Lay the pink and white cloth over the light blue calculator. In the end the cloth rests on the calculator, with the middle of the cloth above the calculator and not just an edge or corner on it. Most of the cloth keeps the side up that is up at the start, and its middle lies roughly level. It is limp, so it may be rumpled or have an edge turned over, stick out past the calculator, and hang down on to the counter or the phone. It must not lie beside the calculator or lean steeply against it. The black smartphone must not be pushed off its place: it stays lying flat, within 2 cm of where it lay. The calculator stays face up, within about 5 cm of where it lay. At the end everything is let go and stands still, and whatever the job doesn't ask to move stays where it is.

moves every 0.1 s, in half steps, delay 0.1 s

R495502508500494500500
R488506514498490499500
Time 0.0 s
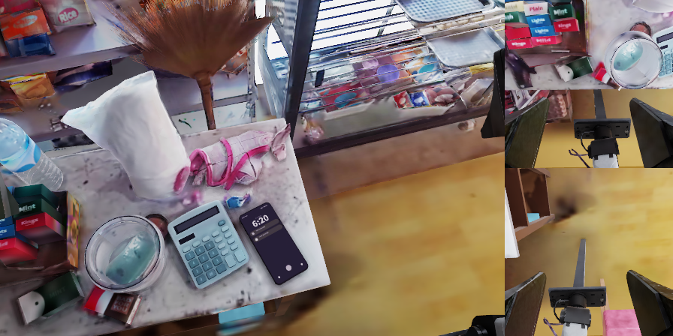C562 R590608324491589546599501517087 L417609294493588546599499517087

R473514535498474499500
R456520553498460499500
R438524569502446501500
R427522579505438503500
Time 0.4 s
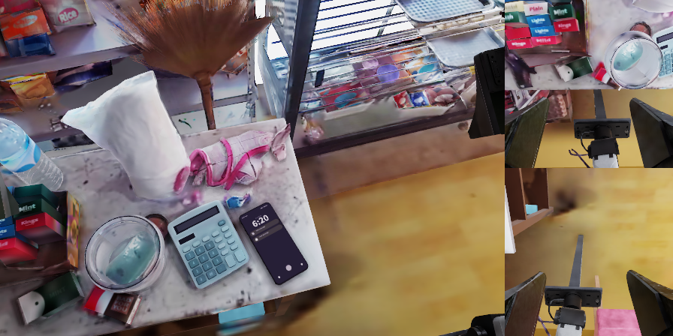C562 R587613328488591540596501528087 L417609294493588546599499517087

R417522580508434505500
R412524576510432507500
R407528573510432507500
R403532568511432509500
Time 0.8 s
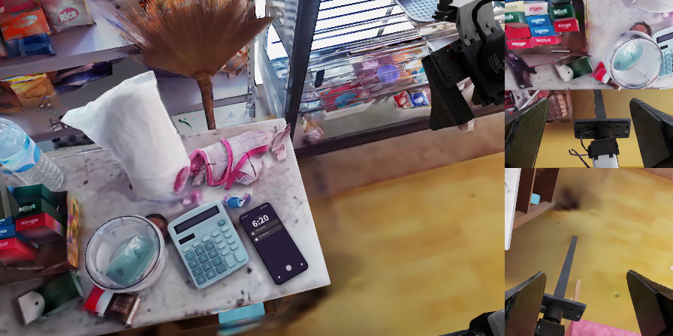C562 R576620339476592532583503555087 L417609294493588546599499517087

R398536565511432509500
R396540561511430512500
R389542557511430512500
R388546551512430515500
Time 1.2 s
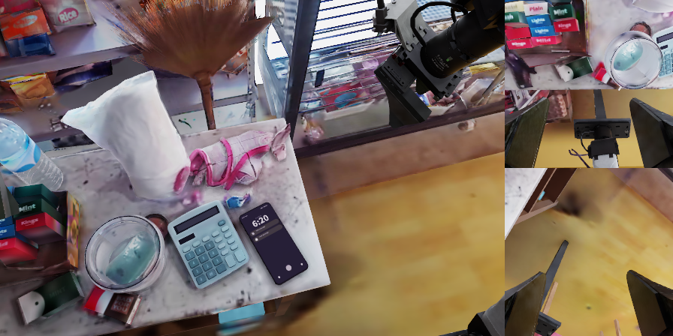C562 R562629348465591522561504579087 L417609294493588546599499517087

R383550543512432515500
R381554537511432517500
R375556531511432519500
R374560525512432522500
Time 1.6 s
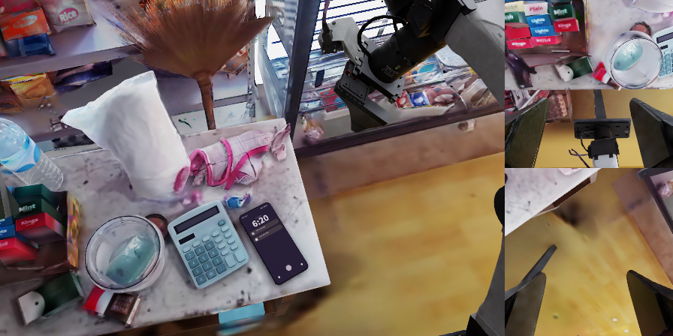C562 R545640354456589511533504594087 L417609294493588546599499517087

R373564515512432522500
R374564511511434524500
R378560504511438524500
R384558498511442524500
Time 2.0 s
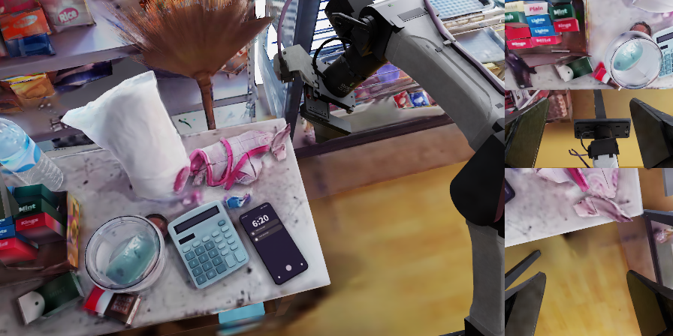C562 R528653356449586498501503600087 L417609294493588546599499517087

R398550491507448522500
R408542490506454523500
R424532489506462520500
R438526486502468518500
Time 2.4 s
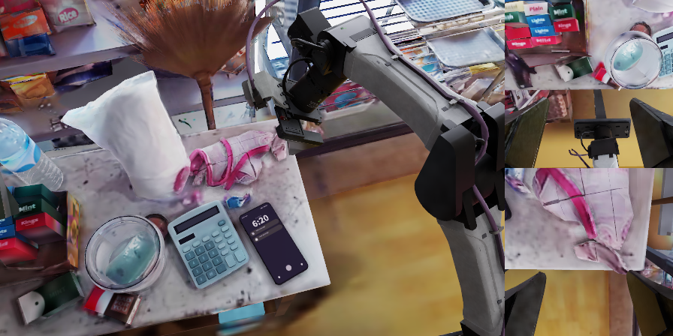C562 R514664355445582488477499597087 L417609294493588546599499517087

R450516489502476516500
R459510490500482514500
R470502490498488511500
R475498491498492511500
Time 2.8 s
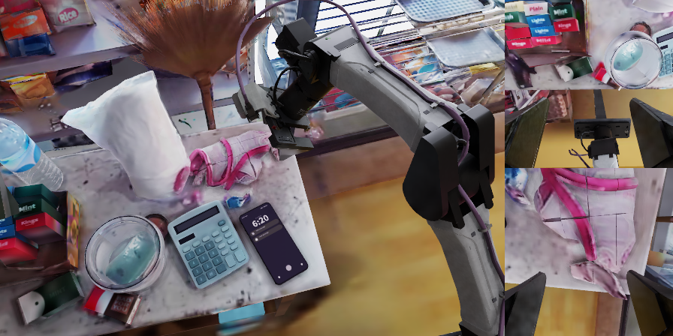C562 R509667355443581484468496595087 L417609294493588546599499517087

R479498491496494509500
R480500490495494508500
R483500486494494506500
R483500486494494506500
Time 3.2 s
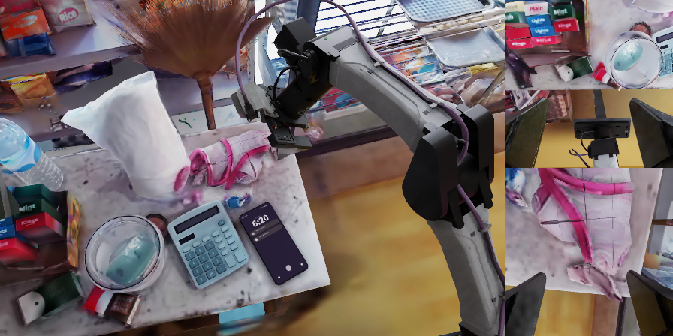C562 R508667355442580485467494594087 L417609294493588546599499517087

R484500487494494506500
R484500487494494506500
R484500487494494506500
R484500487494496506500
R484500487494496506500
R484502485494496506500
R485502486492496505500
R485502486492496505500
R487502484492496505500
R485502486492496505500
R485502486492496505500
R487502484492496505500
R485502486492496505500
R485502486492496505500
R487502484492496505500
R485502486492496505500
R485502486492496505500
R487502484492496505500
R485502486492496505500
R487502484492496505500
R487502484492496505500
R487502484492496505500
R487502484492496505500
R487502484492496505500
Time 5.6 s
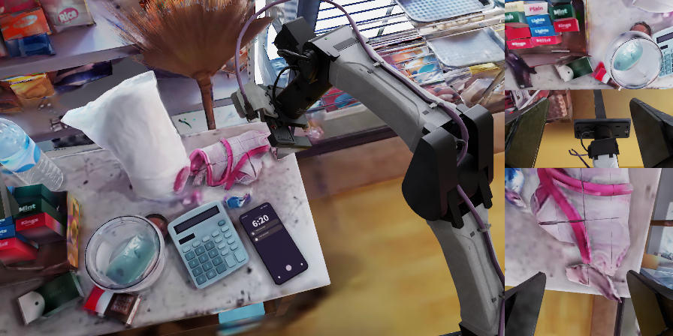C562 R508667355442580485466493594087 L417609294493588546599499517087

R487502487492496505500
R489500491495496504500
R495498492
R500496493
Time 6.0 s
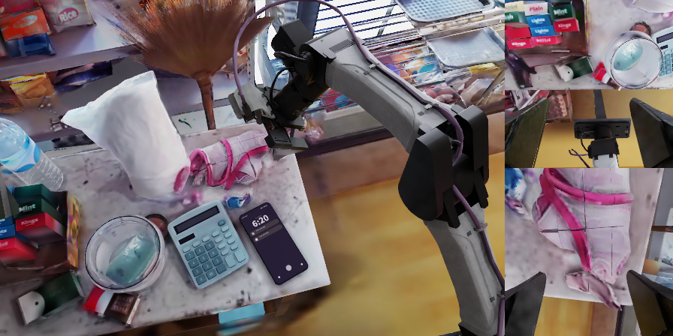C562 R506667355440578483465494594087 L417609294493588546599499517087

R502496494
R502496494
R503498492
R503498492
R503498492
R503498492
R503498492
R503498492
R503498492
R503498492
R503498492
R503498492
R503498492
R503498492
R504500493
R504500493
R503498495
R503500495
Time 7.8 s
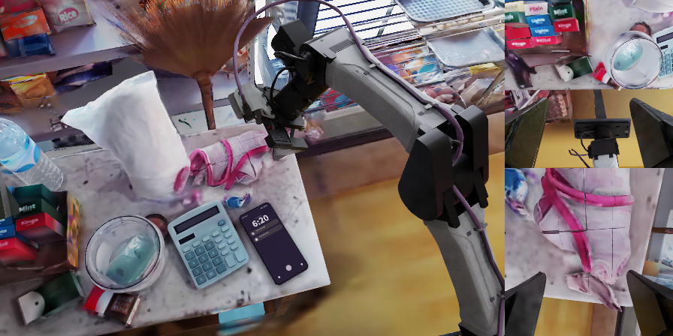C562 R506667354440578482465494593087 L417609294493588546599499517087

R503498495
R502500497
R502498497
R502500497
R502498497
R502500497
R502500497
R502500497
R502500497
R502500497
R502500497
R502500497
R502500497
R502500497
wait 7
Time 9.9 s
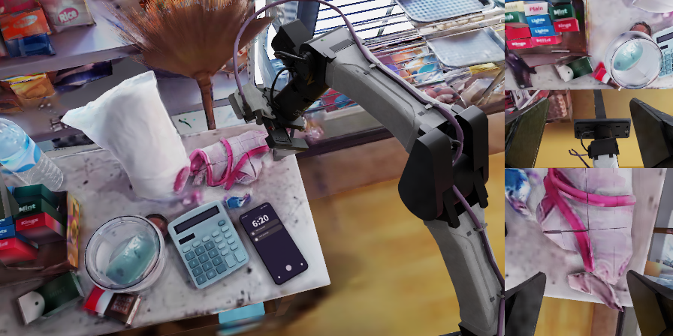C562 R506667354440578482465495593087 L417609294493588546599499517087

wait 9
R504502505
R506506509
R513516520
R518524531501502498500
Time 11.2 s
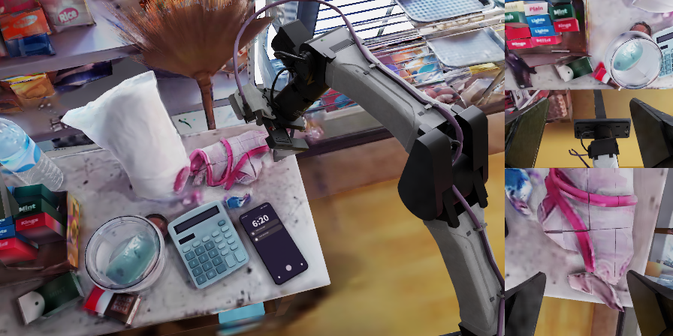C562 R506667354440578481464495593087 L417609294493588546599499517087

R524532537
R531534540
R530536531498504496500
R522536521496504495500
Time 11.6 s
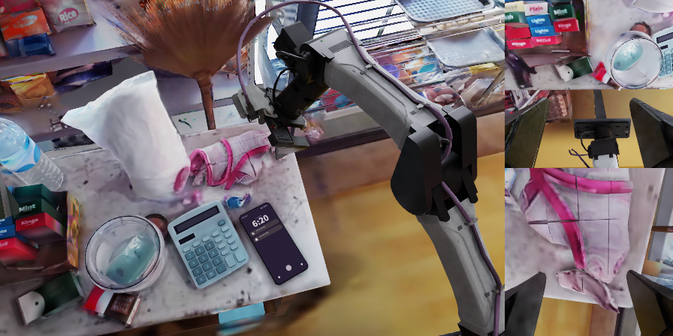C562 R508672358440578481464495593087 L417609294493588546599499517087

R514536512496502495500
R511536505496502495500
R511534505
R510532507
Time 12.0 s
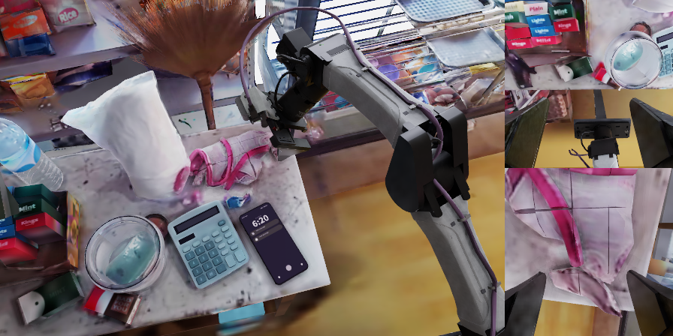C562 R509677359441578480465498594087 L417609294493588546599499517087

R510536507
R509538508
R508530510
R507524512
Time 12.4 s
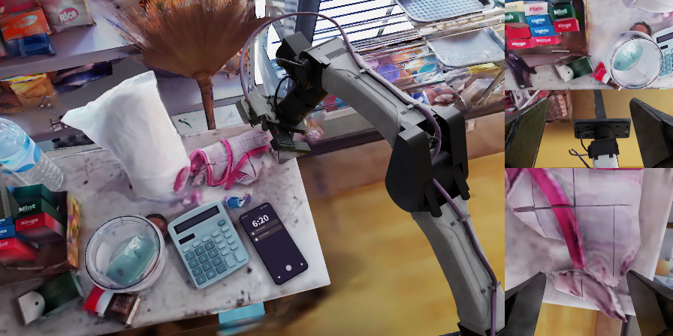C562 R510679359442579479465499594087 L417609294493588546599499517087

R507520512
R507518512
R508518510
R508518510
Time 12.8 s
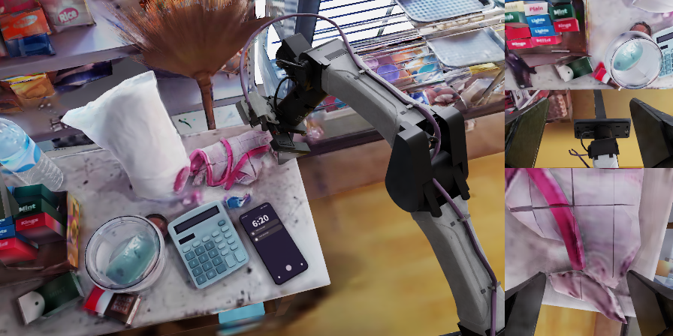C562 R509680359442579479465499594087 L417609294493588546599499517087

R508518510
R508518510
R508518510
R508518510
R509516508
R507516507
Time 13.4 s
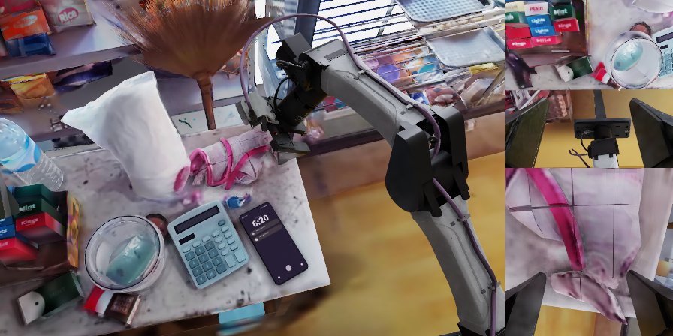C562 R509680359442579479465499594087 L417609294493588546599499517087

R507516507
R507516507
R507516507
R509516508
R510516507
R508516505
R507514507
R509512508
R507512507
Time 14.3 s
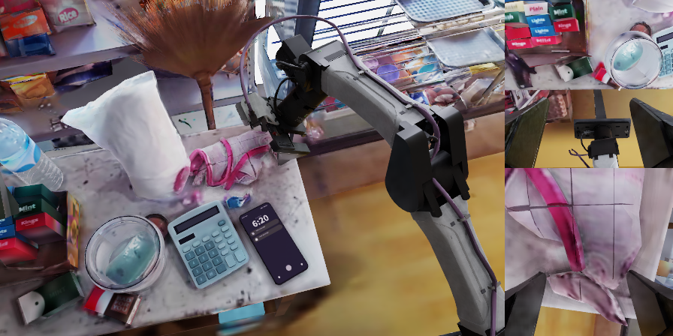C562 R509681359442578479465499594087 L417609294493588546599499517087

R509512508
R509512508
R507512507
R509512508
R509512508
R509512508
R509512508
R509512508
R509512508
R507512507
R507510507
R506508506
R506508506
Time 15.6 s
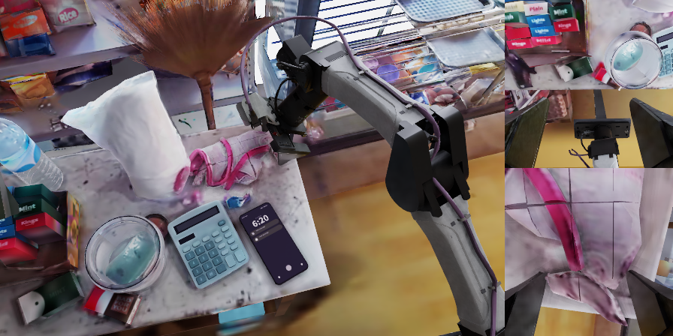C562 R510681359442578479465498594087 L417609294493588546599499517087

R507506504
R506506506
R506506506
R506506506
R506506506
R506508506
R506508506
R506508506
R506506506
R506506506
R507506504
R507506504
R506506506
R507506504
R507506504
R507506504
R507506504
R507506504
R507508504
R507508504
R505506503
R507506504
R507506504
R507506504
R507506504
R507506504
R507506504
R507506504
R507508504
R507508504
R507506504
R507506504
R507506504
R507506504
R507506504
R507506504
R505508503
R505506503
R505506503
R507506504
R505506503
R507506504
R507506504
R505506503
R505506503
R507506504
R505508503499500497460
R505506503499500497460
R504506505502500497460
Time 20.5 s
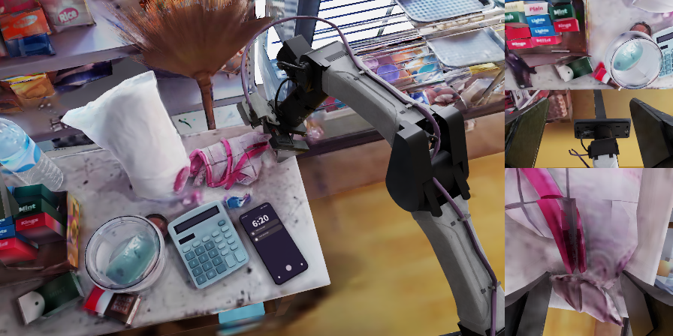C562 R510681359441578479465499594061 L417609294493588546599499517087

R502506504504500498460
R502506504504500498460
R503506502502500497477
R506506499501500496485
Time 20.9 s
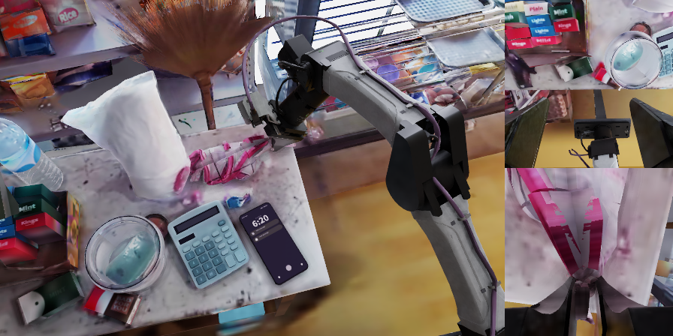C562 R510681360441578479466499594016 L417609294493588546599499517087

R506506499501500496485
R504506501501500496485
R504506501
R503506502
R503506502
R504506501
R504506501
R504506501
R504506501
R504506501
R504506501
R504506501
R504506501
R503506502
R502506501
R502492501504500498490
R503480502506500499490
R506444502511500502490
R510410499514500507490
R525374498514506507490
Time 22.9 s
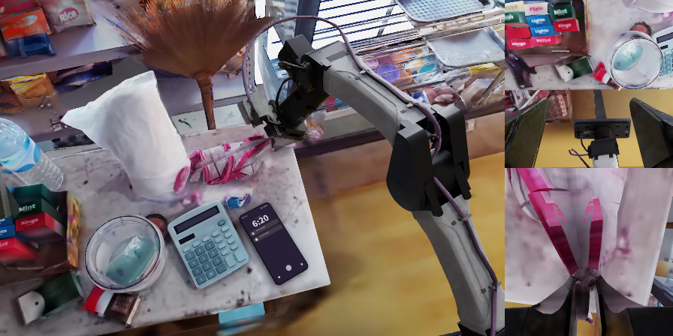C562 R510681360441578480465498594015 L417609294493588546599499517087

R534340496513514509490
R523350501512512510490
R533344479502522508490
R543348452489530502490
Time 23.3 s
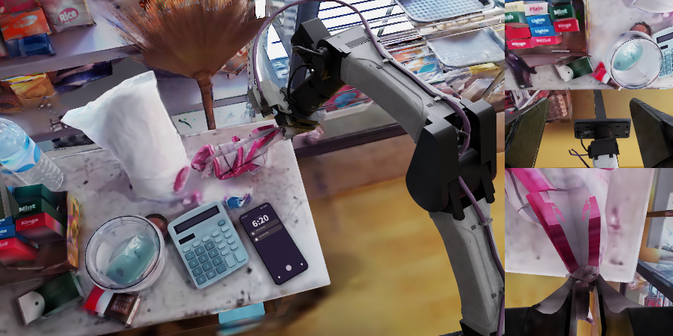C562 R516670361441580487470493595015 L417609294493588546599499517087

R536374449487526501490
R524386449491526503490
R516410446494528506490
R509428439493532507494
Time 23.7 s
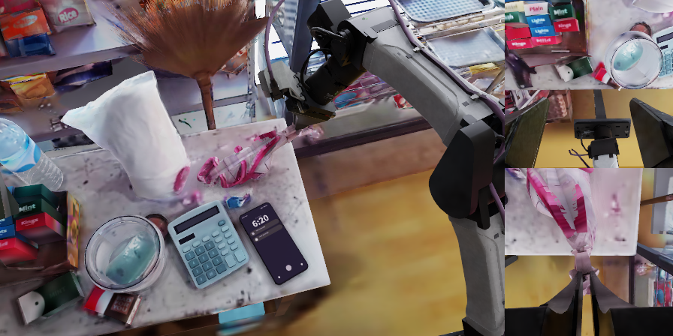C562 R522659357443582491481498598004 L417609294493588546599499517087

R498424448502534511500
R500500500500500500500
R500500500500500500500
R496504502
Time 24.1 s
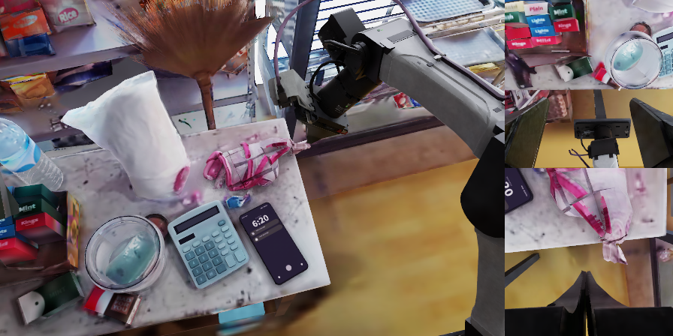C562 R526659351445583493492503600000 L417609294493588546599499517087

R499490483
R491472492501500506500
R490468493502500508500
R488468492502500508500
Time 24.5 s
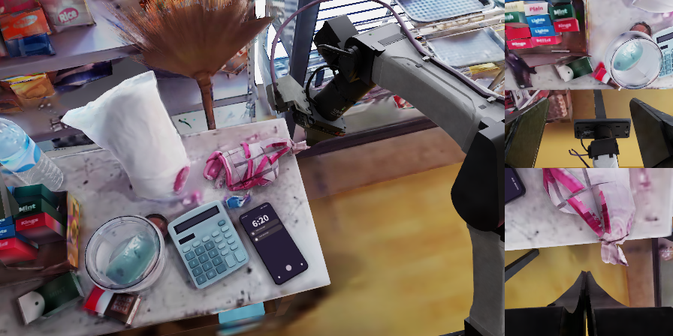C562 R527663350448585491491505599000 L417609294493588546599499517087

R488468492502500508500
R488468492502500508500
R483468496502496511540
R479470499504492512540
R467472507508480517540
R454476515510472521540
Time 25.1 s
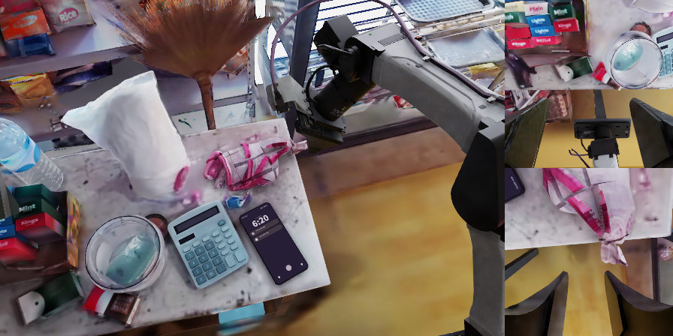C562 R527663351448585491490504599041 L417609294493588546599499517087

R445478519511466524540
R445476512507464526526
R450470503505468525508
R453466496504470524500
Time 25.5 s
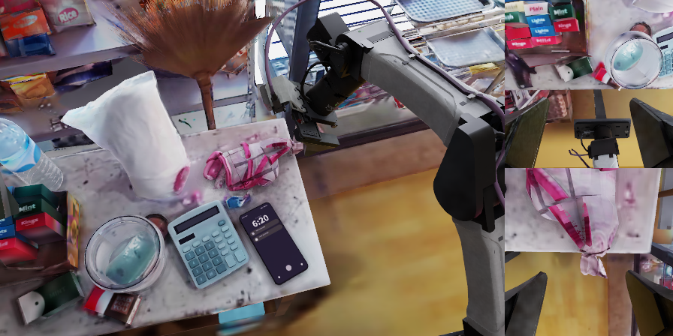C562 R523665357445583490477497597085 L417609294493588546599499517087

R459464490502474523500
R460466488500478522500
R461468487499480521500
R462468485498482518500
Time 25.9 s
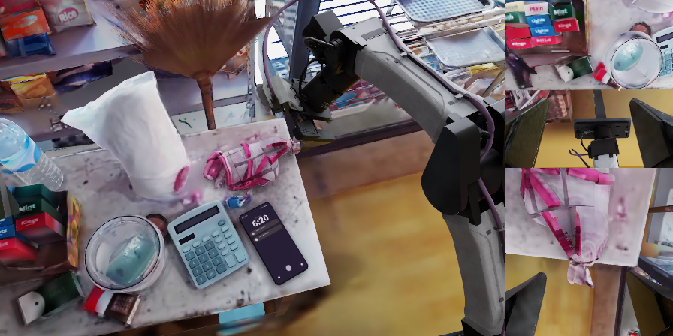C562 R520666359443581487467492594086 L417609294493588546599499517087

R464466486498482518500
R465464484498484518500
R467464481496486517500
R469464478495490516500
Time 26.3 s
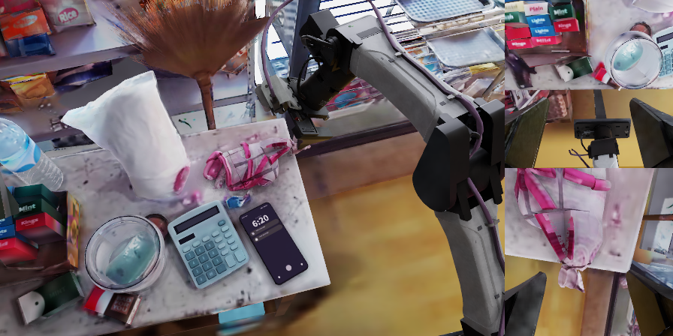C562 R518666360442580485462490592086 L417609294493588546599499517087

R470464476493492514500
R473464475493494514500
R472464477493494514500
R472466477493494514500
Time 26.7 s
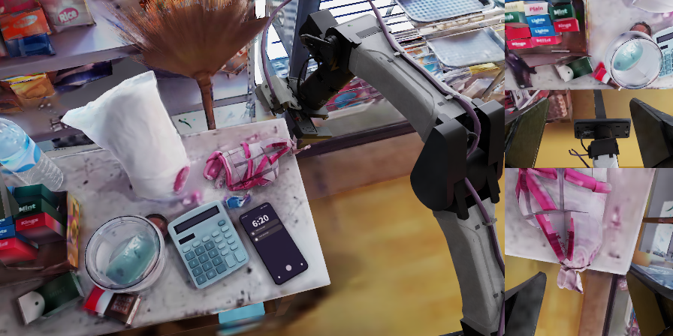C562 R518666360442580484461489591086 L417609294493588546599499517087

R474466478494496513500
R474466478494496513500
R474466478494496513500
R474466478494496513500
R474464478494496513500
R474464478494496513500
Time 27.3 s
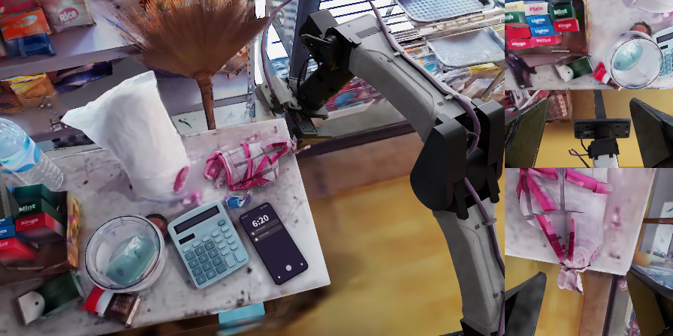C562 R518666360441579483460490591086 L417609294493588546599499517087

R476466482496496514500
R479468484497496512500
R479470484497496512500
R481470485496496509500
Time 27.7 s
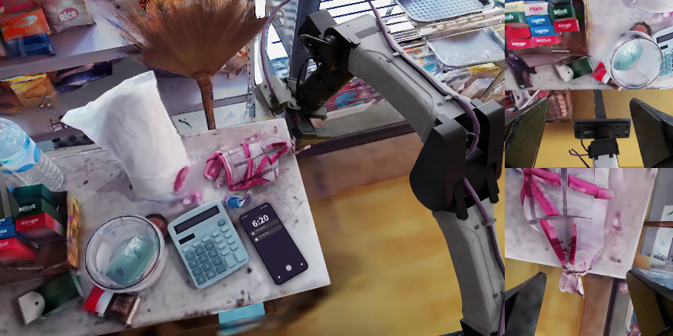C562 R517665359441579482460490591086 L417609294493588546599499517087

R481470485496498509500
R481470485498498511500
R481474485496498509500
R481474485496498509500
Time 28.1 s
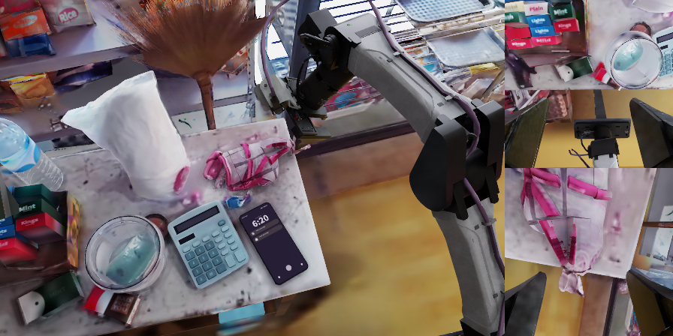C562 R517665359440578483460490591086 L417609294493588546599499517087

R481474485496498509500
R481474485496496509500
R481474485496496509500
R484474487497498508500
R488478490497498508500
R490480489497498508500
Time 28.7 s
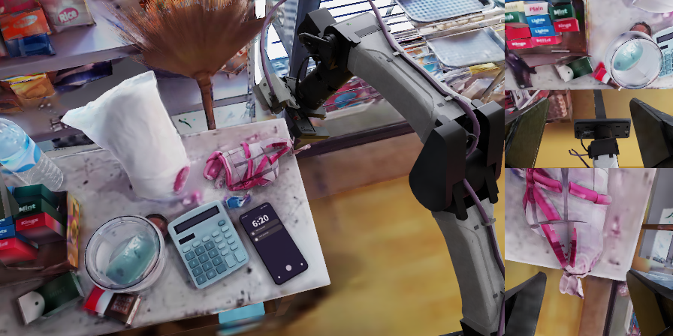C562 R516664359440578482459490591086 L417609294493588546599499517087

R490480489497498508500
R490482489498498506500
R490482489498498506500
R490482489498498506500
R490482489498498506500
R490482489498498506500
R490482489498498506500
R492482490
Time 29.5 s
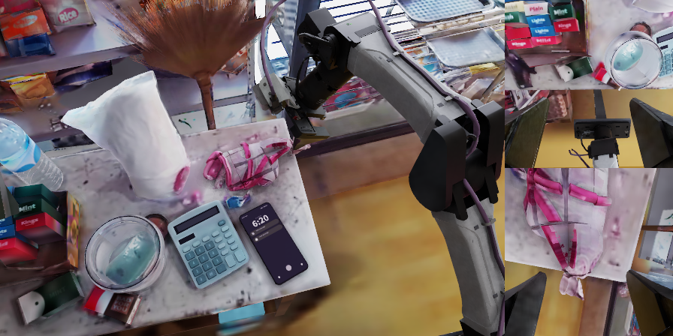C562 R515664359439577481459490591086 L417609294493588546599499517087

R494484491
R497486493
R501486496
R499486497
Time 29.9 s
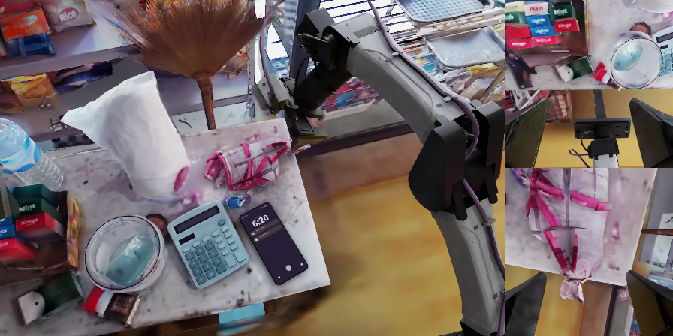C562 R514663358438576480459490591086 L417609294493588546599499517087

R499486497
R499486497
R501492498500500500500
R503498499498500499500
R508514503495500497500
R512528508493500496500
R513544513492500495500
R516560513488500492500
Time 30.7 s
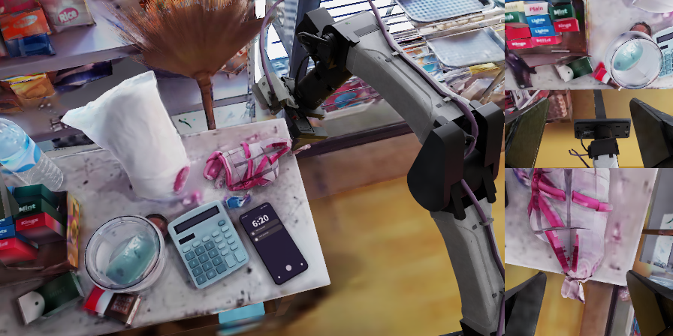C562 R514664358438576480459491591086 L417609294493588546599499517087

R514564507488500492500
R516558505488500492500
R516548505493502493500
R513544509494502494500
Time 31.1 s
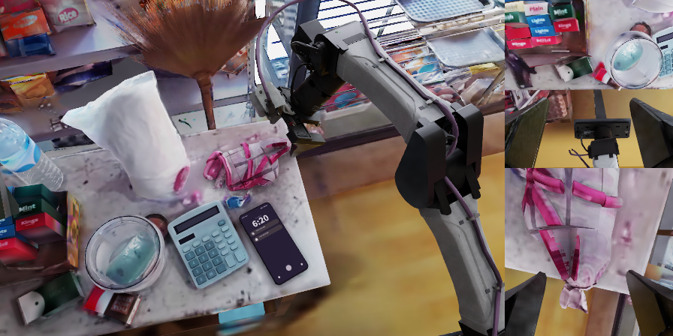C562 R514671358441576475457497590086 L417609294493588546599499517087

R513544509496502495500
R512550508496502495500
R512552508
R512554510
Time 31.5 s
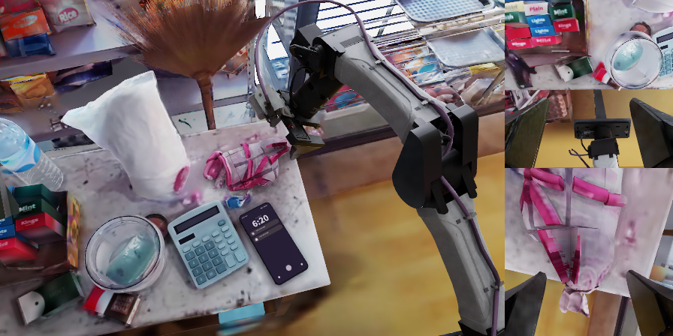C562 R515674357441576474457498590086 L417609294493588546599499517087

R511546512
R509538515
R510534514
R510532514
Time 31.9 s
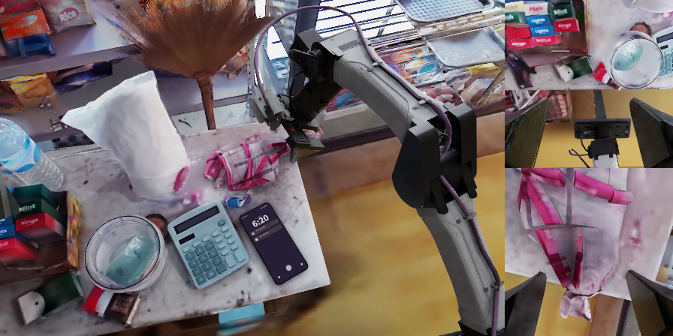C562 R515676357442577473457499590086 L417609294493588546599499517087

R511532512
R511532512
R511532512
R511532512
R511532512
R511532512
R510532511
R511532512
R511528509
R511524509
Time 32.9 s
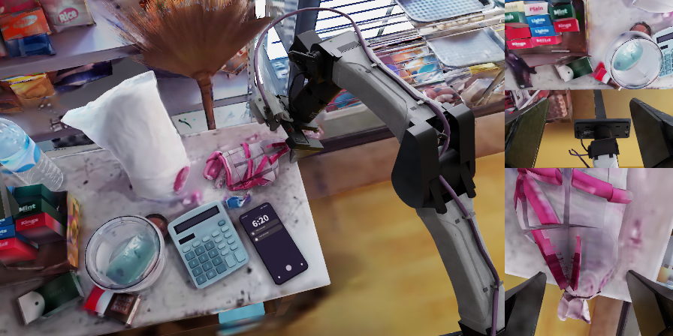C562 R515677357442577473457499590086 L417609294493588546599499517087

R511522509
R511520509
R511520509
R511520509
R511520509
R511518509
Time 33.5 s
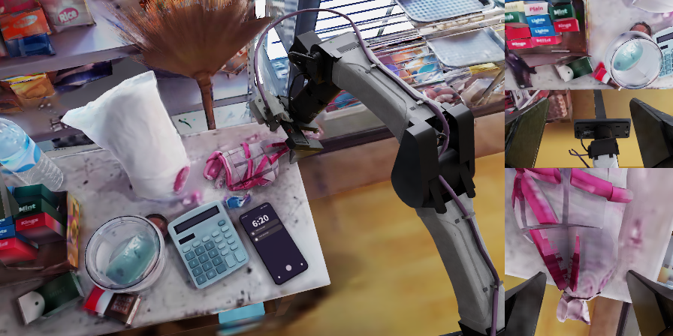C562 R515678358441577473457499590086 L417609294493588546599499517087

R510518507
R510516507
R509514508
R510514507
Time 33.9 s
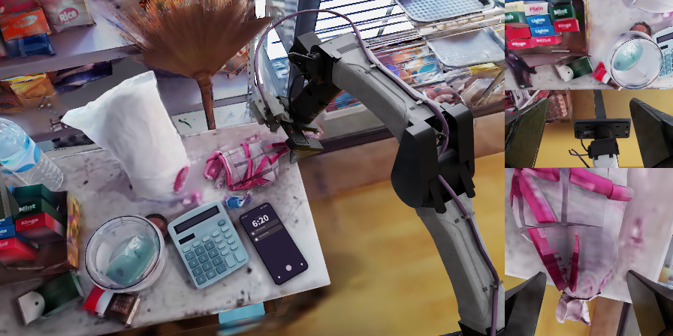C562 R515678358442577473458499591086 L417609294493588546599499517087

R509514508
R509514508
R509514508
R509512508
R509512508
R509510508
R507506507
R506506506
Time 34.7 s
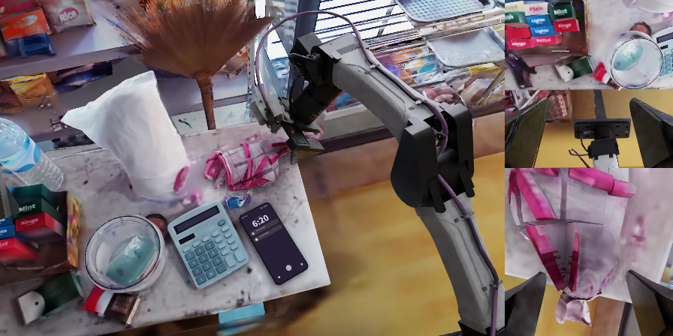C562 R515679358442577473458500591086 L417609294493588546599499517087

R506506506
R506506506
R506506506
R506506506
R506506506
R504506505
R503506502
R502504501
hold
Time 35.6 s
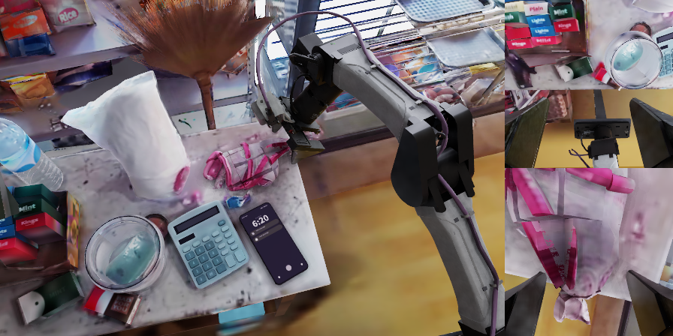C562 R516680359442577474458500591086 L417609294493588546599499517087

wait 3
R498500496500500500460
R493498493500500500460
R490494493500500500460
R489488495502500501460
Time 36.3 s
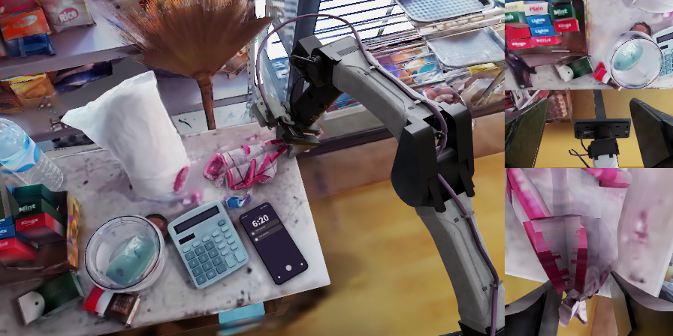C562 R516681358442577473458500591045 L417609294493588546599499517087

R492486495500500500460
R493486496500500500471
R494486494500500500475
R494486494500500500477
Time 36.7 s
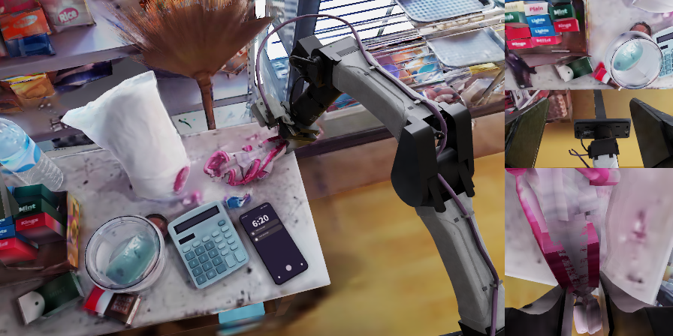C562 R516681359442577474458499591024 L417609294493588546599499517087

R494486494500500500477
R494486494500500500478
R494486494
R494486494
R494486494
R494486494
R494486494
R494486494
R494480494
R494476494502500501490
R494460494505500503490
R494446494507502504490
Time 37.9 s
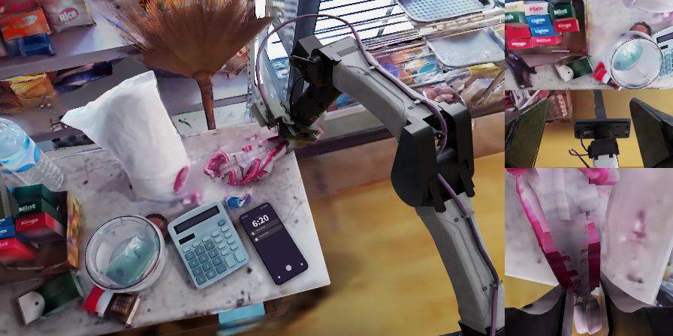C562 R516681359442577474458499591023 L417609294493588546599499517087

R493422496510502507490
R490400501514502512490
R489378502521502516490
R491366499522502517490
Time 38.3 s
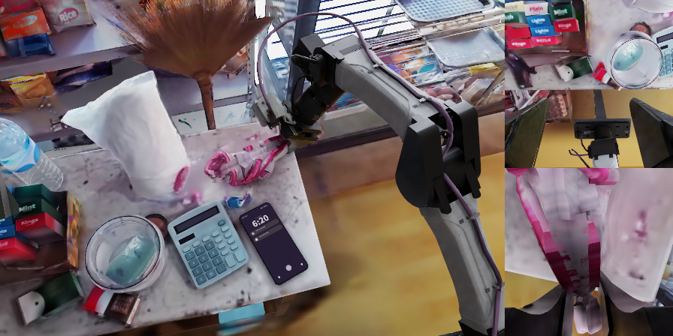C562 R517678358442577475458498591023 L417609294493588546599499517087

R499358494515510514490
R503356492508518510490
R515358469495530504490
R523356446487536498490
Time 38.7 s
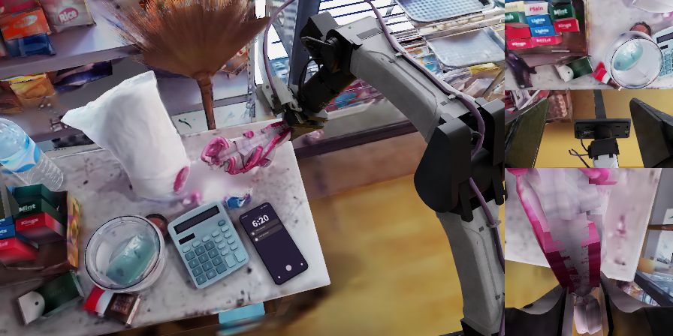C562 R517664357439577482462492592023 L417609294493588546599499517087

R523374439488540500490
R519402438490540501490
R511434447493540500490
R494450462501540503490
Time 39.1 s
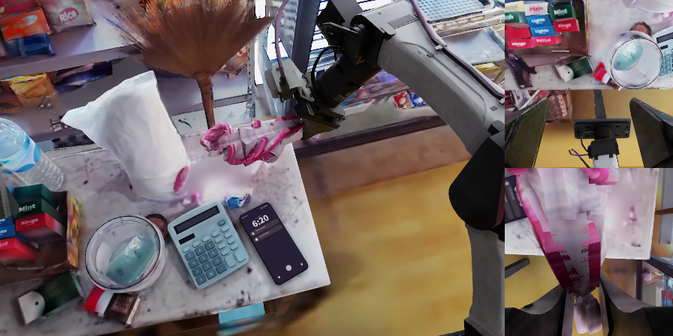C562 R522650348439578486479501598023 L417609294493588546599499517087

R484454463504542505490
R483450460507544507490
R478442460511548509490
R474442459512552510490
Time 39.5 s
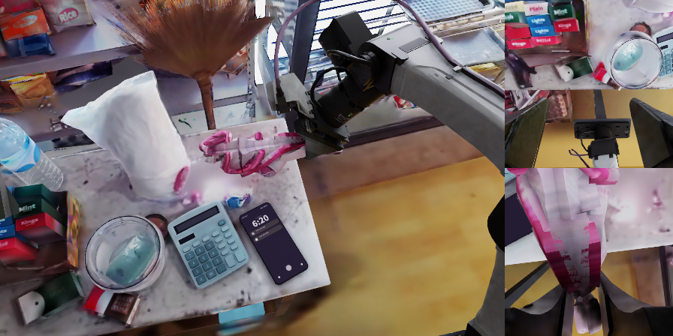C562 R523651338441580493498507600023 L417609294493588546599499517087

R469444456514556512490
R465448455514558512490
R461450458514562512490
R457448460516564513490
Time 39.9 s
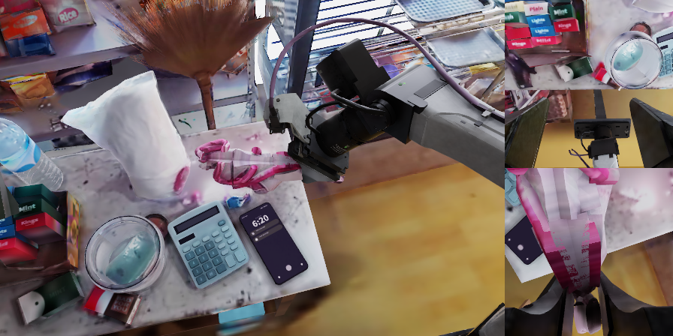C562 R522649325443582506520507598023 L417609294493588546599499517087

R453450462516566513490
R452450464515566514490
R450450467515568514490
R449452469513570516490
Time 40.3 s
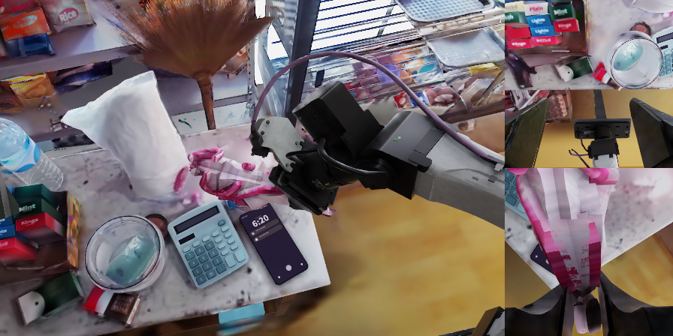C562 R516649313450584521543504590023 L417609294493588546599499517087

R446452470515572517490
R445454471515572517490
R443454475515574517490
R439454480514574519490
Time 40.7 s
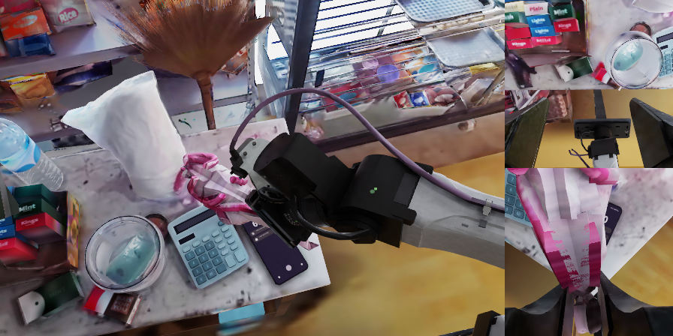C562 R509648303459584535565500576023 L417609294493588546599499517087

R436456485513574516490
R439462484510572514490
R442468483510572511490
R446472484510568511490
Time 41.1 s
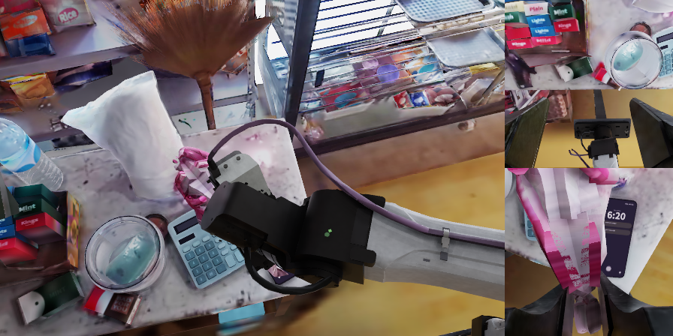C562 R499647296469582548584500555023 L417609294493588546599499517087

R466474494511554509490
R475476498509546508490
R477476502510542507490
R468474501510538507490
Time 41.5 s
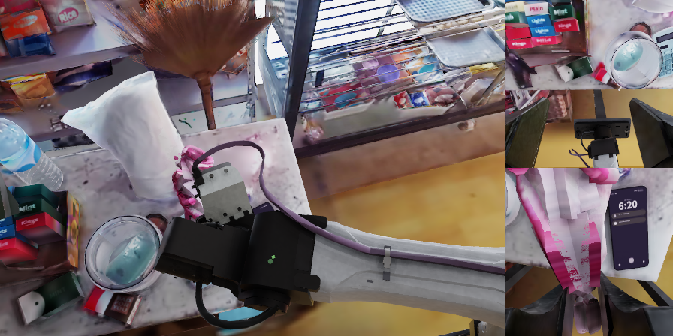C562 R492647292480582554594500535023 L417609294493588546599499517087

R478478500510528507490
R486480503509526504490
R491478506509524504490
R481476507511522505490
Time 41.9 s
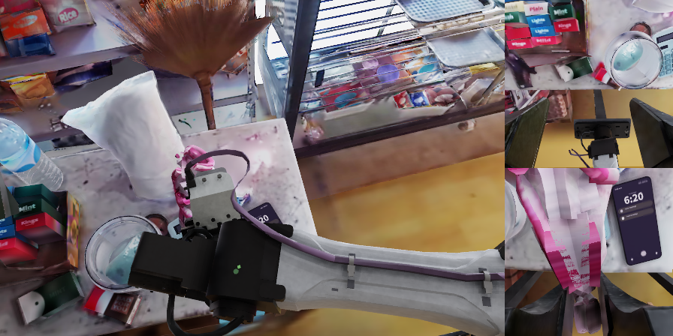C562 R488648290486582555597501523023 L417609294493588546599499517087

R483480504511520505490
R486480503511518502490
R488480504511518502490
R488478504512516503490
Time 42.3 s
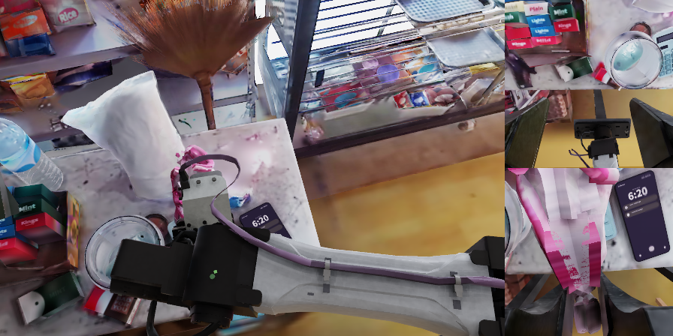C562 R485648289490582556599501516023 L417609294493588546599499517087

R494478506512512503490
R498478506511510502490
R500476512511508502490
R498476513512506503490
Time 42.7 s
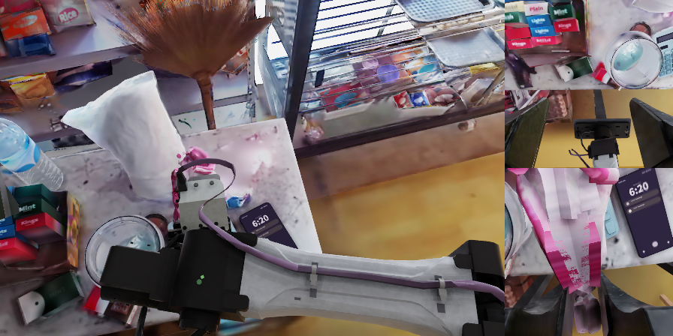C562 R484648288492582557599501512023 L417609294493588546599499517087

R498478513512504503490
R498478513512504503490
R498480513512504503490
R500480512512504503490
R500480512512504503490
R500480512511504502490
R498480511511504502490
R498480511512504503490
R498480511511504502490
R497480512512504503490
R497490512512504503490
R497500512511504502490
R495526511511504502490
R495552511511504502490
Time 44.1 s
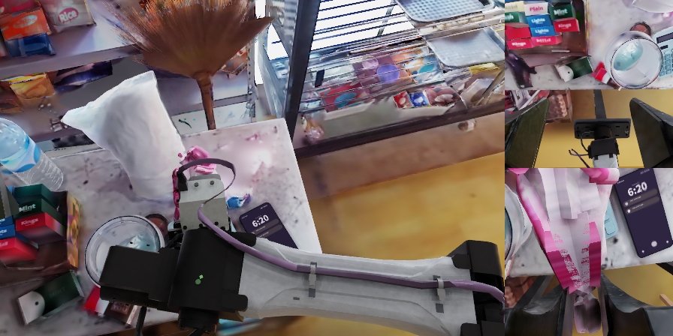C562 R485649288494582557599500512023 L417609294493588546599499517087

R490560512511504505490
R480550513512504510490
R471538515513504516490
R471536515513504516490
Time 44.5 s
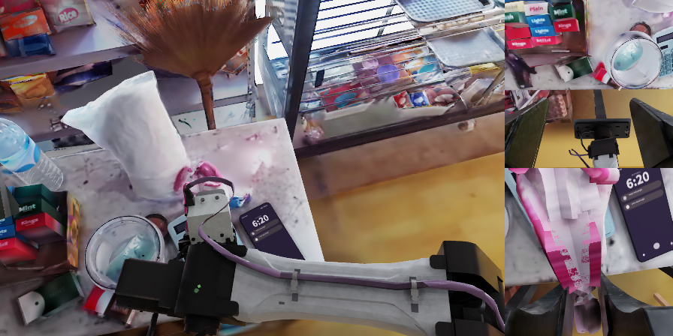C562 R487661288497583556599495512023 L417609294493588546599499517087

R474532514513504513490
R474524514513504513490
R474516514512504510490
R480512513512504508490
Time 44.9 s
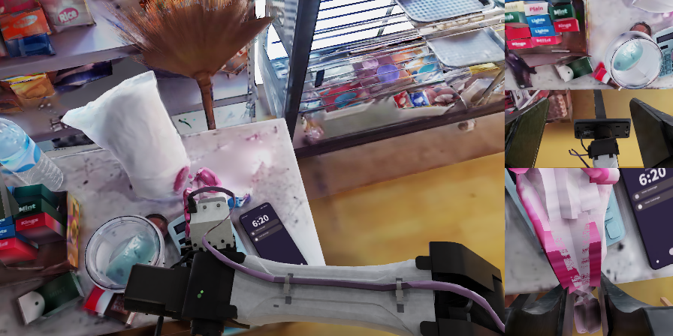C562 R486667288495582557599498511023 L417609294493588546599499517087

R482504512512504508490
R488498511512504508490
R490494512511504505490
R490492512511504505490
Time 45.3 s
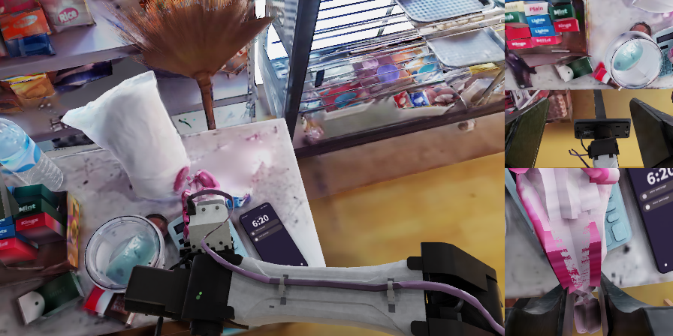C562 R485670288494582557599499511023 L417609294493588546599499517087

R488490511511504505490
R490490512511504505490
R490490512511504505490
R488490511511504505490
R490490512511504505490
R490490512511504505490
R490490512511504505490
R488490511511504505490
R490490512511504505490
R489490510511502505490
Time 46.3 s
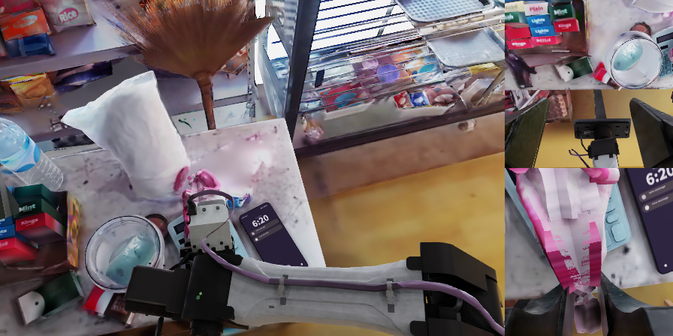C562 R485670289495582557599499511023 L417609294493588546599499517087

R488490507508502505490
R488490507508502505490
R490490508508502505490
R490490508508502505490
R490490508508502505540
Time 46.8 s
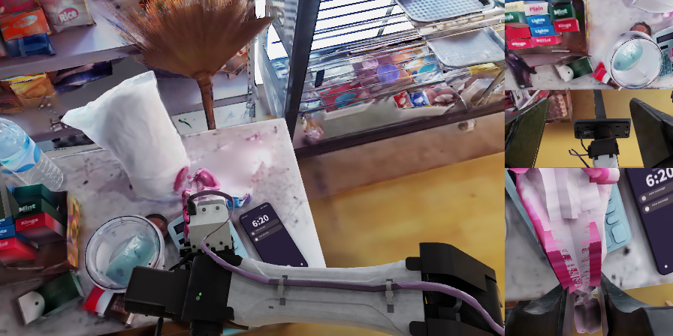C562 R485670289494581558599499511022 L417609294493588546599499517087

R491490506508502505540
R491490506507502504540
R495492504505502503528
R495494504505502503523
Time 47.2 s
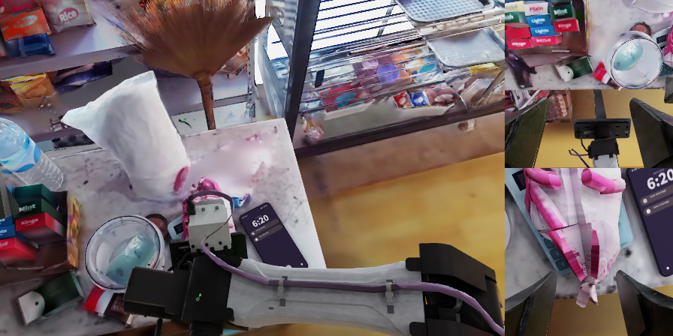C562 R484669289494580559599500510070 L417609294493588546599499517087

R495494504503502502512
R496494502
R496494502
R496494502
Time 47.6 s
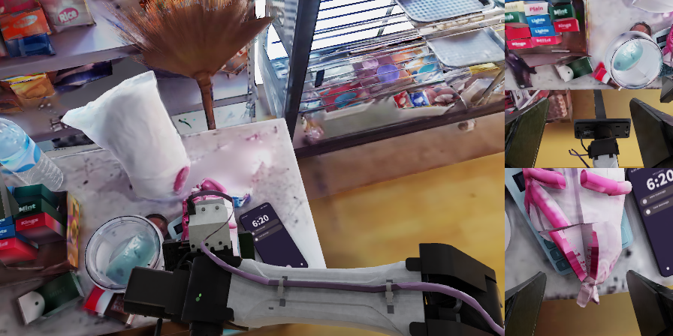C562 R484669290494580560600500510086 L417609294493588546599499517087

R496494502
R496494502
R496494502
R496494502
R496494502
R494494501
R494496501
R496496499
R494496501
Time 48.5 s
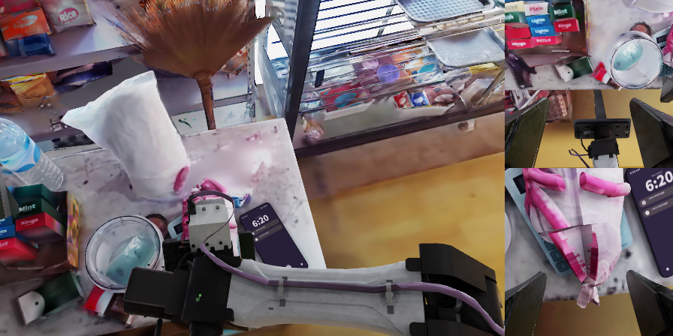C562 R484669290494579560600500509086 L417609294493588546599499517087

R496496499
R496496499
R496496499
R496496499
R496486499
R496474499
R496448499
R501426498
R508412498
R517406496
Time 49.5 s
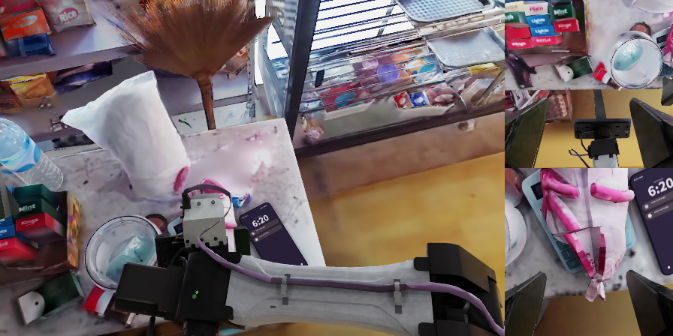C562 R481663290491579561599504509086 L417609294493588546599499517087

R520410499500500493500
R523416501500500493500
R521446509501500491500
R518480512499498487500
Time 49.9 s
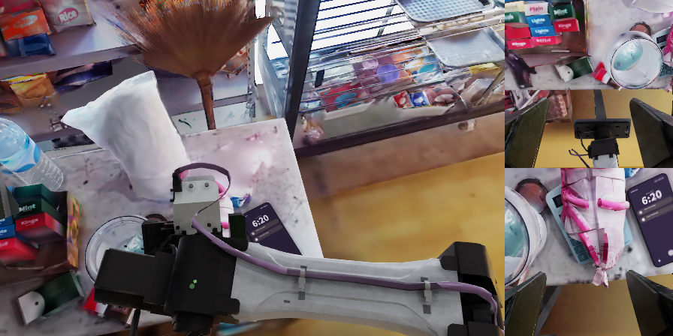C562 R480649291489578562599507509086 L417609294493588546599499517087

R518502512499498487460
R516510508499498487460
R516506508498498489460
R516504508499498490460
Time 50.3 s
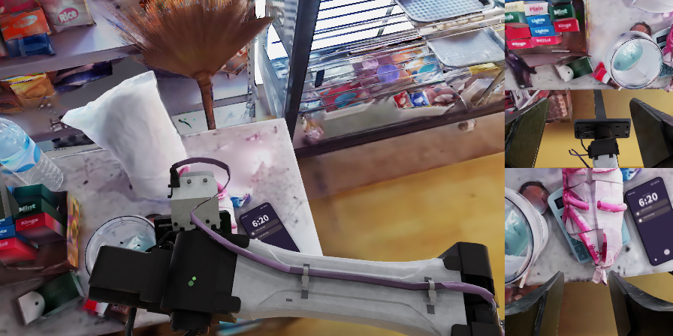C562 R480647291490578562599506509044 L417609294493588546599499517087

R514504507498498492460
R514504507498498492478
R514504507498498492500
R514504507498498492500
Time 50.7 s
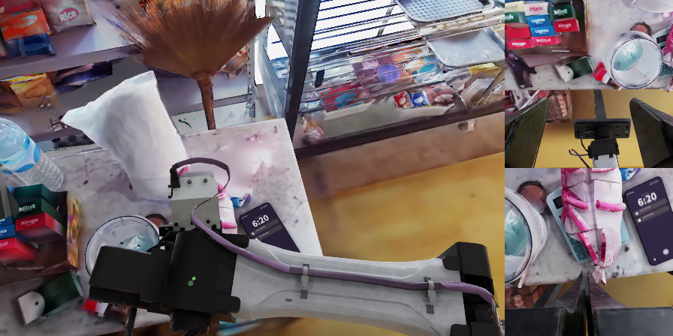C562 R480647291490578562599505509000 L417609294493588546599499517087

R514504507498498492500
R514504507498498492500
R512504508498500492500
R511502505499500494500
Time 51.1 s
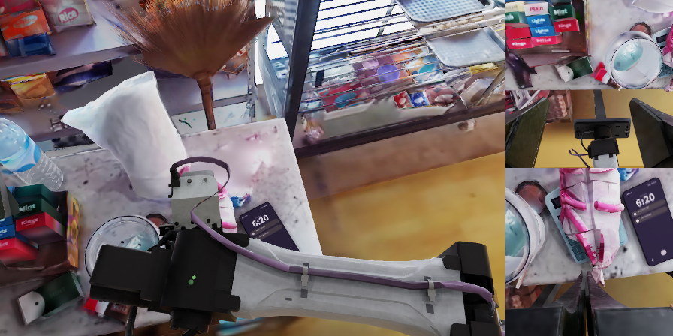C562 R481647291491578562599504510000 L417609294493588546599499517087

R504502501
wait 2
R500508500
R502516501
R501536503
R501554506
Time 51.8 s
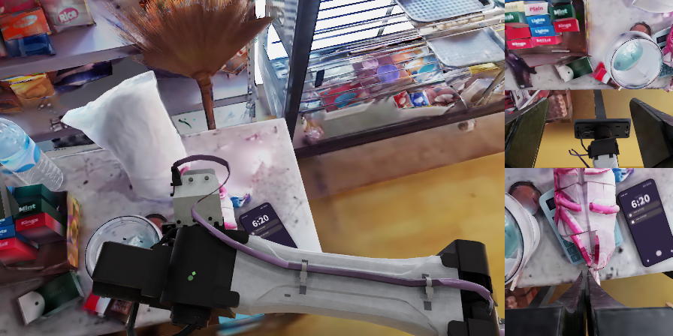C562 R482649292493579561600501510000 L417609294493588546599499517087

R496560507
R489554510499500509500
R483540508501500513500
R480528506500500514500
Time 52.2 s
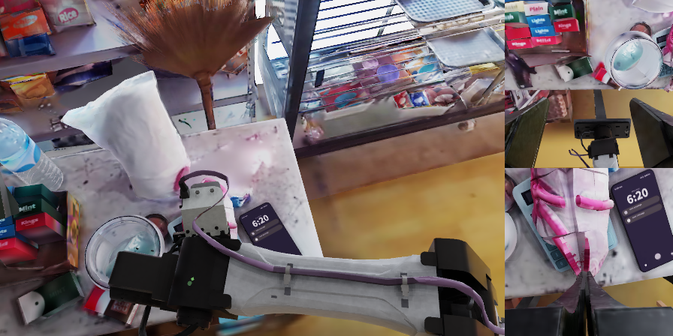C562 R485660292498579561599495510000 L417609294493588546599499517087

R479522503500500514500
R480522501501500513500
R484524502501500510500
R484528502501500510500
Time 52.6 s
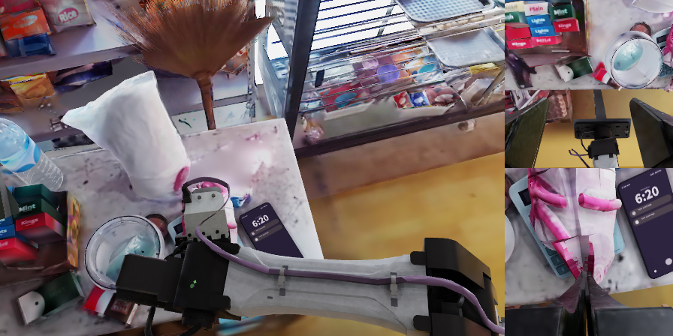C562 R484664293496579561599497510000 L417609294493588546599499517087

R487530501499500509500
R487534501500500507500
R487536501500500507500
R488538500498500506500
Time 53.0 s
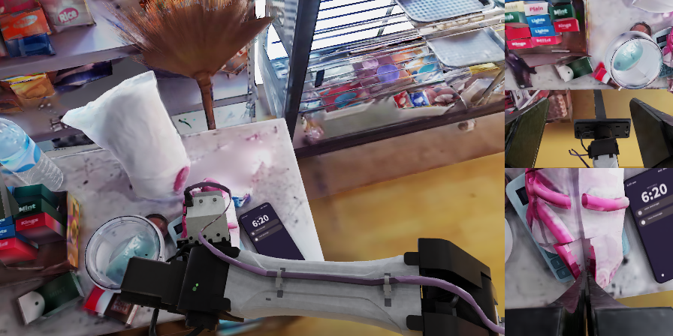C562 R484668293495579561600499510000 L417609294493588546599499517087

R490536501
R490532501
R491524499
R493520500
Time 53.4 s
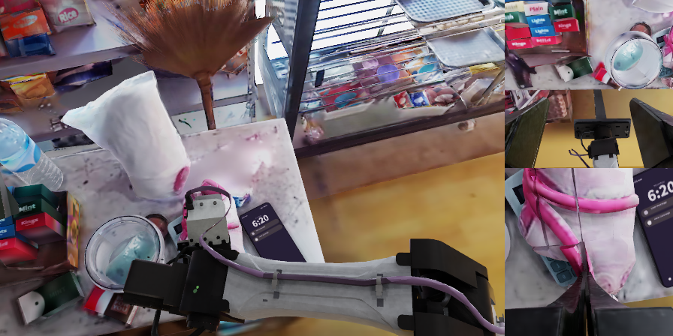C562 R483671293495579561600499510000 L417609294493588546599499517087

R494518498
R494518498
R496518499
R496518499
R496518499
R496516499
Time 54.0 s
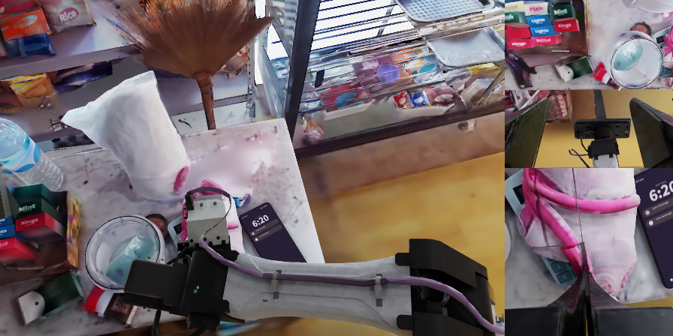C562 R483671293494579561600500510000 L417609294493588546599499517087

R496516499
R496514499
R496514499
R496514499
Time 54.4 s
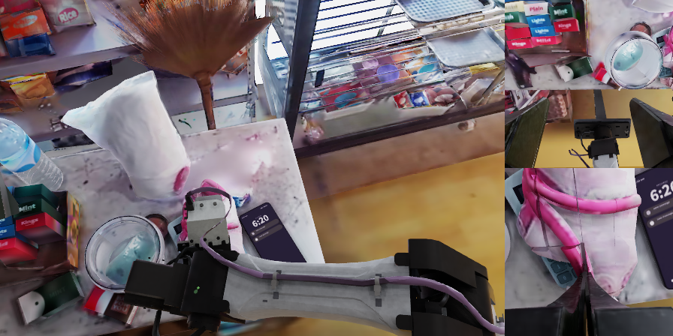C562 R483671293494579561599500510000 L417609294493588546599499517087

R496514499
R496514499
R496514499
R496512499
R496510499
R497508498
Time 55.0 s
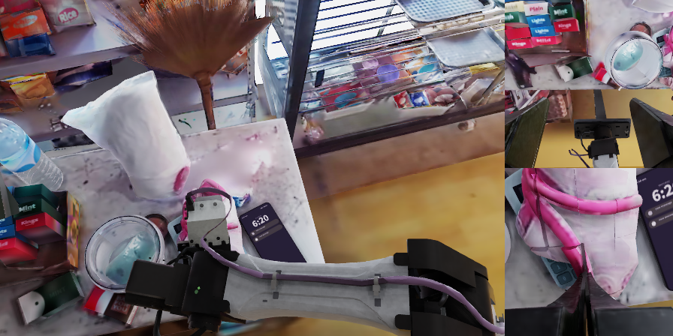C562 R483672293493579562599501510000 L417609294493588546599499517087

R499508497
R499510497
R499508497
R499508497
R499508497
R499508497
R499508497
R499508497
R499508497
R501496496498498499514
R504484493498498499506
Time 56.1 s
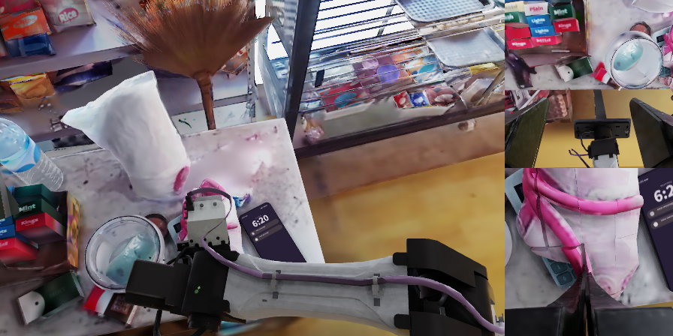C562 R482672293493578562599501510001 L417609294493588546599499517087

R508452488498494499506
R512420482498492499500
R521384478499488502507
R534350477499486502507
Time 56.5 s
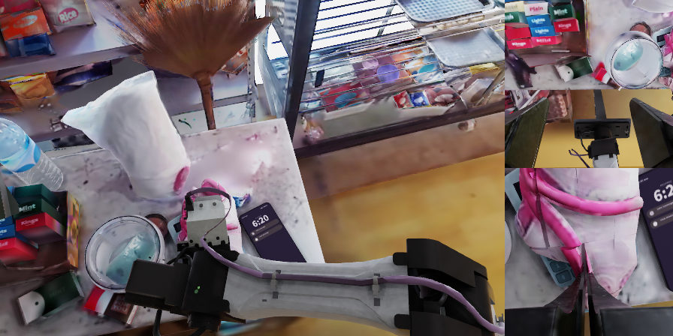C562 R483672293493579561599500511003 L417609294493588546599499517087

R563346491502486504521
R586354504505486508519
R608394513506486506523
R620436525504488501514
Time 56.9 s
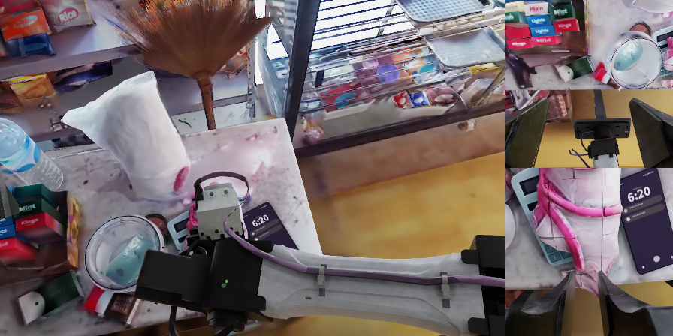C562 R491658291490580559599501516026 L417609294493588546599499517087

R610458533505488503523
R600462534505486508516
R597456534506486513524
R594450535509484515516
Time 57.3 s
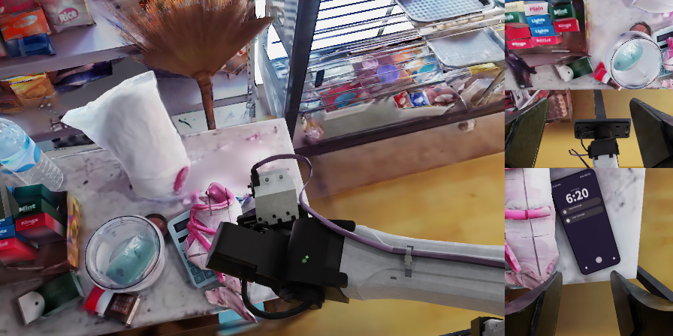C562 R513659296493582557598495519054 L417609294493588546599499517087

R584452533509484515521
R576456530510484514512
R557460525508484513514
R546462521508486513507
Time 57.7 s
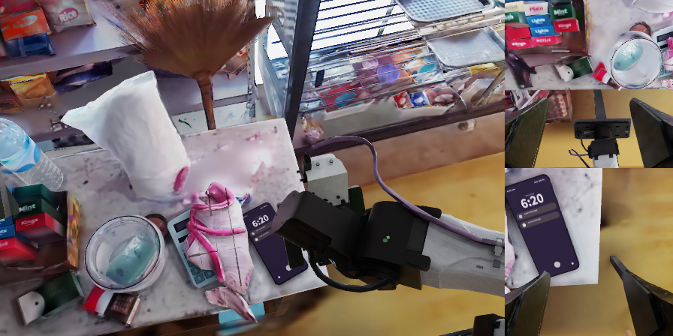C562 R530658302490582557598497521079 L417609294493588546599499517087

R525460514510486511507
R513460509510488511500
R501460506510490511500
R497462505510494511500
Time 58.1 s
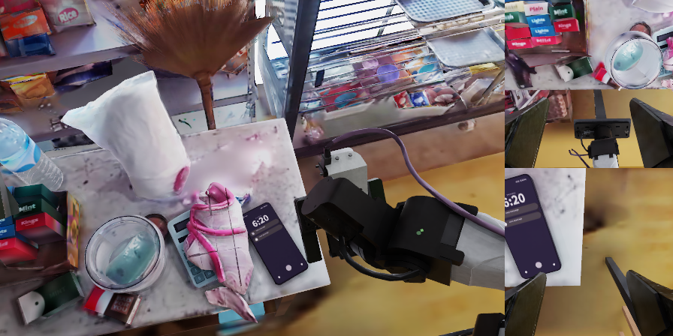C562 R535658304487582556597498525086 L417609294493588546599499517087

R495462504510494511500
R493460503510496511500
R496460502510496511500
R496460502510498511500
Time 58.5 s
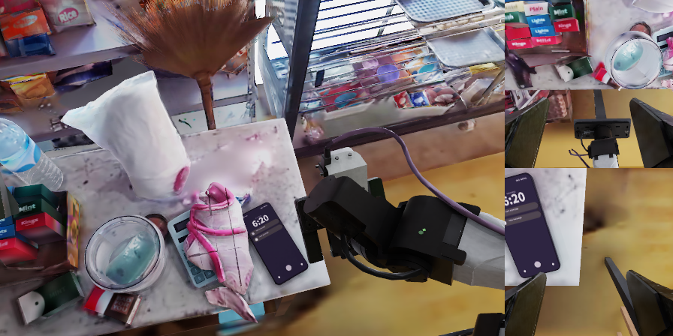C562 R536658304487582555596498526086 L417609294493588546599499517087

R495460504510498511500
R495460504510498511500
R496460502510498511500
R496460502510498511500
R496460502510498511500
R495460504510498511500
R495460504510498511500
R496464502508498510500
R496470502506498509500
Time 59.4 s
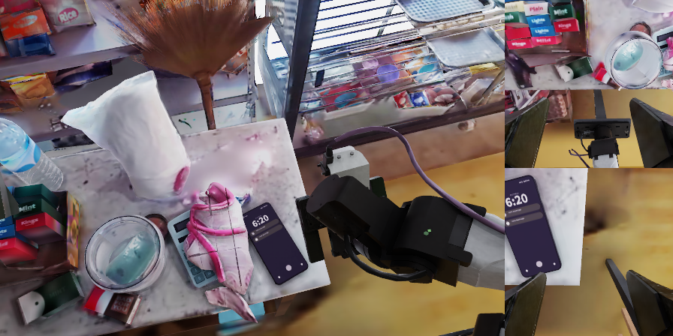C562 R535657304485581556596499526086 L417609294493588546599499517087

R496470502507498507500
R496470502507498507500
R496470502507498507500
R496470502507498507500
R496470502507498507500
R496474502507498507500
R496482502504500505500
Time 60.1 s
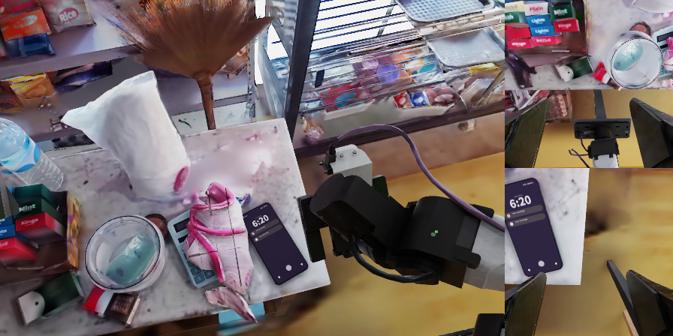C562 R535655304483580557596501527086 L417609294493588546599499517087

R498490503
R498494503
R498494503
R496494502
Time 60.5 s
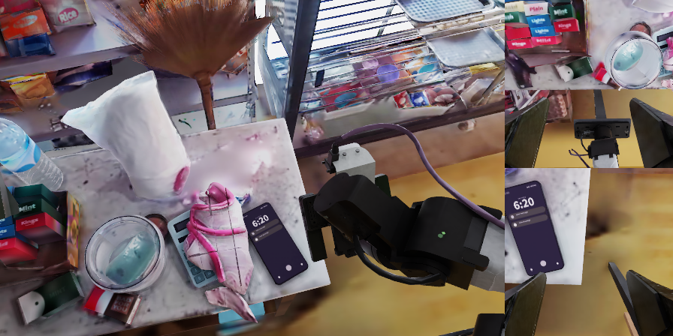C562 R535654304482580558596502527086 L417609294493588546599499517087

R496494502
R496494502
R496494502
R496494502
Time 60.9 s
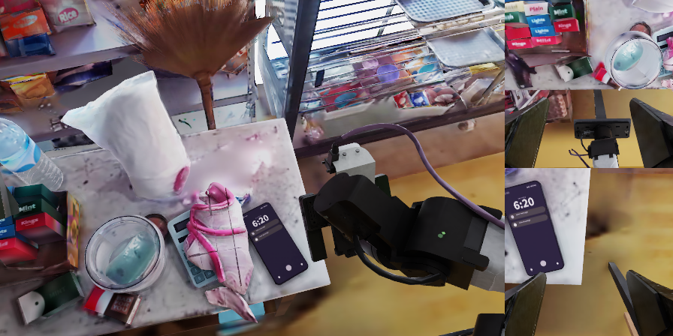C562 R535654304482580558596502527086 L417609294493588546599499517087

R496494502
R496494502
R498494503
R498494503
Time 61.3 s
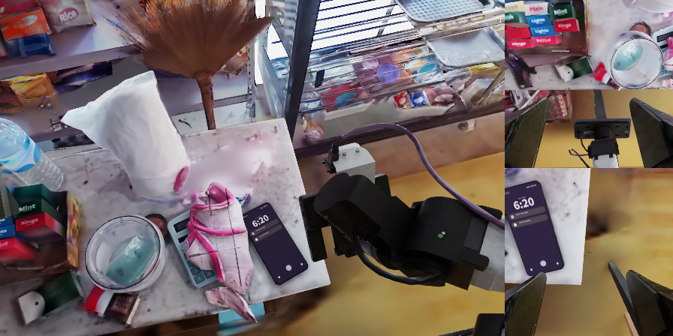C562 R535654304482580558596502527086 L417609294493588546599499517087

R498494503
R496494502
R496494502
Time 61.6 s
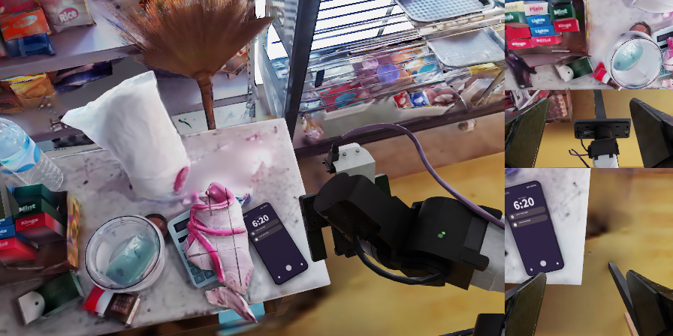C562 R535654304482580558596502527086 L417609294493588546599499517087

R498494503
R498494503
R498494503
R496494502
R498494503
R498494503
done
